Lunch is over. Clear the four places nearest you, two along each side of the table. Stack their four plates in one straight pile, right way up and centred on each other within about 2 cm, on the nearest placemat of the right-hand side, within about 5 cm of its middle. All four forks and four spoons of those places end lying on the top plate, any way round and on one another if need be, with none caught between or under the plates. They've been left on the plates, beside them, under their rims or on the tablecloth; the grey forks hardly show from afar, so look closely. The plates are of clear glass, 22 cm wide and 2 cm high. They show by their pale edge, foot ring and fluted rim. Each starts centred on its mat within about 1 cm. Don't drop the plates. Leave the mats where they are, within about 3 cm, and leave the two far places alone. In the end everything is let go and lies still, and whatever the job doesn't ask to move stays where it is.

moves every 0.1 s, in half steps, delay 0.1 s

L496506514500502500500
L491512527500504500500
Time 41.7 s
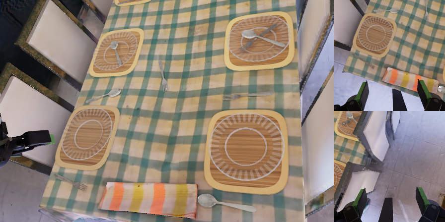C554 R594622354493589545599499517088e604576206 L376624318493589545598499518088e418576176

L481532563502512501500
L470548598502518501500
L462568635502526499460
L457582660501530498460
L457586677499528498460
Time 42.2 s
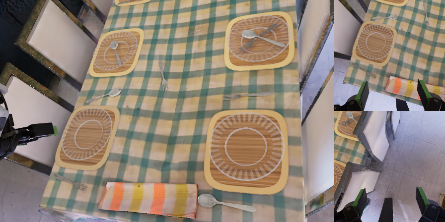C554 R594622354493589545599499517087e604576206 L372630330495587549599500510080e412567186

L456586689498524499465
L461586694498520499480
L462584697499516502489
L466584696501510504500
L469582695503506505500
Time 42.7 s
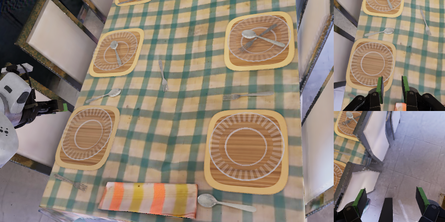C554 R594622354493589545599499517087e604576206 L366646361504586550600497497036e397552224

L475580694503502505500
L479580695502498507500
L483580696504492507500
L488582700504488507500
L496584700504484507500
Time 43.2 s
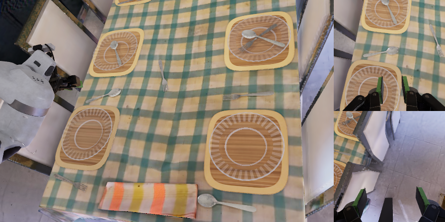C554 R594622354493589545599499517087e604576206 L363662393503586552600498498036e402556264

L499584698505480505500
L501584697508474502500
L503584697508470500500
L505582698510468501500
L507582699510468501500
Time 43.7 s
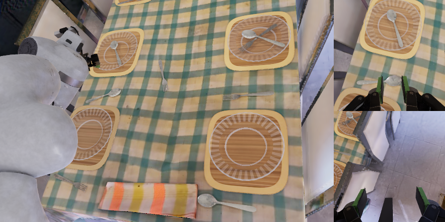C554 R594622354493589545599499517087e604576206 L366678425494585553599500511036e409577294

L505588690508470502500
L506592680505474503500
L505600650505480505500
L504608623505484505500
L501594583503492505500
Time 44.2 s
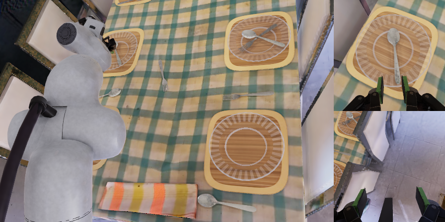C554 R594622354493589545599499517087e604576206 L368695453485583554596499529036e411608312

L494574552503496503500
L492536531
L493506519
L494488515
L497482510
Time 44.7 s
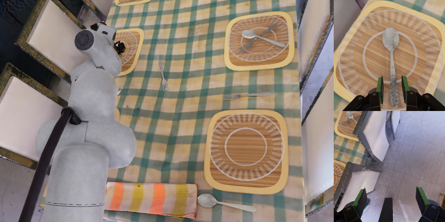C554 R594622354493589545599499517087e604576206 L368708460483582555595500530036e407628316

L496488507
L495492503
L493494502
L493494502
L493494502
L493494502
L493494502
L493494502
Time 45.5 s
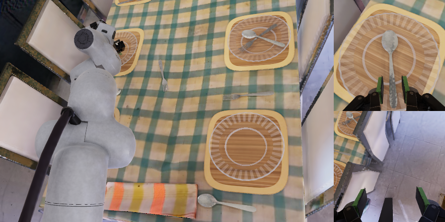C554 R594622354493589545599499517087e604576206 L369707461483582555595499530036e406628316

L495496503
hold
hold
hold
L502504501
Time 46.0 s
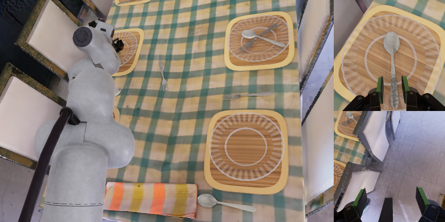C554 R594622354493589545599499517087e604576206 L368706461483582554595500531036e406628316

hold
hold
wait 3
L501510502
L503520503
L501530502
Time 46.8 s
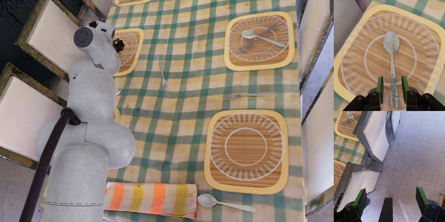C554 R594622354493589545599499517087e604576206 L368707461482582554595500531036e406629316

L501536502
L497530503
L497524503
L497514505
L497508505
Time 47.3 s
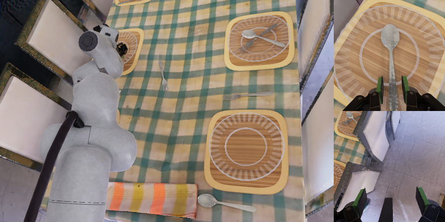C554 R594622354493589545599499517087e604576206 L369713461482583553595500531036e405633316

L497506503
L497510503
L499508502502500501464
L499508502500500500464
L500508500500500500464
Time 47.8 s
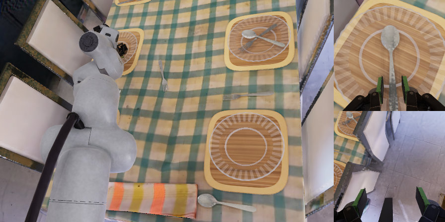C554 R594622354493589545599499517087e604576206 L369713462482582554595500531028e404635316

L498510499500500500480
L497508497500500500488
L497508497500500500488
L497508497500500500488
L497508497
L497508497
L497508497
L497508497
L497494497
L497480497
L512440493
L527402491500504500490
L582390479498510499490
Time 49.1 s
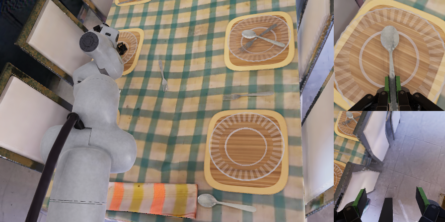C554 R594622354493589545599499517087e604576206 L369712463482581555595500531012e405634316

L633396465496518499490
L679430449494524498490
L701464436494528498490
L703486428494528498490
L696494426494530500490
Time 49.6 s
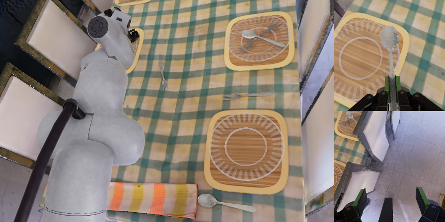C554 R594622354493589545599499517087e604576206 L393698461487581558598500522012e418618314

L687492428494530500490
L683486433496530501490
L683482435496530501490
L682480437496530501490
L684480437498528501490
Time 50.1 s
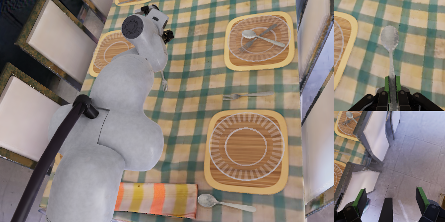C554 R594622354493589545599499517087e604576206 L430700453497581558600500506012e432610308

L684480439498528501490
L683482441498528499490
L683482443498526499490
L682482445499524498490
L683480450499524498490
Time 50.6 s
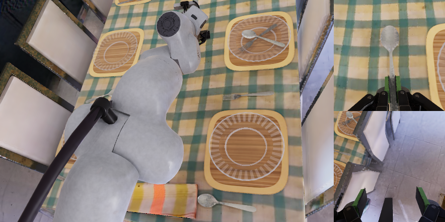C554 R594622354493589545599499517087e604576206 L465701445506582557599501488012e442608303

L687480453499524498490
L687482457499524498490
L686490463498524499490
L685498467500524500490
L666518474500522500490
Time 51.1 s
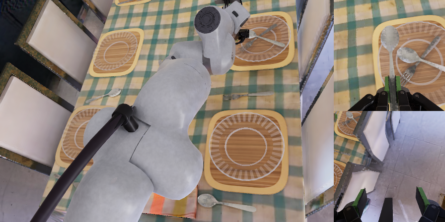C554 R594622354493589545599499517087e604576206 L499699436515582555596500473012e451611299

L648536480502520499490
L598544491502514499490
L558546501502508499490
L528530505
L514510508
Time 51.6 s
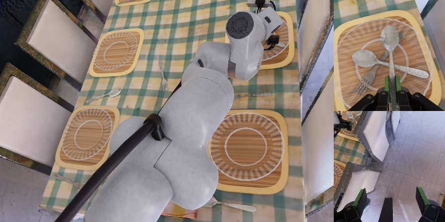C554 R594622354493589545599499517087e604576206 L520708431520582553593501463012e455624298

L512490509501500498514
L511480507501500498513
L512480503499500498513
L511484499499502498506
L511486499
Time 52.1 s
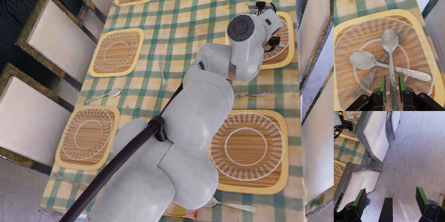C554 R594622354493589545599499517087e604576206 L520710433520582554593501463025e454628299

L511488497
L511488497
L511488497
L511488497
L511488497
L511488497
L507492498
L503494497
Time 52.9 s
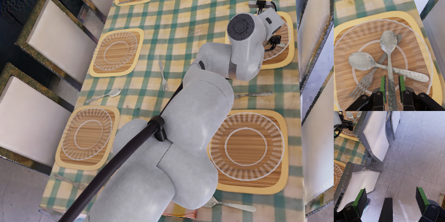C554 R594622354493589545599499517087e604576206 L521709433521582554593500463025e454627299

L501496498
L501498498
L501496498
L501496496
L501498496
L501498496
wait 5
L499480498
L498464499
L461440500495494495500
L421422500492488490500
L362436496486480482500
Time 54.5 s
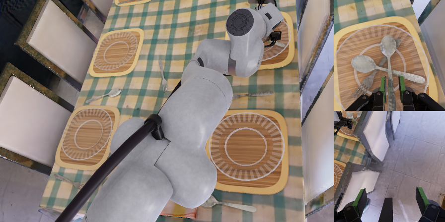C554 R594622354493589545599499517087e604576206 L520704434522581554593498464025e453624300

L323452490482474474500
L300476480478470467500
L294490474478470465500
L297496471480468466500
L301496472480468466500
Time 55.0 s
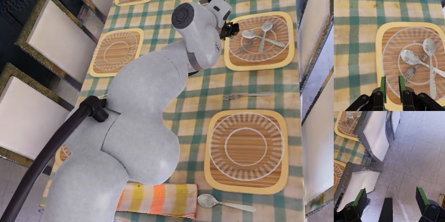C554 R594622354493589545599499517087e604576206 L487696438527583549596480482025e439604303

L304494473485466465506
L307494478487464463506
L307494479489460464506
L306496483491458463500
L305496485493456463500
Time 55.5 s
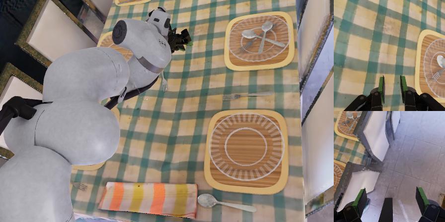C554 R594622354493589545599499517087e604576206 L449695438535580548590457506031e415593305

L307496486496454462500
L307498486498452462500
L309498486498450460500
L309500488501448459500
L310500491503446459500
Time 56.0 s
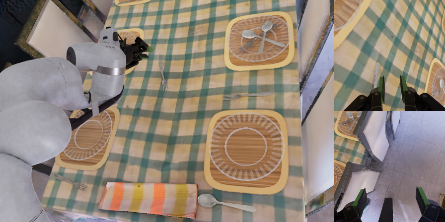C554 R594622354493589545599499517087e604576206 L411693439539572558571437530031e393590304

L309504493505444458500
L311508495505444458500
L314520500505444458500
L316526507507444458500
L342554512505452464500
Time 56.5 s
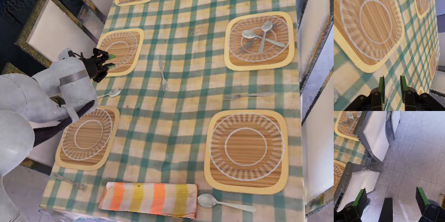C554 R594622354493589545599499517087e604576206 L373691438533560573539421547031e376591299

L368582514506458469500
L420594514504472478500
L461594514503482488500
L486570513502488494500
L497544512501490496500
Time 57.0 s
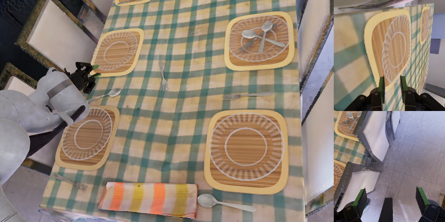C554 R594622354493589545599499517087e604576206 L353701438528554580519416550031e366601300

L494524507501490498500
L493518502501492498500
L492518500498492499500
L493522496498492499500
L493524496498492499500
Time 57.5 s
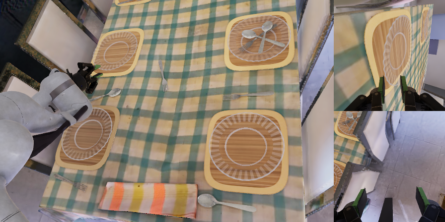C554 R594622354493589545599499517087e604576206 L354702440528552581517415549031e366604301

L493524494498492499500
L493524494498492499500
L493524494498492499500
L493524494498492499500
L493524494498492499500
L495524495496494499500
L495522497496494499500
L495520497496494501500
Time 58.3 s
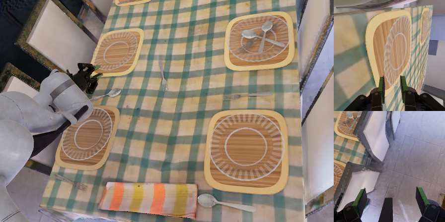C554 R594622354493589545599499517087e604576206 L354703440527552581517415549031e366604301

L495520497498494501500
L495520497498494501500
L495520497498494499500
L495520497496494499500
L495520497496494499500
L495520497496494499500
L495520497496494499500
L495520497496494499500
L497518497498494499500
L498512499
L499506502
L499500504
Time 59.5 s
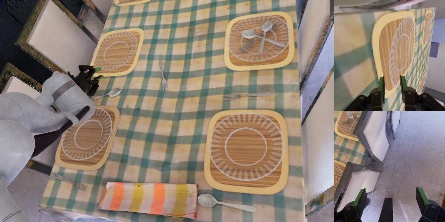C554 R594622354493589545599499517087e604576206 L353705439526553581515415551031e366605301

L497498503
hold
hold
hold
hold
hold
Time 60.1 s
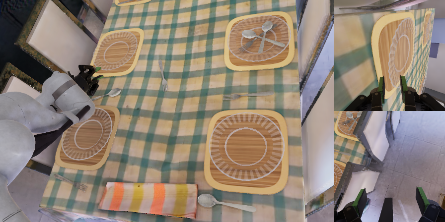C554 R594622354493589545599499517087e604576206 L353705439525553581515415551031e366605301

hold
L504510509
L506518516
L509532529
L510544540
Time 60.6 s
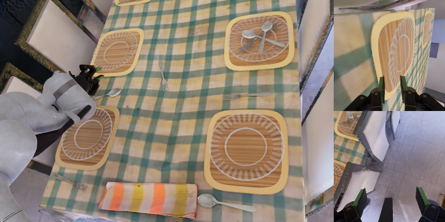C554 R594622354493589545599499517087e604576206 L354706440525553581515415550031e366607302

L510540546
L511532553
L509518552
L507508550
L504502540
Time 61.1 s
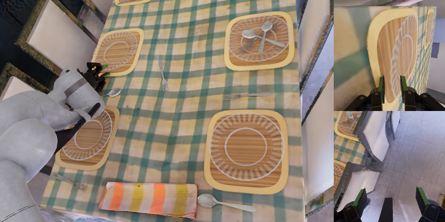C554 R594622354493589545599499517087e604576206 L357712448525552582516415550031e370616307

L501502533
L499502520
L497502512
L497500505
L497500503
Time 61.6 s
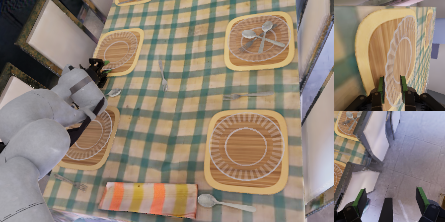C554 R594622354493589545599499517087e604576206 L357712453524552582516415549031e374621309

hold
hold
L498500501495502497469
L499500502495502497469
L499500502497500497469
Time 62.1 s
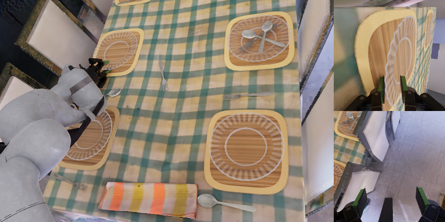C554 R594622354493589545599499517087e604576206 L357712453524552582516415550023e374621309

L503496503499502498485
L504500501497502497489
L504502499497502497490
L505504497497502497490
L505504497
L505504497
L505504497
L505504497
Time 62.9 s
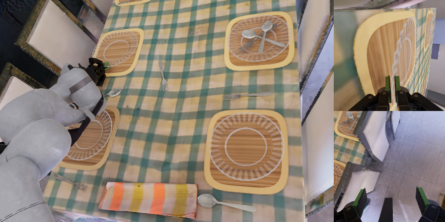C554 R594622354493589545599499517087e604576206 L357711453524552582516415550010e374621309

L505498497502502494490
L505492497508502494490
L504474499521502491490
L504456499534502488490
L508418494545502485491
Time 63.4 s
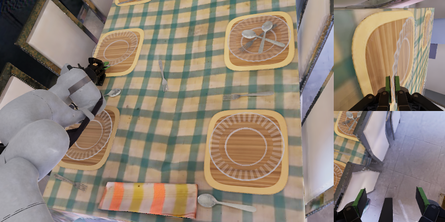C554 R594622354493589545599499517087e604576206 L357710454525549584514413547009e372621308

L510386486552504483492
L543394447541514486495
L577398413532526490495
L611416380520534493495
L633428358511540497495
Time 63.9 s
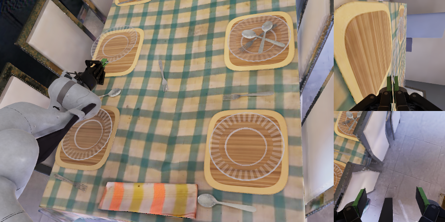C554 R594622354493589545599499517087e604576206 L362701449535526590508403525005e360617301

L643438344506542500495
L645444336506544502495
L646448334505546503495
L642450333506546502495
L639452334506544502495
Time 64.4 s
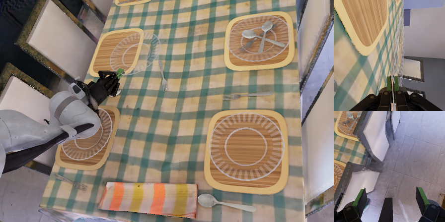C554 R594622354493589545599499517087e604576206 L386698425558524578511403521005e355602292

L636452338508544502495
L634452339508544502495
L634452339508544502495
L632452341508544502495
L632452341510542501495
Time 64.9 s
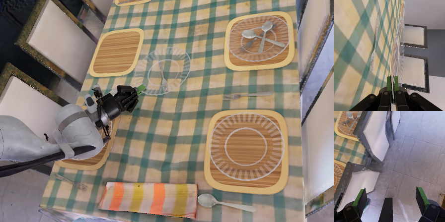C554 R594622354493589545599499517087e604576206 L411698399577523559516403517005e357591287

L629452342510542501495
L629454342510542501495
L627456341508544500495
L627458343508544500495
L629460344508544502495
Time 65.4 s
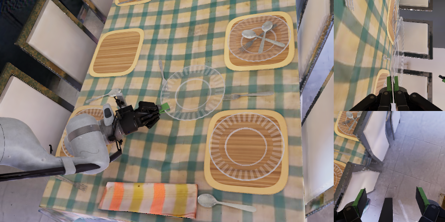C554 R594622354493589545599499517087e604576206 L436697373591522536519403512005e361584285

L631462344508542502495
L628468348508542502495
L623472351510542503495
L599494371509536505495
L578512393509530505495
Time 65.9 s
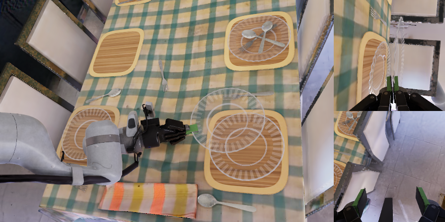C554 R594622354493589545599499517087e604576206 L460697348597522511522403507005e368580286

L544520429509518506495
L522522458507510504495
L508510479508504500495
L504500486507502498495
L505490491507502496495
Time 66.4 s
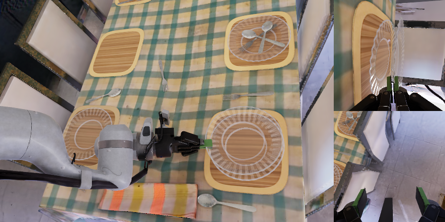C554 R594622354493589545599499517087e604576206 L467703338596527502527404504005e372581290

L506486493508502494495
L508482494508502494495
L508482494508502494495
L508482494508502494495
L508482494508502494495
L508482494508502494495
L508482494508502494495
L508482494508500494495
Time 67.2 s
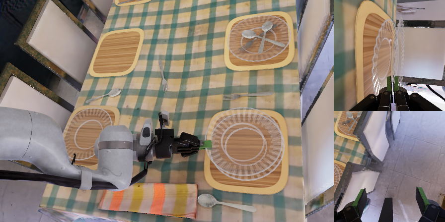C554 R594622354493589545599499517087e604576206 L466704338596527502527404503005e372581290

L508484494505500495495
L505486495
L503488497
L503488497
L503488497
L503488497
L503490497
L501490496
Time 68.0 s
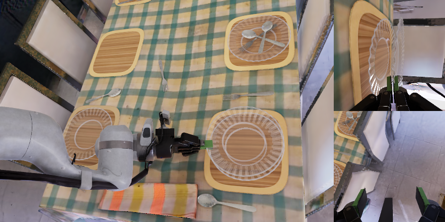C554 R594622354493589545599499517087e604576206 L467703337597526501526403500005e372581290

L499492498
L499494498
L499494498
L499494498
L499494498
L498494499
L498494499
L498494501
L499496502
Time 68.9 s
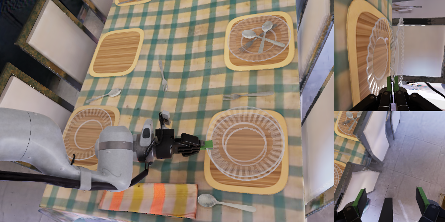C554 R594622354493589545599499517087e604576206 L467702337597525501525403500005e371581289

hold
hold
hold
hold
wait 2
L500510500498500506495
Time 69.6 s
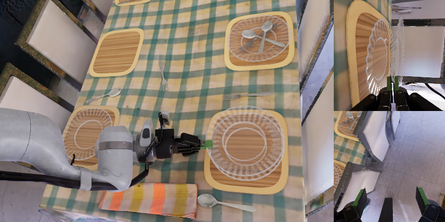C554 R594622354493589545599499517087e604576206 L467702337597525502525403500005e371581289

L499524502499500512495
L501534502498500514495
L501542502498500514495
L506530502499502520514
L508522500499502527509
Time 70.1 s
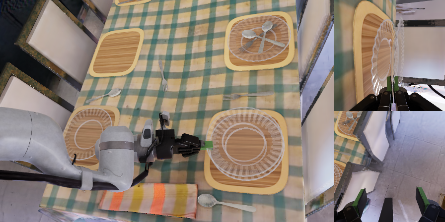C554 R594622354493589545599499517087e604576206 L467704337596529503529404501005e372580289

L508514502499502541517
L504510499497502557508
L501506496496502569516
L500502494496502578510
L495500495497502574509
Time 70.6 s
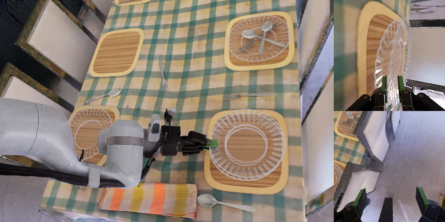C554 R594622354493589545599499517087e604576206 L469707338587549502549413501026e381574288

L490500497499500566500
L473498501500498548500
L456498503499500533500
L432500507500500525500
L413502510500498523500
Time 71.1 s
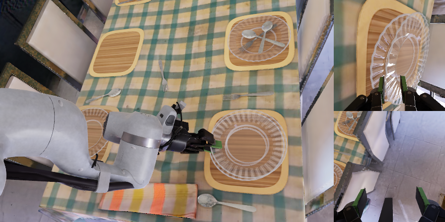C554 R594622354493589545599499517087e604576206 L469706336570572501572430501031e397563279

L410476511499498520500
L413448508499498518500
L428434506500500516500
L439430504500500515500
L456450501500500515500
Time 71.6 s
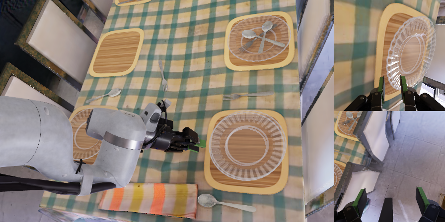C554 R594622354493589545599499517087e604576206 L458701337566575501575434502031e399559271

L467472499500498515500
L475488502499498512500
L481496503497500510500
L485498508498500508500
L485498510500500508500
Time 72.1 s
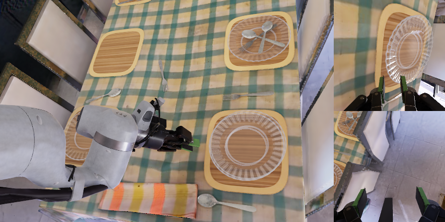C554 R594622354493589545599499517087e604576206 L455697336565576501576435501031e403555264

L484498512499498510500
L484498512499498510500
L484498512499498510500
L484498512499498510500
L484498512499498510500
L486498513500498508500
L491496512500498506500
L497496510
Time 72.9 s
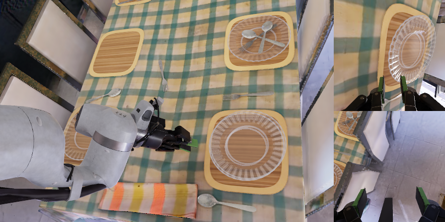C554 R594622354493589545599499517087e604576206 L453697336563578501578437502031e403555263

L500498508
L500498506
L500500506
L500500506
L500500506
L500500506
L500500506
L502498507
L503498505
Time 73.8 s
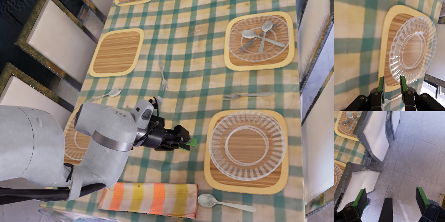C554 R594622354493589545599499517087e604576206 L453697337562579501579438502031e404555263

hold
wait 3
L498484501
L498466501
L461444508503492497500
L424426515503482495500
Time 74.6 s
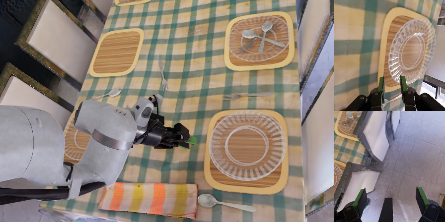C554 R594622354493589545599499517087e604576206 L452695338561579502579439503031e405554261

L368440523506470491500
L328462524507460489500
L309488524508454486500
L309504526511454482500
L313512527513454481500
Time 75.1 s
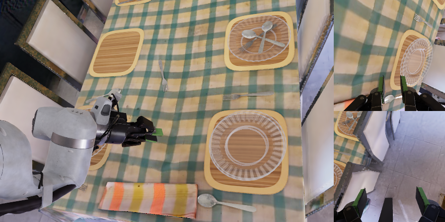C554 R594622354493589545599499517087e604576206 L425686344561578518575437518031e405552252

L316516530514454479500
L317520526514452479500
L317524528516450477500
L312526520518446478500
L308528513518444478500
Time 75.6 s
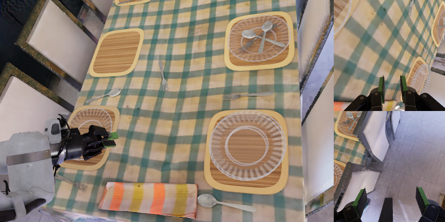C554 R594622354493589545599499517087e604576206 L388686347556571542561430537031e395552253

L306530496518442478500
L306530483520438478500
L310536474520438478500
L314542467520438480500
L342568470519448484500
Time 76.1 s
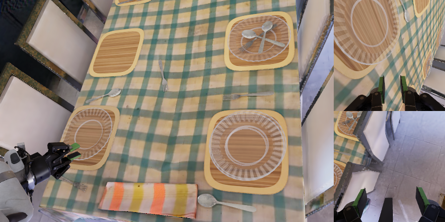C554 R594622354493589545599499517087e604576206 L351688343542561567535421550031e382556254

L367592477516456488500
L418600490512472493500
L454600502509484496500
L479574509509494498500
L487548511508496500500
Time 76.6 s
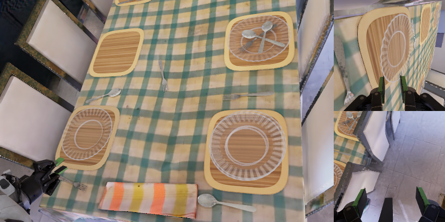C554 R594622354493589545599499517087e604576206 L333700337530556578518417553031e368562257

L487528509508496502500
L488518505508496502500
L491516504507496504500
L493516502508496502500
L493518502508496502500
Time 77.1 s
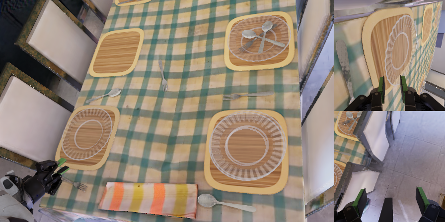C554 R594622354493589545599499517087e604576206 L332702338530555578517417552031e365564259

L493518502506496502500
L493518502506496502500
L493518502506496502500
L494518500506496502500
L494518500506496502500
L494518500505498503500
L494516500505498503500
L494516500505498503500
L494516500506498502500
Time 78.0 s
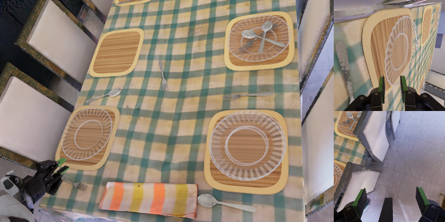C554 R594622354493589545599499517087e604576206 L332703339529555578517416552031e365565259

L497528505
L499538512
L500556523
L503572534
L507570545
L509562550
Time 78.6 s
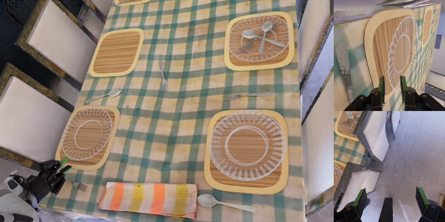C554 R594622354493589545599499517087e604576206 L332707341529553579516415551031e362567262

L511548551
L510536548
L508526539
L506522531
L501522519
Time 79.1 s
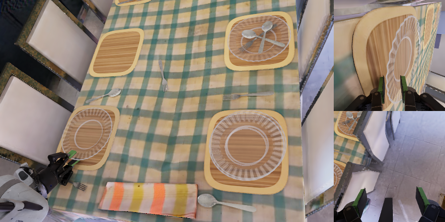C554 R594622354493589545599499517087e604576206 L335711349530552580516415550031e359572266

L499522510
L498520508
L498520506
L498520506
L498520506
L498520506
L498520506
L499520504
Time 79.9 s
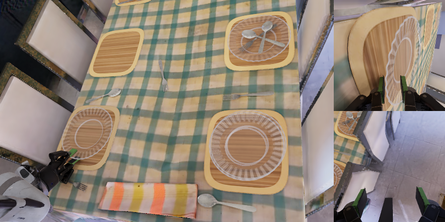C554 R594622354493589545599499517087e604576206 L335712351529553580517415550031e359572267

L499516502
L499514498
L499514496
L499514496
L499514496
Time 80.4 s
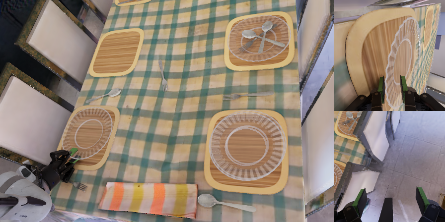C554 R594622354493589545599499517087e604576206 L335712352528552580517415549031e359573268

L500514494
L500514494
L500514494
L500514494
L500514494
L500514494498500499469
L500514494498500499469
L500514494498500499469
L500504500500500500485
L500500500500500500488
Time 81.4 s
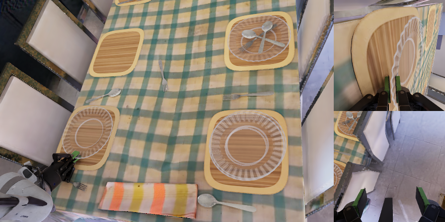C554 R594622354493589545599499517087e604576206 L335714351528553580517415550012e358573268

L500500500500500500488
L500500500500500500488
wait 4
L500494500505500497490
L500486500509500496490
L500466500523500492490
L500448500535500486490
L506412500544502483489
L513384497548504482492
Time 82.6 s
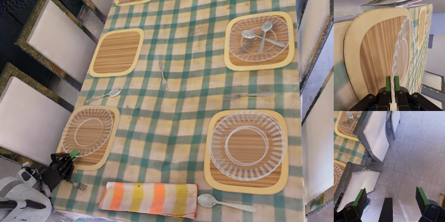C554 R594622354493589545599499517087e604576206 L335710352530543585514410541007e356574267

L567392497538520483494
L622400501528536487495
L675420505519552491495
L699432508512558495495
L709440502507562496495
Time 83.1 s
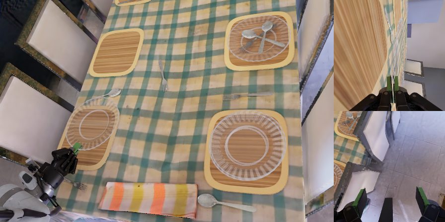C554 R594622354493589545599499517087e604576206 L349700355545524586511403522005e354575265

L709442494505562497495
L705442482505560497495
L702442473502558499495
L699444462502556499495
L695446453502556499495
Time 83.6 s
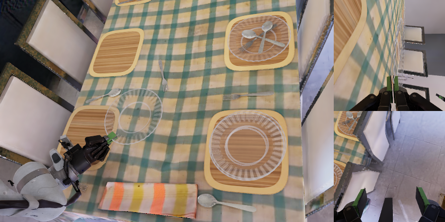C554 R594622354493589545599499517087e604576206 L386699357573523565517403515005e361574272

L693450444502554499495
L690454439500554500495
L687456434500552500495
L685458429499550502495
L681460426499550502495
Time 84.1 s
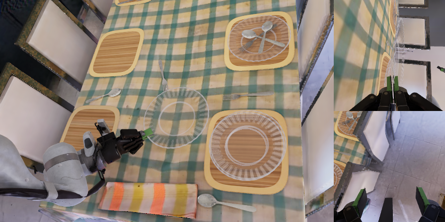C554 R594622354493589545599499517087e604576206 L422696353589521540519402509005e370573279

L678460423499550502495
L671466424499548502495
L667470425499548502495
L638494433499540504495
L611516443497534505495
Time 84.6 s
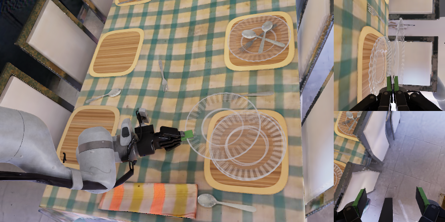C554 R594622354493589545599499517087e604576206 L457695344596522514522402502005e380572285

L562526463497522503495
L528528479496512501495
L506514491497506497495
L496500493499506496495
L496488493499506496495
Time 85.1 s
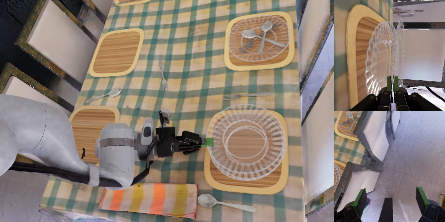C554 R594622354493589545599499517087e604576206 L468702339596527505527404501005e385575290

L496482491499506496495
L497480487499508496495
L498478485499508496495
L498480485499508496495
L498480485499508496495
L498480485499508496495
L498480485499508496495
L498480483499508496495
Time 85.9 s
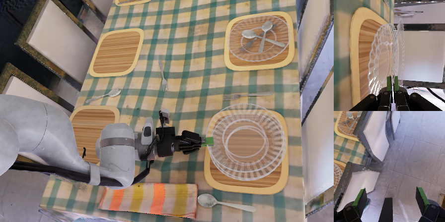C554 R594622354493589545599499517087e604576206 L468702340596527505527404501005e384576291

L498478485499506496495
L499480489
L498482491
L498482491
L498482491
L498482491
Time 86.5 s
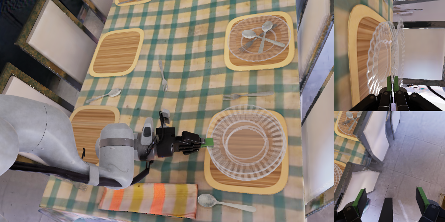C554 R594622354493589545599499517087e604576206 L468702339597526503526403500005e384576291

L498484493
L495488495
L497490497
L497494495
L500496494
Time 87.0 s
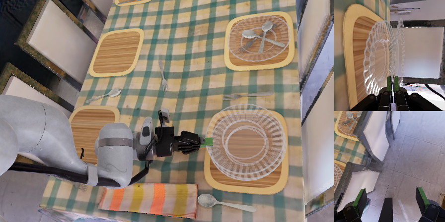C554 R594622354493589545599499517087e604576206 L468700338597524503524403499005e384576291

L500498494
L500498494
L500498494
L500498494
L500498494
L500498494
L500498494
L500498494
hold
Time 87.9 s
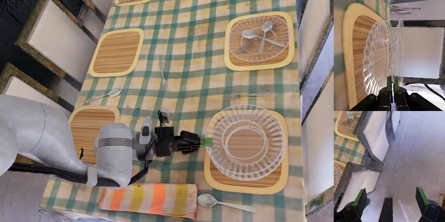C554 R594622354493589545599499517087e604576206 L468700338597525502525403500005e385575290

hold
hold
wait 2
L501514502499500504495
L501524504499500510495
L503534505499500512495
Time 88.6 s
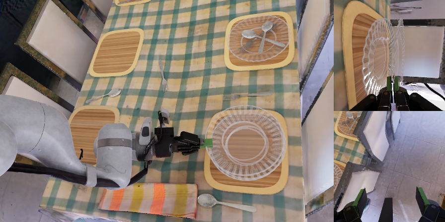C554 R594622354493589545599499517087e604576206 L467700337597526502526403501005e385574290

L502540507501500513495
L504528507499498518514
L504518509500498525509
L505510512500496537517
L505504512501496552508
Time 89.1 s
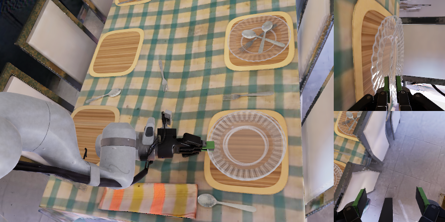C554 R594622354493589545599499517087e604576206 L468704337594534500534406501015e389573289

L509502506502496563516
L508500500502496569510
L505500497502496563509
L499502498502496556500
L478506496502496540500
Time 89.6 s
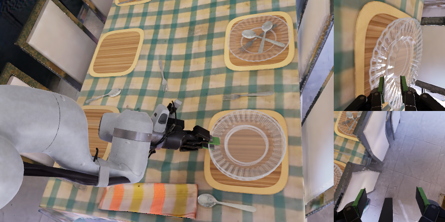C554 R594622354493589545599499517087e604576206 L470704338576565500565424502031e402563280

L461510500503498528500
L437512502503498519500
L420512504501498519500
L414486504502498517500
L414460504501498513500
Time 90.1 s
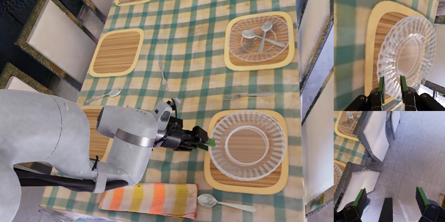C554 R594622354493589545599499517087e604576206 L464704337565576500576435502031e406559272

L432446500502498509500
L445444498502498507500
L462464496502498507500
L474486495500500506500
L482504497
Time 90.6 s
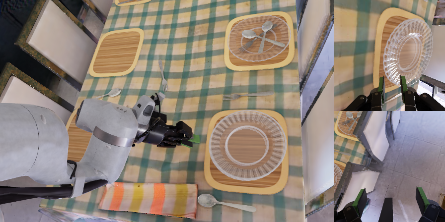C554 R594622354493589545599499517087e604576206 L455694338563577501577437502031e407554262

L485512500
L486514505
L486514507
L486514507
L486514507
L486514507
L486514507
L486514507
L488512507
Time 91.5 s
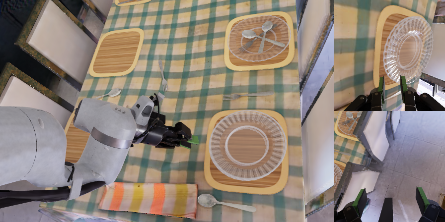C554 R594622354493589545599499517087e604576206 L455693337563578500578437502031e407554260

L492512508
L496512507
L498510506
L498510506
L498510506
L498510506
L498510506
L500510506
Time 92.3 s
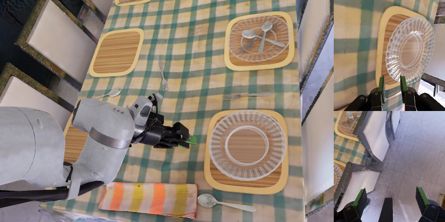C554 R594622354493589545599499517087e604576206 L453694337562579501579438502031e407554260

L501510504
L503508503
L505506503
L505504505
L505502505
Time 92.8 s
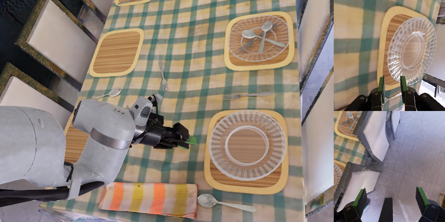C554 R594622354493589545599499517087e604576206 L453695337561579501579439502031e407554261

L505502505
L505502505
L505502505
L505502505
L505502505
L505502505
L505500505
L503500503
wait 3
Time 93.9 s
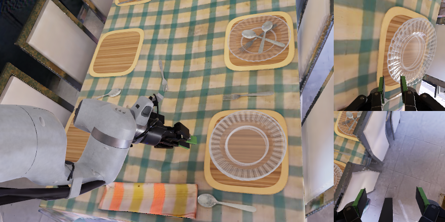C554 R594622354493589545599499517087e604576206 L453695337562579501579438502031e407554261

hold
L501484502
L501468502
L518446532503490497500
L535426561504478493500
L561436603508464486500
L582456636510452480500
L596484654510446478500
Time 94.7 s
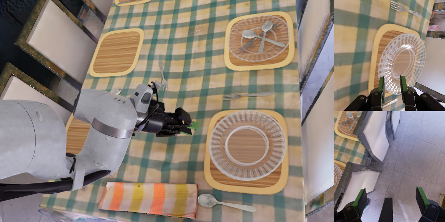C554 R594622354493589545599499517087e604576206 L458687349564577510576436508031e407555263

L601514664506446477500
L603532674506446477500
L600540682509446475500
L597542687509446475500
L595540687510446478500
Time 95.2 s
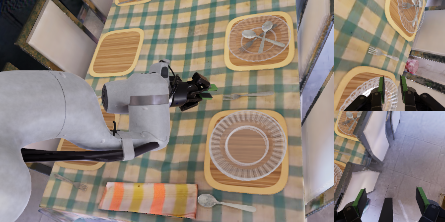C554 R594622354493589545599499517087e604576206 L476687378565566537560425528031e409564279

L592544684510448480500
L588548681511448482500
L573570654510458486500
L561588628508466492500
L536586584505478497500
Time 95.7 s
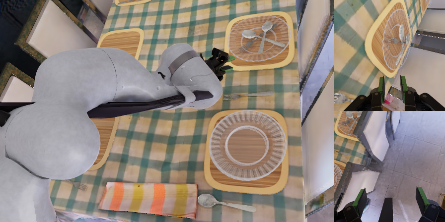C554 R594622354493589545599499517087e604576206 L492695407558555560537417541031e419584299

L517572554506488500500
L503538534506494502500
L498508524506496500500
L499488518506496500500
L500480515506498500500
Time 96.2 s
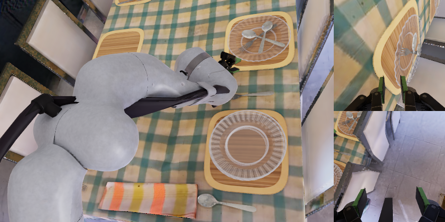C554 R594622354493589545599499517087e604576206 L495708414555555563534417543031e427597305

L501482511506498500500
L500484508506498502500
L500486506506498502500
L500486506506498502500
L500486506506498502500
L500486506
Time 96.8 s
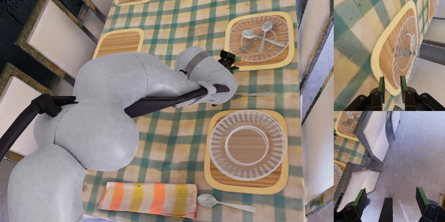C554 R594622354493589545599499517087e604576206 L495708415555555563534416543031e427597305

L500486506
L501486504
L501488502
L502490501
L500492500
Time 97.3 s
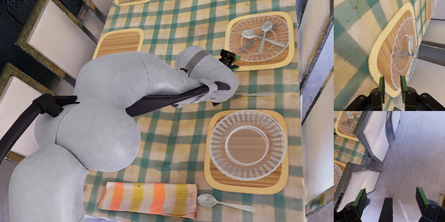C554 R594622354493589545599499517087e604576206 L495707416554554565534416542031e427597305

L498492499
L499492498
L499494498
L499494498
L499494498
L499492498
L499492498
L499494498
L499494498
L507506506
L513518514
L526530528
L535542540
L539542548
L538538552
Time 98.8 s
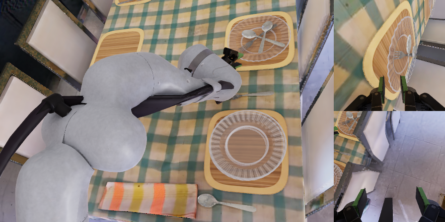C554 R594622354493589545599499517087e604576206 L498708419554552566534415540031e429601306

L531528546
L527520540
L515514529
L507512520
L503508513
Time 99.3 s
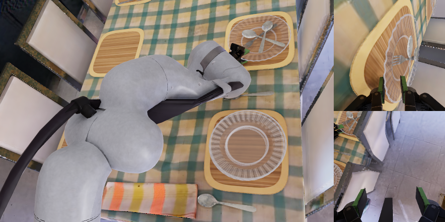C554 R594622354493589545599499517087e604576206 L504711425554553566535415539031e433610308

L501506511
L500506506
L500506506
L500506506
L500506506
L500506506
L500506506
L500504506
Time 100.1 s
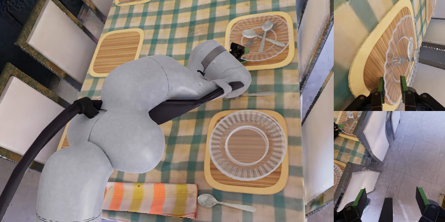C554 R594622354493589545599499517087e604576206 L504712425554553566535415540031e433612308

L501504504
L499504502
L499502502
hold
hold
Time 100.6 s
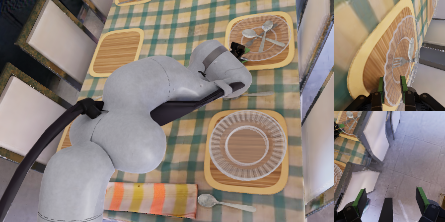C554 R594622354493589545599499517087e604576206 L504712426554553565534415541031e434613309

hold
L498500499498500499469
L498500499498500499469
L498500499501500498469
L499498502501500498485
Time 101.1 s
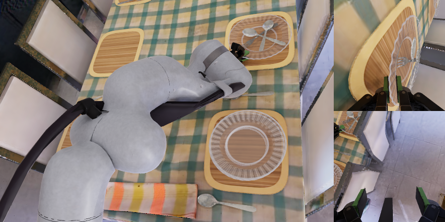C554 R594622354493589545599499517087e604576206 L504712426553554565534416542012e434613309

L500498500501500498491
L500498500501500498491
L498500499501500498491
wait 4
L498494499505500495492
L500488500508500492492
L499472498518500486492
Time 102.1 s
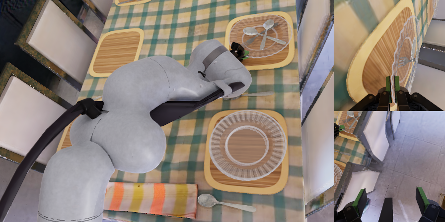C554 R594622354493589545599499517087e604576206 L504712427554552566532415541008e433613309

L495458495526502482492
L490420489535502478493
L486388482538502475494
L463384436532512482495
L447384395525522484500
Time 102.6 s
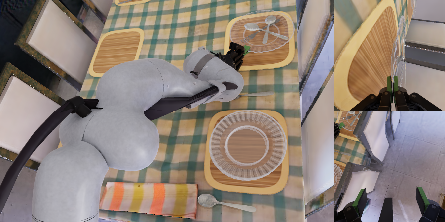C554 R594622354493589545599499517087e604576206 L506706428562532572519405526004e430608308

L429400355517532492500
L420418326511540497496
L421432309507544498496
L423438301503546495496
L425440302502546494496
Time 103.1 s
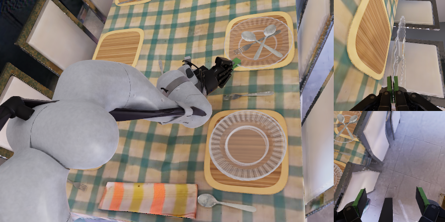C554 R594622354493589545599499517087e604576206 L495698405578524558520403514004e419589303

L425440306502544494496
L424440312502542494496
L425438316502542494496
L426438319502542494496
L426438321500542494496
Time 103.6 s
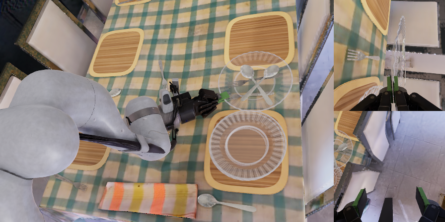C554 R594622354493589545599499517087e604576206 L483696372592524532523403508004e408577295

L428444328499540496496
L431448333499538496496
L444470361501530498496
L458490387502522499496
L475498429504512499496
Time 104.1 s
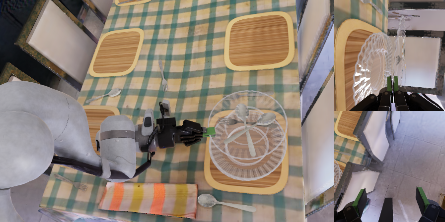C554 R594622354493589545599499517087e604576206 L470697343596526506526403504004e403571289

L490498460505506497496
L497488481505502495496
L499484489505502495496
L498482493507502496496
L498480493507502496496
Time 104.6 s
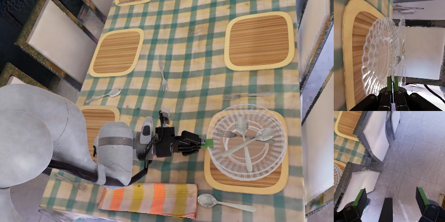C554 R594622354493589545599499517087e604576206 L468700337596527502527404504004e402571290

L497478495507500496496
L497478495505500495496
L499478496505500495496
L499478496505500495496
L499478496505500495496
L499478496505500495496
L499478496505500495496
L499478496505500495496
L497480495505500495496
L497482495
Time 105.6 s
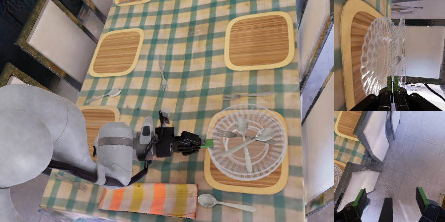C554 R594622354493589545599499517087e604576206 L468699337596527502527404502004e402571290

L499484496
L500484494
L500484494
L500486494
L500486494
L500486494
L500486494
L500486494
L499486496
L499488496
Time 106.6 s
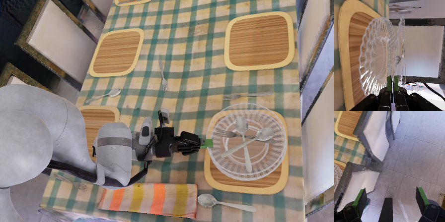C554 R594622354493589545599499517087e604576206 L468698336597525502525403501004e402571289

L499490498
L501492498
L500494500
L500494500
L500494500
L500494500
L500494500
L500494500
L500496500
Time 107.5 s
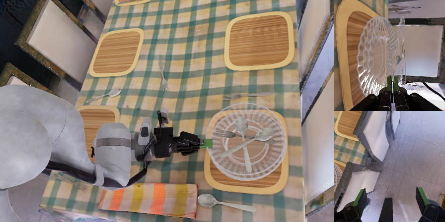C554 R594622354493589545599499517087e604576206 L468698336597525502525403500004e402570289

hold
hold
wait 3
L499514504498500506496
L497526503499500510496
L497536503499500512496
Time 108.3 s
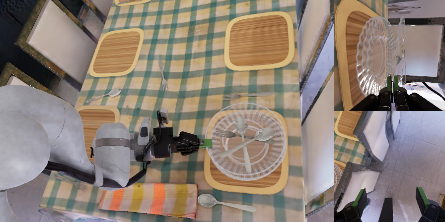C554 R594622354493589545599499517087e604576206 L468697336597526502526403500004e402570288

L497544505499500512496
L501532504497498518514
L503524505498498524510
L505516505498498539518
L507510506496496553508
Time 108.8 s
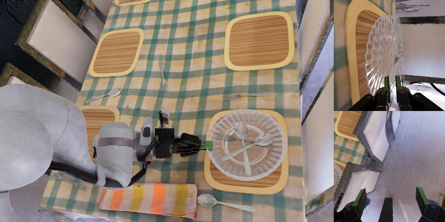C554 R594622354493589545599499517087e604576206 L467702336594534501534406499015e404569287

L509504505495496565516
L510498501496496569510
L505498497498496564509
L499504496497498557500
L480508497497498541500
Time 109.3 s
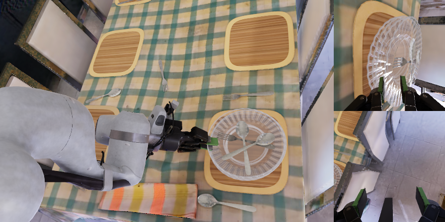C554 R594622354493589545599499517087e604576206 L469702337576565502565424501031e412560274

L465510501499498529500
L441512505498498522500
L424510507499498520500
L417484509497496518500
L415458508498496516500
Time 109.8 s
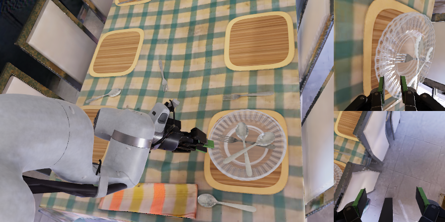C554 R594622354493589545599499517087e604576206 L464701335566575501575434500031e413557267

L430446506499496512500
L446442502499496510500
L463464500500496508500
L475486500500498508500
L481504503498498508500
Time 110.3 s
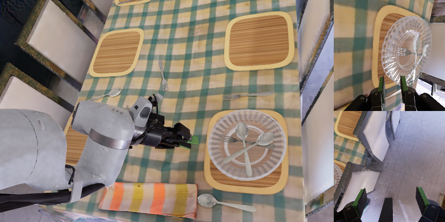C554 R594622354493589545599499517087e604576206 L455691336564577502577436501031e409553258

L482512506498498508500
L483514510498498508500
L483514510498498508500
L484512512498498508500
L484512512498498508500
L484512512498498508500
L484512512498498508500
L484512512498498508500
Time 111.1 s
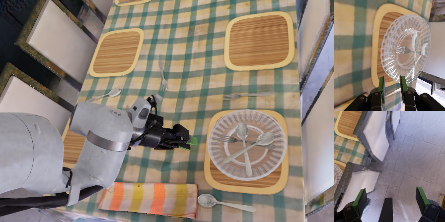C554 R594622354493589545599499517087e604576206 L454691335564577501577436500031e409553256

L486512513498498508500
L490510514498498506500
L494508513
L499508512
L499508512
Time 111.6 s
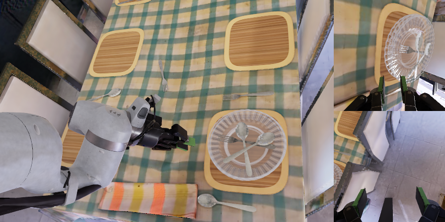C554 R594622354493589545599499517087e604576206 L453691335562578501578438502031e409553256

L501508513
L501508513
L501508513
L499508510
L499508510
L499508510
L500510508
L500510508
L504510501503508505500
L507512496507516506500
L517514476513538512500
L523514461523558516500
L532516442530580520505
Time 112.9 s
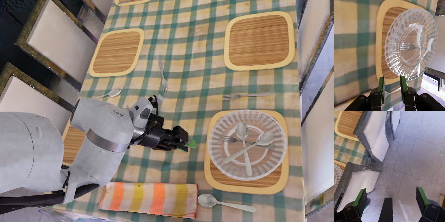C554 R594622354493589545599499517087e604576206 L453692333559581496580441492031e409552256

L538514429535594524505
L540512420539602525505
L540510413541604523500
L536506410541606523500
L533506407541608523500
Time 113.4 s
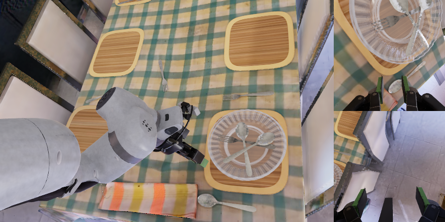C554 R594622354493589545599499517087e604576206 L460696320538591483567460437036e412552252

L531504409541608523500
L531504409539608523500
L530510413537606522500
L529516415537606522500
L523544428532592519500
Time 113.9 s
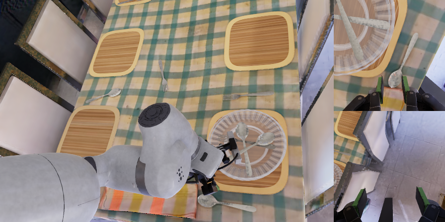C554 R594622354493589545599499517087e604576206 L467698304511599488515487402036e415551244

L519568437527578515500
L509574459514550508500
L509574473503526503500
L509556488496510499500
L509538496495504497500
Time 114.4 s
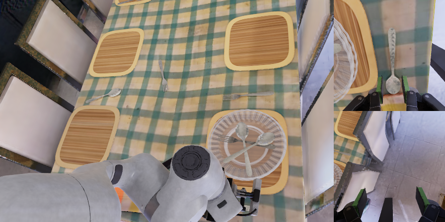C554 R594622354493589545599499517087e604576206 L469707295499600502476501403036e419551245

L510522501
L512512503
L512508503
L512508503
L510508503
L510508501
L510508501
L510508501
L510508501
L510508501
L508508500
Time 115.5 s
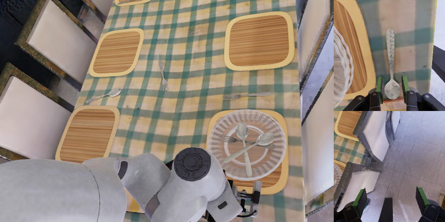C554 R594622354493589545599499517087e604576206 L469710295499600501475500403036e420552250

L508508500
L504506499
L502504501
hold
hold
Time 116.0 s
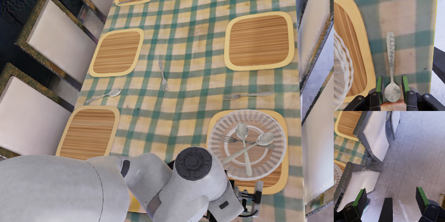C554 R594622354493589545599499517087e604576206 L470711295500600500475500403036e420553252

hold
L497516505
L494528509
L492542506
L498550501
L502544499
L507534496
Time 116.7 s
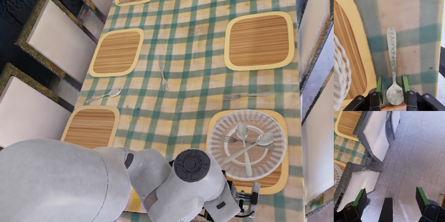C554 R594622354493589545599499517087e604576206 L468715296500600501473501404036e421555258

L510520494
L510510494
L508512492
L506514491
L506516491
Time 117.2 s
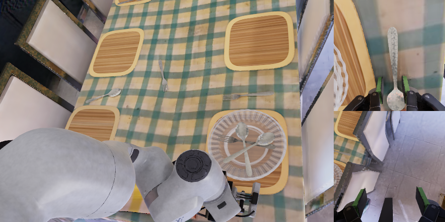C554 R594622354493589545599499517087e604576206 L468718297500600500473500404036e423556262

L506518491
L506520491
L506522491
L506522491498494499464
L506522491496494499464
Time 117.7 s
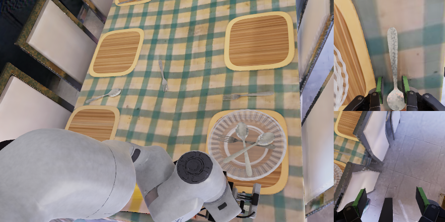C554 R594622354493589545599499517087e604576206 L468718297500600501472501404036e423556262

L500500500500500500464
L500500500500500500480
L498500499500500500488
L498500499500500500488
L498500499500500500488
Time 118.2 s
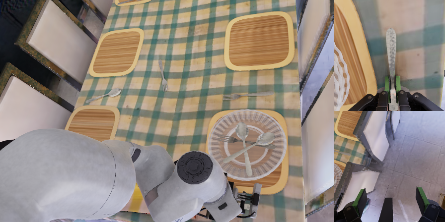C554 R594622354493589545599499517087e604576206 L469718297500600502472502404012e423556261

hold
L498486499
L500472500
L501432502
L500392508501498502490
L510362542503486503490
L520344574507472506490
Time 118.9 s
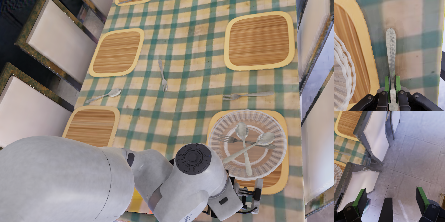C554 R594622354493589545599499517087e604576206 L471712298502600498474499403012e421555257

L541372610505456503490
L560408632501444502490
L574456642496436499490
L583492646492434500490
L583532630490440499490
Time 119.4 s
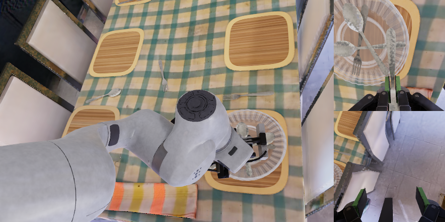C554 R594622354493589545599499517087e604576206 L478691321500600505502505400012e418552249

L579558616488446499490
L557568573490464499490
L540564536492478500490
L525542507495490503490
L519518497499494502490
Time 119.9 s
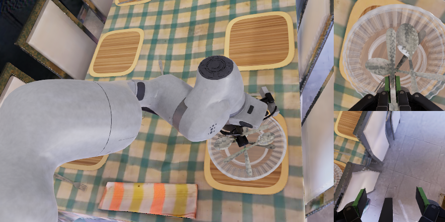C554 R594622354493589545599499517087e604576206 L487701339501600500528500404012e422561273

L516498494501496502514
L514490495502496501513
L512490495502498501513
L510490494502498501506
L510490494
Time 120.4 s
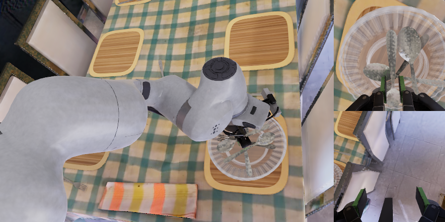C554 R594622354493589545599499517087e604576206 L488703339500600499529499404025e423563276

L510492494
L510492494
L510492494
L510492494
L510492494
L508492494
L505492495
L501492498
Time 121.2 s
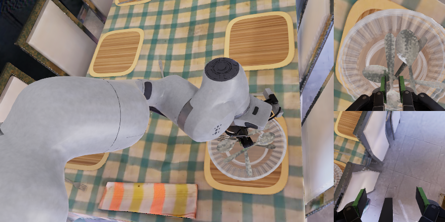C554 R594622354493589545599499517087e604576206 L490703338500600499529499404025e424563275

L496492499
L496492499
L496494499
L497494497
L497494497
L497494497
L497494497
L497494497
L497494497
L497494497
L497494497
L497494497
L495496497
L495498497
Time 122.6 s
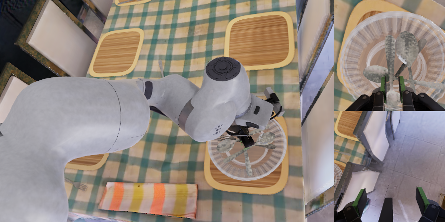C554 R594622354493589545599499517087e604576206 L490702339501600500529500404025e424563275

L495500495
L495502495
L495502495
L495484495
L495468495
L505450536498510501511
L515438574498520501511
L529458630496536499511
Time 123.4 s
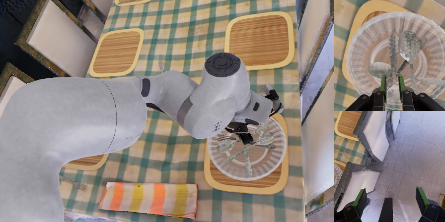C554 R594622354493589545599499517087e604576206 L490698341499600502528502404030e424563274

L540490670494546498500
L544534692492550498500
L550572702490552497500
L548614678490544497500
L544636653490538497500
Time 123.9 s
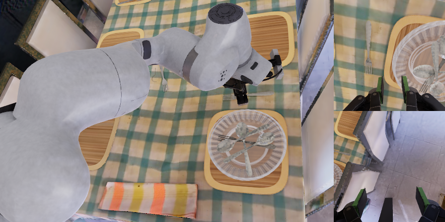C554 R594622354493589545599499517087e604576206 L495691369499600504502504400036e426571285

L533630600492526498500
L524612558492518498500
L515572529494512500500
L508538517496508501500
L503518513498508499500
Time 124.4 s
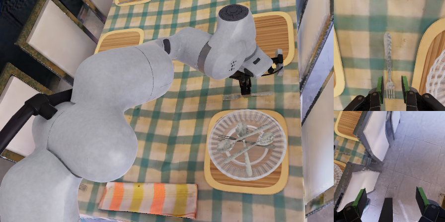C554 R594622354493589545599499517087e604576206 L499709383500600500491500400036e431591300

L499512512498506499500
L495514509498506501500
L494516507498506501500
L493518504498506501500
L493518504496506501500
L493518504496506501500
L493518504496506501500
L493518504498506501500
L495518505498506501500
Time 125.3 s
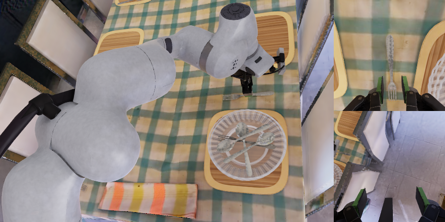C554 R594622354493589545599499517087e604576206 L500709384500600501491501400036e431592301

L496518507
L497518505
L497518505
L496534507496500499500
L495550509496496499500
L497562510
L502570509
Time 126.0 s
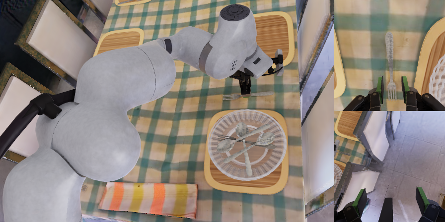C554 R594622354493589545599499517087e604576206 L499711384499600500491500400036e431592301

L508562510
L510552511
L510538511
L507530512
L505524512
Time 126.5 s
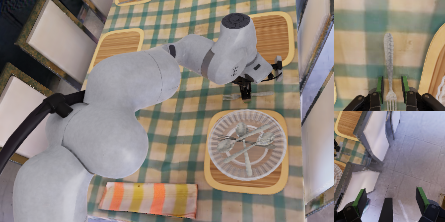C554 R594622354493589545599499517087e604576206 L499718384499600499491499400036e432597303

L504526509
L504528509
L504530509
L504530509501500498464
L504530509501500498464
L504530507501500498464
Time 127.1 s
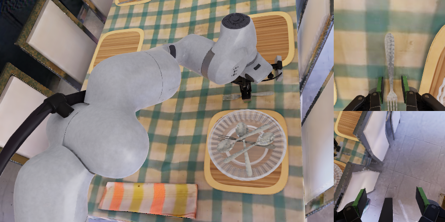C554 R594622354493589545599499517087e604576206 L499718385499600499491499400028e432597303

L505532505501500498480
L503532503501500498489
L503532503501500498489
L503532503501498498489
L503532503
L503532503
L503532503
L503532503
L503516503
L503502503
L503458497
L502414492
L494378451499486498490
L484350407498476499490
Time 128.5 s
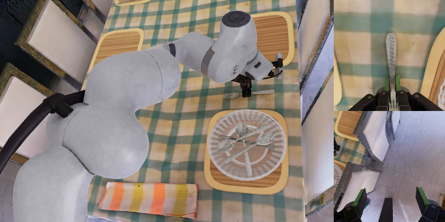C554 R594622354493589545599499517087e604576206 L500715386499600501492501400012e432594301

L467368346496466499490
L449396304494460500490
L438430283494456500490
L433454277496454499490
L434484296496456499490
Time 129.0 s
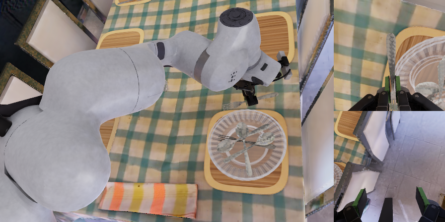C554 R594622354493589545599499517087e604576206 L499697363499600501513501401012e428574288

L439504318498460499490
L451520375498472499490
L466528425499484498490
L479520461499490498490
L488510482499494498490
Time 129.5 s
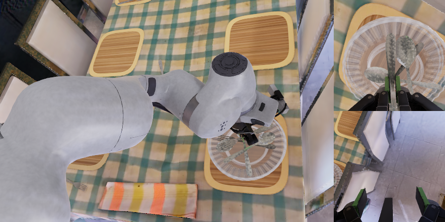C554 R594622354493589545599499517087e604576206 L492701338499600500531500405012e425563274

L492500490501494498514
L496496493501496498513
L496496493500496500513
L494496490498498499506
L494496490
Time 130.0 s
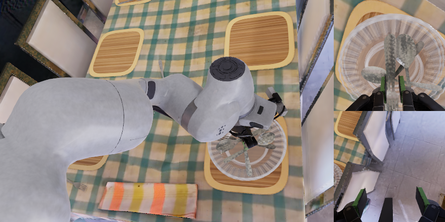C554 R594622354493589545599499517087e604576206 L491702338500600500532500405025e425563274

L494496490
L494496490
L494496490
L494496490
L494496492
L496494493
L495494495
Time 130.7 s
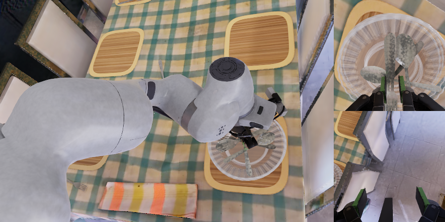C554 R594622354493589545599499517087e604576206 L491702337500600500533500406025e425563274

L495494495
L495494495
L495494497
L495494497
L495494497
L495494497
L495494497
L495496497
L496496499
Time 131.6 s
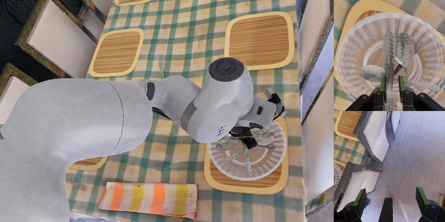C554 R594622354493589545599499517087e604576206 L491702337500600499534499406025e425562274

L498496499
L499496502
L501496502
L501496502
L501496502
L501496502
L501496502
L501496502
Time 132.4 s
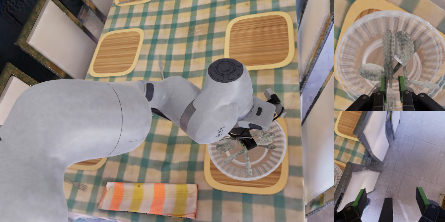C554 R594622354493589545599499517087e604576206 L490701336500600499534499406025e425562273

hold
hold
hold
hold
hold
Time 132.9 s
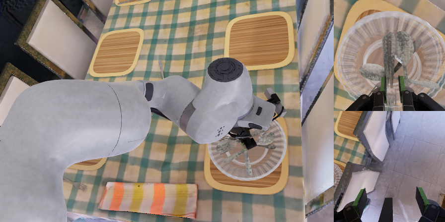C554 R594622354493589545599499517087e604576206 L491701336500600499533500406025e424562273

L499486502
L499470502
L480448530500488500500
L458430555502476501500
L426444598502458501500
L403466629502444501500
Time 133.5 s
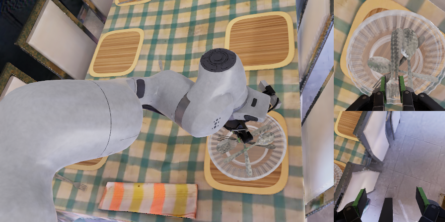C554 R594622354493589545599499517087e604576206 L487694340500600499539499408025e422560271

L390494649499434502511
L390514657498428501511
L398528659498428501511
L405538663498428499500
L407544663498426499500
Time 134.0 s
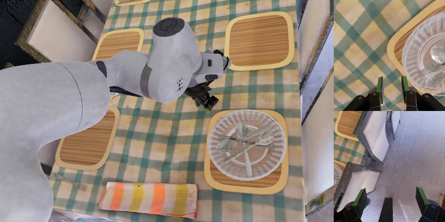C554 R594622354493589545599499517087e604576206 L464689366500600501571501429036e417562275

L406546665496426499500
L403544669496426501500
L401544670498426501500
L400544674498426501500
L400546674498426501500
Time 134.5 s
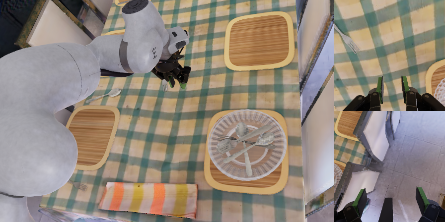C554 R594622354493589545599499517087e604576206 L443692393501600500594500467036e414573290

L400552672498428501500
L401560668498430501500
L418588646499442504500
L434612623499452504500
L465616584499468504500
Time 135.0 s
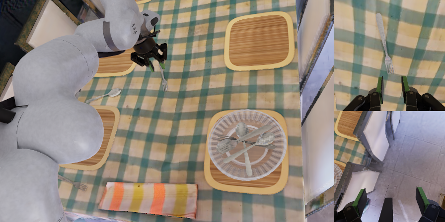C554 R594622354493589545599499517087e604576206 L423696419502600500600498506036e411592305

L486608554499478504500
L498576532501486504500
L499546520501490504500
L498524514500492506500
L499518512500492506500
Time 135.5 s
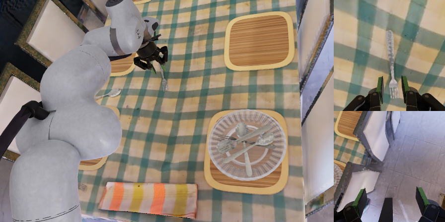C554 R594622354493589545599499517087e604576206 L420709427502600499599498514036e410608312

L498520508500492506500
L498526506498492506500
L497528503498492506500
L497528503498492506500
L497528503498492506500
L497528503498492506500
L497528503498492506500
L497528503498492506500
L497528503498492506500
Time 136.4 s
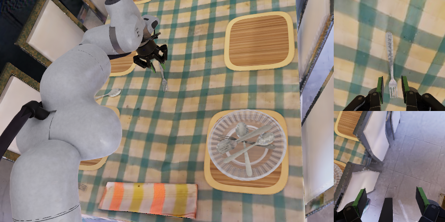C554 R594622354493589545599499517087e604576206 L420708427502600500599498515036e410608313

L497526505500494506500
L496520507500496506500
L496512507
L494504507
L493500504
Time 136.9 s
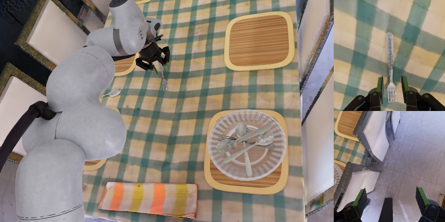C554 R594622354493589545599499517087e604576206 L421711427501600499598499518036e411611313

L491498502
L491500502
L492500500
L492500500
L492500500
L492500500
L494500500
L494500500
L496500501
L496500501
L496500501
L496500501
L496500501
L496502501
L496502501
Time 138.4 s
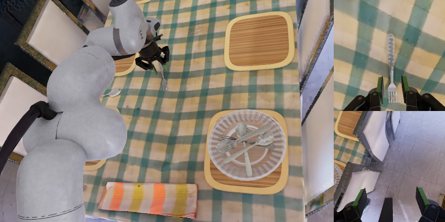C554 R594622354493589545599499517087e604576206 L420711428500600499598500518036e411611313

hold
hold
L498512499
L498524499
L500534500
L501540502
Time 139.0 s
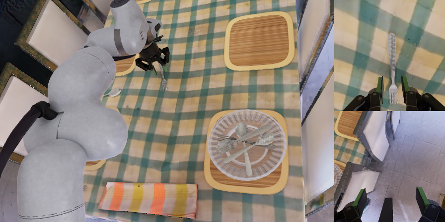C554 R594622354493589545599499517087e604576206 L420713427499600499598501518036e411612314

L500536506
L501528511
L501520511
L501514511
L500500500500500500500
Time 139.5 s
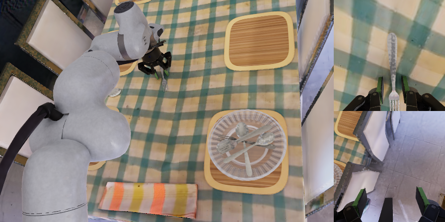C554 R594622354493589545599499517087e604576206 L420718427499600498598501518036e411615314

hold
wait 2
L500500500500500500464
L500500500500500500464
L500484500500500500464
L499470498500500500480
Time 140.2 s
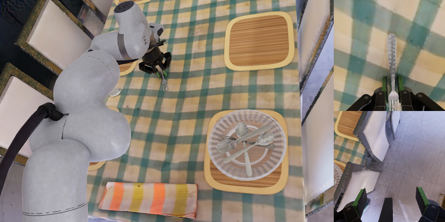C554 R594622354493589545599499517087e604576206 L420717427499600498598501518016e411615314

L502428492500502500488
L506386487500504500488
L534362449498520499488
L559356410498536499490
L590394363496556499490
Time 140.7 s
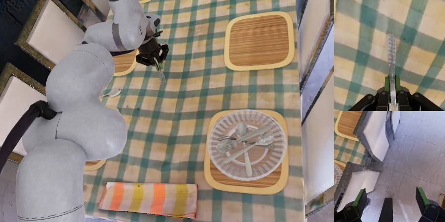C554 R594622354493589545599499517087e604576206 L422704428499600499599501515012e412608312

L608432328496568499490
L615466309497576497490
L613486300499578498490
L609490299499578498490
L605488302501578498490
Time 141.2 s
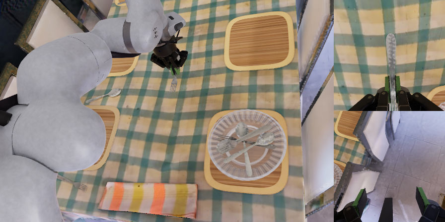C554 R594622354493589545599499517087e604576206 L444694404499600498597501476012e417583299

L603484308502578499490
L602482312503578497490
L601482316503578497490
L598482319505580497490
L596484325504578499490
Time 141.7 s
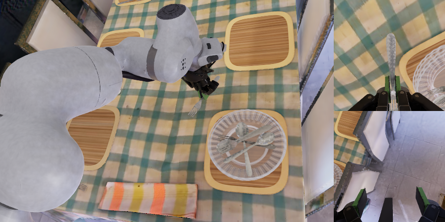C554 R594622354493589545599499517087e604576206 L468694374500600497576498435012e420569285

L593488328504578499490
L581506346504570499490
L570524363505564497490
L535536406505544497490
L509542444505528497490
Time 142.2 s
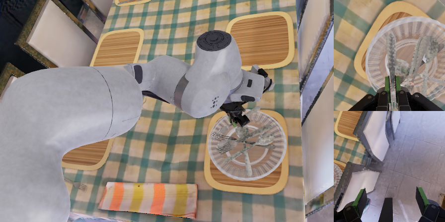C554 R594622354493589545599499517087e604576206 L488695347499600498544498410012e424563275

L491532473504516499490
L487522488502512499490
L490514491502510499514
L494508492503508497514
L496504491503508497514
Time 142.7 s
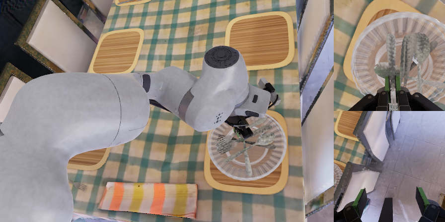C554 R594622354493589545599499517087e604576206 L489700343499600499538499408015e425563275

L496504491503508497506
L495504488501508498500
L495504488501508498500
L495504488501508498500
L495504488501508498500
L495504488501508498500
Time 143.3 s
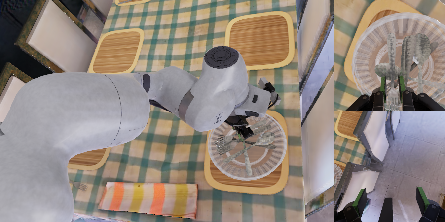C554 R594622354493589545599499517087e604576206 L489700343499600499538500407025e425563275

L495504488501506498500
L496502491
L496498493
L497496497
L497494497
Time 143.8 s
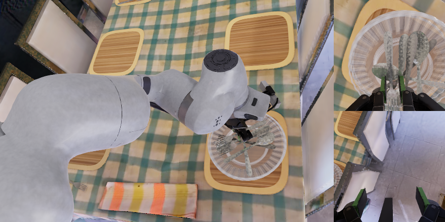C554 R594622354493589545599499517087e604576206 L489701342499600499535499406025e425563275

L497494497
L497494497
L497494497
L497494497
L497494497
L497494497
L497494497
L499494496
L499494496
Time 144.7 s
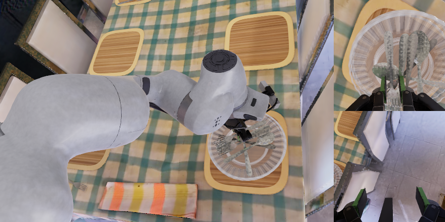C554 R594622354493589545599499517087e604576206 L488701342500600499535499406025e425563275

L501494496
L501496496
hold
hold
hold
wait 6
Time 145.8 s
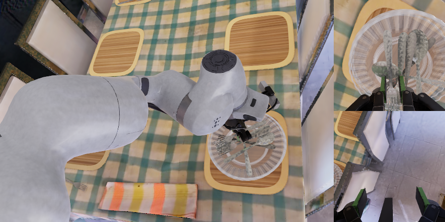C554 R594622354493589545599499517087e604576206 L488700342500600500535500406025e424562274

L500484500
L500466500
L466444520500502500500
L428428537
L376444560499506502500
L341466576499508502500
L323492583498508501500
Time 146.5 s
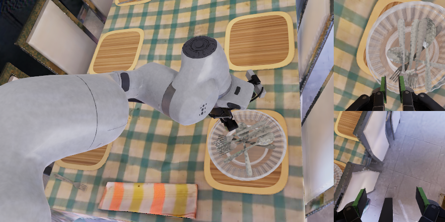C554 R594622354493589545599499517087e604576206 L478691349501600501533500406025e420559270

L320508586498508501500
L327516588498508501511
L335518591498508499511
L342518595498508499511
L346522604496508499500
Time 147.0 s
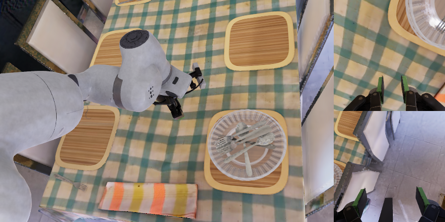C554 R594622354493589545599499517087e604576206 L442690364499600501528501404035e410559271

L346526610496508499500
L343532613494510498500
L341536615494510498500
L339536616494510498500
L338536618494508498500
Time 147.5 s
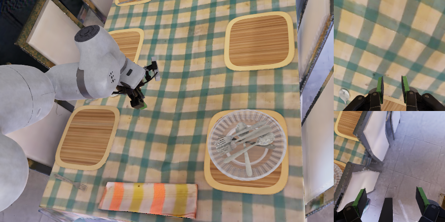C554 R594622354493589545599499517087e604576206 L409691381500600502522502403036e401563279

L336536618494508498500
L336536620494508498500
L334538619496510499500
L336546620496508499500
L339552616496508499500
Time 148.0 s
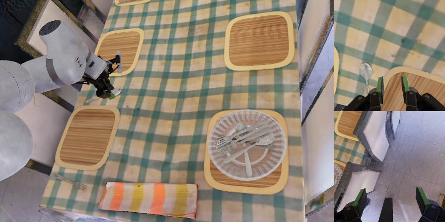C554 R594622354493589545599499517087e604576206 L376692399500600502517502401036e390575291

L363580604494508500500
L385604591494506500500
L431612566496504501500
L465606545
L488576528
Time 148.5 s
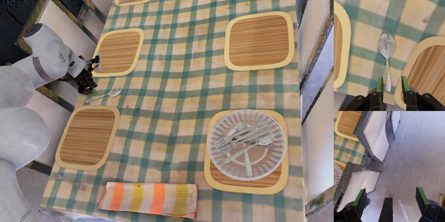C554 R594622354493589545599499517087e604576206 L354703413501600501514501401036e380593302

L495546519
L496524515
L496518514
L497520510
L498522506497502503500
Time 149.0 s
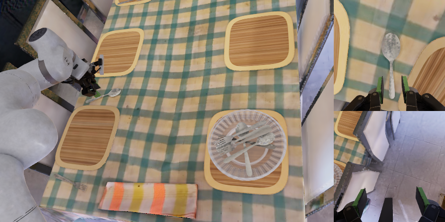C554 R594622354493589545599499517087e604576206 L353708415502600502514501401036e379599305

L498524506495502503500
L498524506495502503500
L498524506495502503500
L499524504495502503500
L499526504495502503500
L497524505
L495518505
L494516507
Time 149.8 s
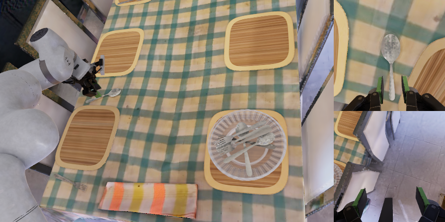C554 R594622354493589545599499517087e604576206 L353709415502600501513501401036e379600305

L494514507
L494514507
L495514505
L495514505
L495514505
L493512504
L493510502
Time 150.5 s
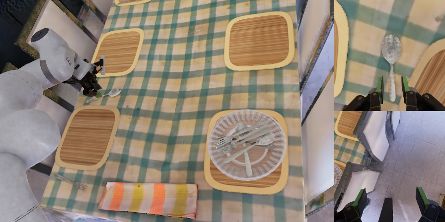C554 R594622354493589545599499517087e604576206 L353709415502600501513500401036e379601306

L493508502
L493508502
L493508502
L493508502
L493508502
L494508500
L495508503
L496506501
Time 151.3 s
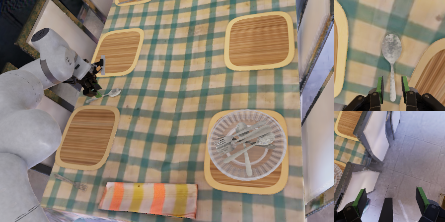C554 R594622354493589545599499517087e604576206 L353710415502600500513500401036e380601306

L496504501
L496504501
L496502501
L496502499
L496502499
L496502499
L496502499
L496502499
L496502499
L496502499
L496502499
L496514501499502502500
L496526501499504502500
L496536501
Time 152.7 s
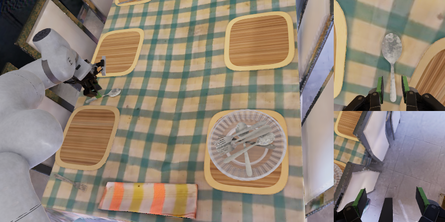C554 R594622354493589545599499517087e604576206 L353711415501600499513499401036e380603307

L497542503
L497536505
L497528510
L497518510
L497510510
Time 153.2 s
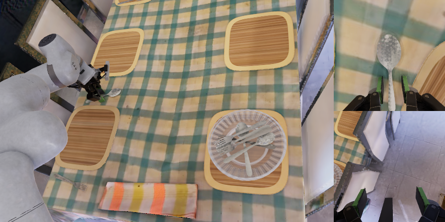C554 R594622354493589545599499517087e604576206 L352717414501600498512498401036e379606308

L498510508
L498512506
L498516506
L498518506
L498518506504502501464
L498518506504502501464
L498518506504500501464
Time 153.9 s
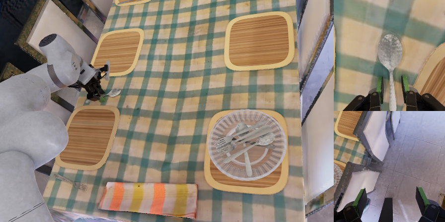C554 R594622354493589545599499517087e604576206 L352717415500600499511499401028e379606308

L500518500502500501480
L500518500502500501488
L500518500502500501488
L500518500502500501488
L500518500
L500518500
L500518500
L500518500
L500504500
L501488498
L505446495
L508402492
L546368469
L584348440498498499490
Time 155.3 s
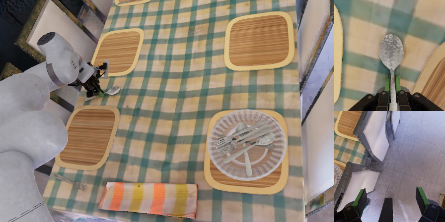C554 R594622354493589545599499517087e604576206 L352714417500600501511501401012e380604307

L632374403496496499490
L662408375494492498490
L674444358496490499490
L674466352498488499490
L668474350498488499490
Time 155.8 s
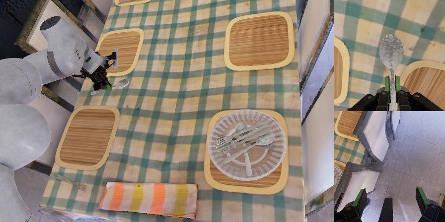C554 R594622354493589545599499517087e604576206 L375698407500600500510500401012e389583298

L663474353500488500490
L660470357500488500490
L657468360502488501490
L657466362502488501490
L654466365502488501490
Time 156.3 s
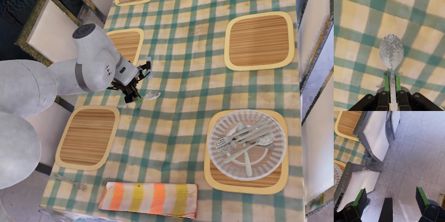C554 R594622354493589545599499517087e604576206 L408697386500600499513499401012e399569287

L653468367502488501490
L651468369502488501490
L651470369504488501490
L651472370504488501490
L648472372504488501490
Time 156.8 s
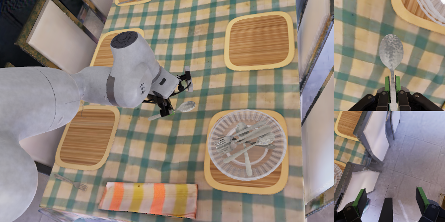C554 R594622354493589545599499517087e604576206 L439696366500600498516498401012e409561276

L646472373502488501490
L643472377502486499490
L642474380502486499490
L641476382502486499490
L639480384502486499490
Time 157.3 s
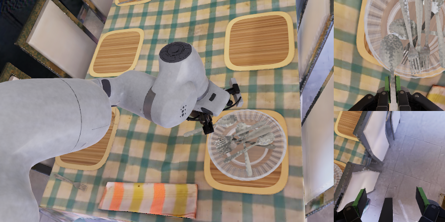C554 R594622354493589545599499517087e604576206 L470694346500600498519499402012e417558269

L621498396502488501490
L605518408502488501490
L560534439504490501490
L527546468502492501490
L501540488502492501490
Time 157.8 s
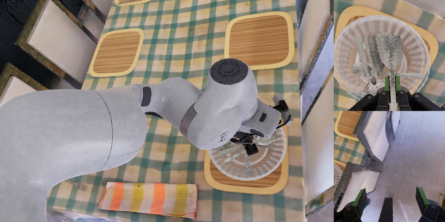C554 R594622354493589545599499517087e604576206 L493696330500600499522499402012e424559267

L490528497502492501490
L490512499502494501514
L492500498502494501513
L495492497504494501513
L495492497504494501506
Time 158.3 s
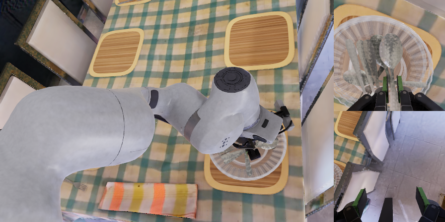C554 R594622354493589545599499517087e604576206 L494702329500600498522498403022e425561271

L495492497504494501500
L495492497504494501500
L495492497504494501500
L495492497504494501500
L493492494
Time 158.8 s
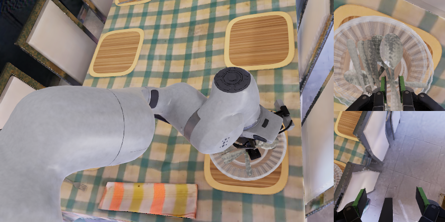C554 R594622354493589545599499517087e604576206 L494701329500600499523499403025e425561271

L493492494
L494494492
L494494492
L494494492
L494494492
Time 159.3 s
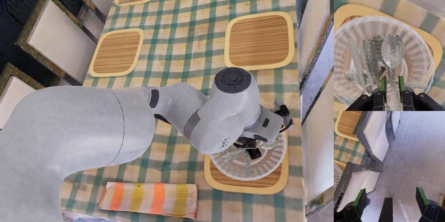C554 R594622354493589545599499517087e604576206 L494701330500600499525499403025e425561271

L494494492
L494492492
L493492494
L495492497
L497494497
L499496498
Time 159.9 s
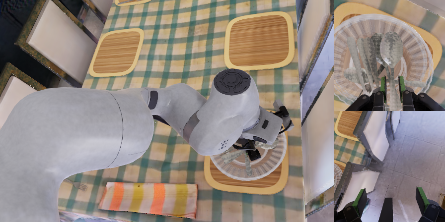C554 R594622354493589545599499517087e604576206 L493701329500600500525500403025e425560270

L499496498
L499496498
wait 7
L500484500
L500468500
L460444510498482499500
L421428516498466499500
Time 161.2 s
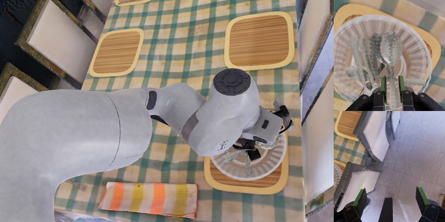C554 R594622354493589545599499517087e604576206 L493699329500600501525501403025e424559268

L362442527496444501500
L324462532498428501500
L301486534498420501500
L299500531498416499500
L305508531499414498500
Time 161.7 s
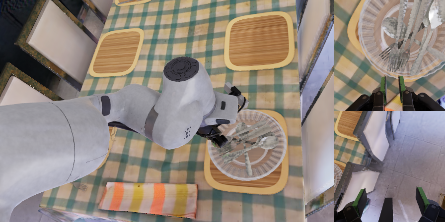C554 R594622354493589545599499517087e604576206 L466691336498600501560501420025e416554258

L312510530499414496500
L315510525499412496511
L316508523499412496511
L314506515501412496511
L316506509501414496500
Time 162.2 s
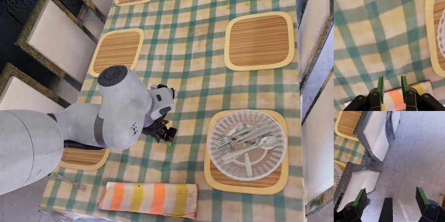C554 R594622354493589545599499517087e604576206 L427693342498600499593502464035e409552254

L314506498501414496500
L314506490501414496500
L314508482503414497500
L316508476503414497500
L316508467503414497500
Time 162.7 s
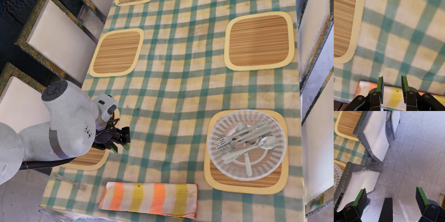C554 R594622354493589545599499517087e604576206 L390695340498600499598502520036e402552254

L318508462501416496500
L316512459501416496500
L316514461501416496500
L317522466501418496500
L315532471501420498500
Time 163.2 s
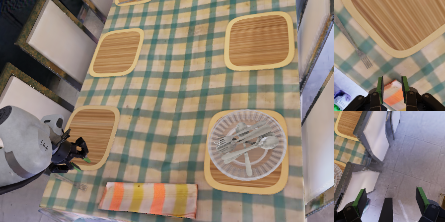C554 R594622354493589545599499517087e604576206 L354695330499600500573501568036e395552253

L339564482499432498500
L362592490499444498500
L410602503497464497500
L447600511496480499500
L473574518496492499500
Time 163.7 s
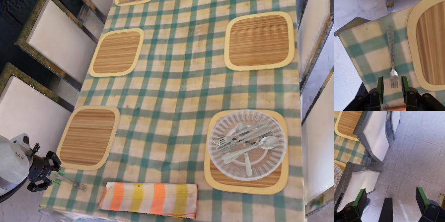C554 R594622354493589545599499517087e604576206 L330703323500600501543499590036e387556260

L483546518
L487524519
L487512517
L488510513
L491512512
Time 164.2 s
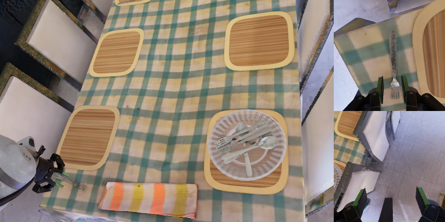C554 R594622354493589545599499517087e604576206 L328709324499600500541501591036e383559267

L491514510
L491514510
L491514510
L491514510
L491514510
L491514510
L492512508
L495510505
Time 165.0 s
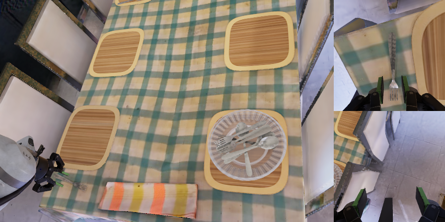C554 R594622354493589545599499517087e604576206 L328709325499600500539500592036e383560267

L497506503
hold
hold
hold
L502514499
L505528497
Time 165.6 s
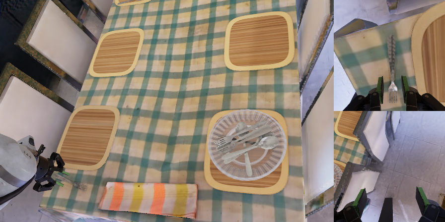C554 R594622354493589545599499517087e604576206 L327710326500600500539500592036e382561269

L504538499
L500546500
L496538501
L494530500
L492518500
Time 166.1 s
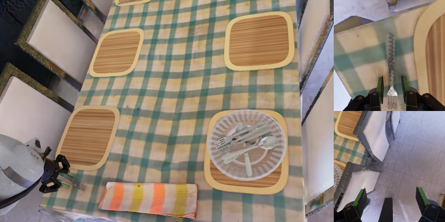C554 R594622354493589545599499517087e604576206 L329716326501600499539501592036e381563273

L492510500
L492506500
L494508498
L494510498
L494512498
L494514498
L495514497
L495514497500502500464
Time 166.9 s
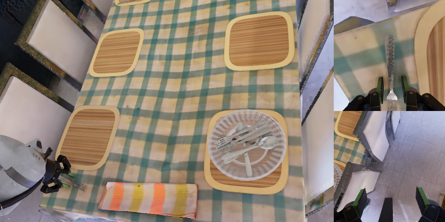C554 R594622354493589545599499517087e604576206 L328718326501600499539500592036e380564274

L495514497500502500464
L495514497500502500464
L499516496500502500480
L502512494500504500488
L502512494500504500489
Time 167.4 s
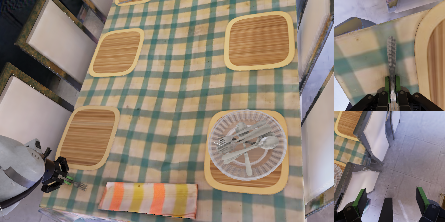C554 R594622354493589545599499517087e604576206 L328717326500600500539500592012e380564274

L502512494500504500489
L502512494
L502512494
L502512494
L502512494
L502494494
L502476494
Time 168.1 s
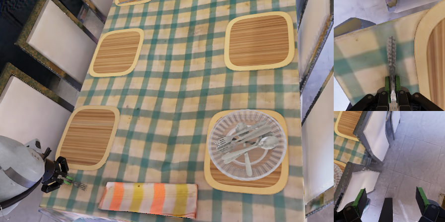C554 R594622354493589545599499517087e604576206 L328717326500600500540500592011e380563273

L513430497500500500490
L523386500
L570358510499492502490
L614346516499486502490
L664378521499480502490
L696418517499478502490
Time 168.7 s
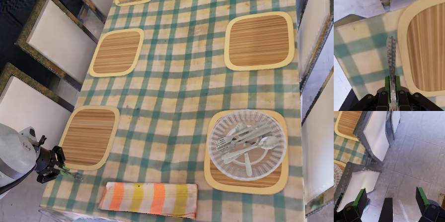C554 R594622354493589545599499517087e604576206 L336702332501600500537500593012e387558265

L707452514499476504490
L704474513497476503490
L697480513499474504490
L688480515498474506490
L685476514500474506490
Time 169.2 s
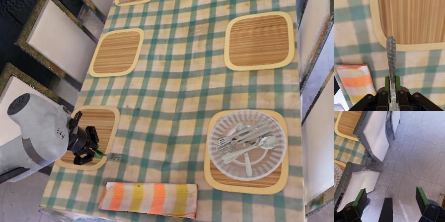C554 R594622354493589545599499517087e604576206 L376696339503600499522500597012e399553256

L683474512502474507490
L683474503502474507490
L682474499502474507490
L682474495503474505490
L682472495503472505490
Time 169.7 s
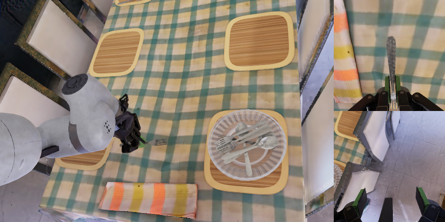C554 R594622354493589545599499517087e604576206 L415695343502600498507501600012e406552255

L680474492503472505490
L681476488500472506490
L682482484500472506490
L682488484498474506490
L680494486498474506490
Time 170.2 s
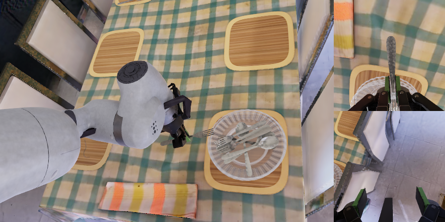C554 R594622354493589545599499517087e604576206 L453691340503600500490500599012e413553256

L677498487498474506490
L661516493500474506490
L646532496500476506490
L596546503500484506490
L556554509500488506490
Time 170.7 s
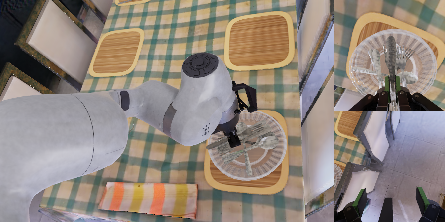C554 R594622354493589545599499517087e604576206 L486692335503600499476502597012e421557263

L519544515502494507490
L499528520505494505490
L492510521507496506514
L491498516507496506513
L492492514507498506513
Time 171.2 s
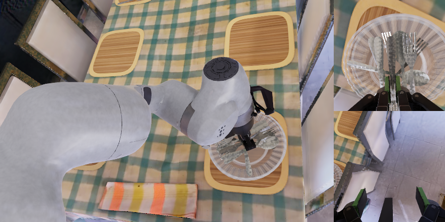C554 R594622354493589545599499517087e604576206 L492700334502600496473504596015e425561271

L493492512507498506506
L491494510507498506500
L491494510507498506500
L491494510507498506500
L491494510507498506500
L491494510507498506500
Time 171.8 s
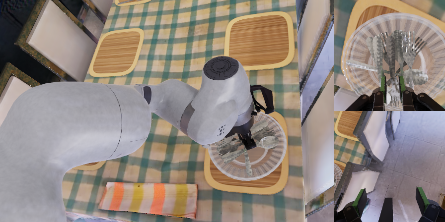C554 R594622354493589545599499517087e604576206 L492700335502600497473504596025e425561271

L492494508505498505500
L495494505
L496496501
L494496500
L494496500
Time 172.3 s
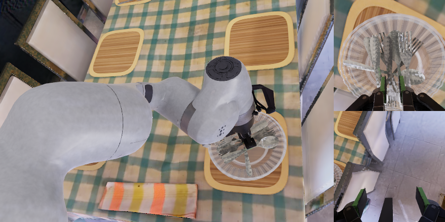C554 R594622354493589545599499517087e604576206 L492700336501600499472501596025e425561271

L494496500
L494496498
L496496499
L496496499
L496496499
L496496499
L494496498
L494496498
L496496499
L496496499
L497478497
L497462497
L469422506500500500540
L443388514500500500540
L393372527501500498540
L353372537499502498540
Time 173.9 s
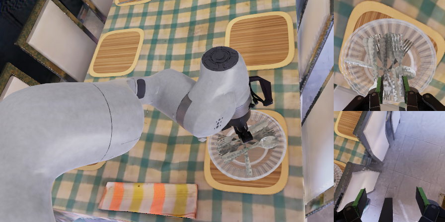C554 R594622354493589545599499517087e604576206 L488691339499600500471500596044e423559267

L324386540499504498537
L314404537497504495524
L326420530497504495512
L344428527497504495500
L388448516498504493500
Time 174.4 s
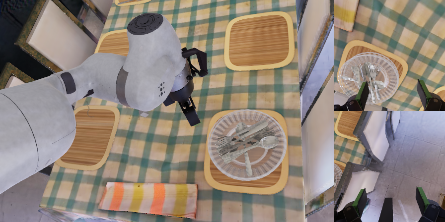C554 R594622354493589545599499517087e604576206 L456670351497600501470498595087e413552253

L426462505498504493500
L467480493498506493500
L491492487496506493500
L504496486496506493500
L506498487496506493500
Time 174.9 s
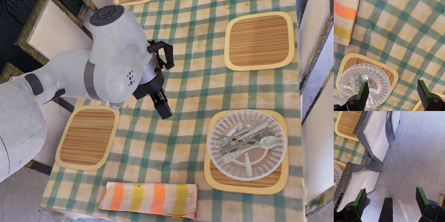C554 R594622354493589545599499517087e604576206 L443664355497600501470498595087e410551249

L506498487498506493500
L506498487498506493500
L506498487498506493500
L506498487498506493500
L506498487498506493500
L503498488498504493500
L501498490
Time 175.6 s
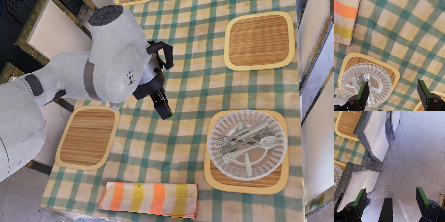C554 R594622354493589545599499517087e604576206 L443664354499600500471500596087e410551249

L498498493
L498498493
L499498496
L499498496
L499498496
L499498496
L499500496
L499500496
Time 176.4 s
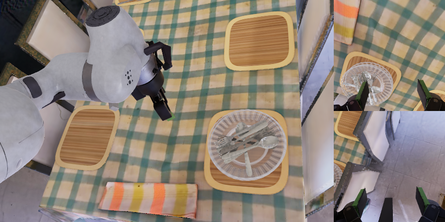C554 R594622354493589545599499517087e604576206 L444664353500600500472500596087e410551248

hold
hold
hold
hold
hold
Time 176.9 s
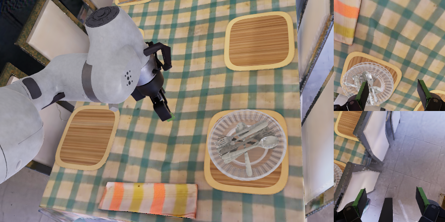C554 R594622354493589545599499517087e604576206 L443664353500600500472501596087e410551248

hold
hold
hold
hold
hold
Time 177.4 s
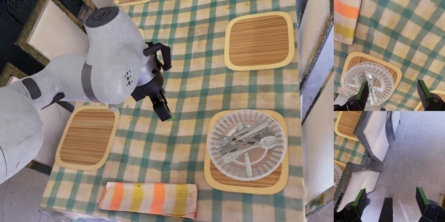C554 R594622354493589545599499517087e604576206 L443664353500600500472501596087e410551248

hold
hold
hold
hold
hold
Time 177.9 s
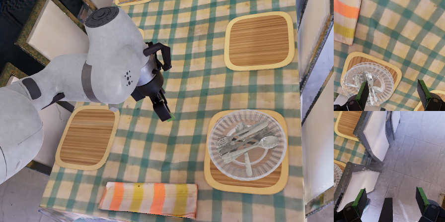C554 R594622354493589545599499517087e604576206 L443664353500600500472501596087e410551248

done
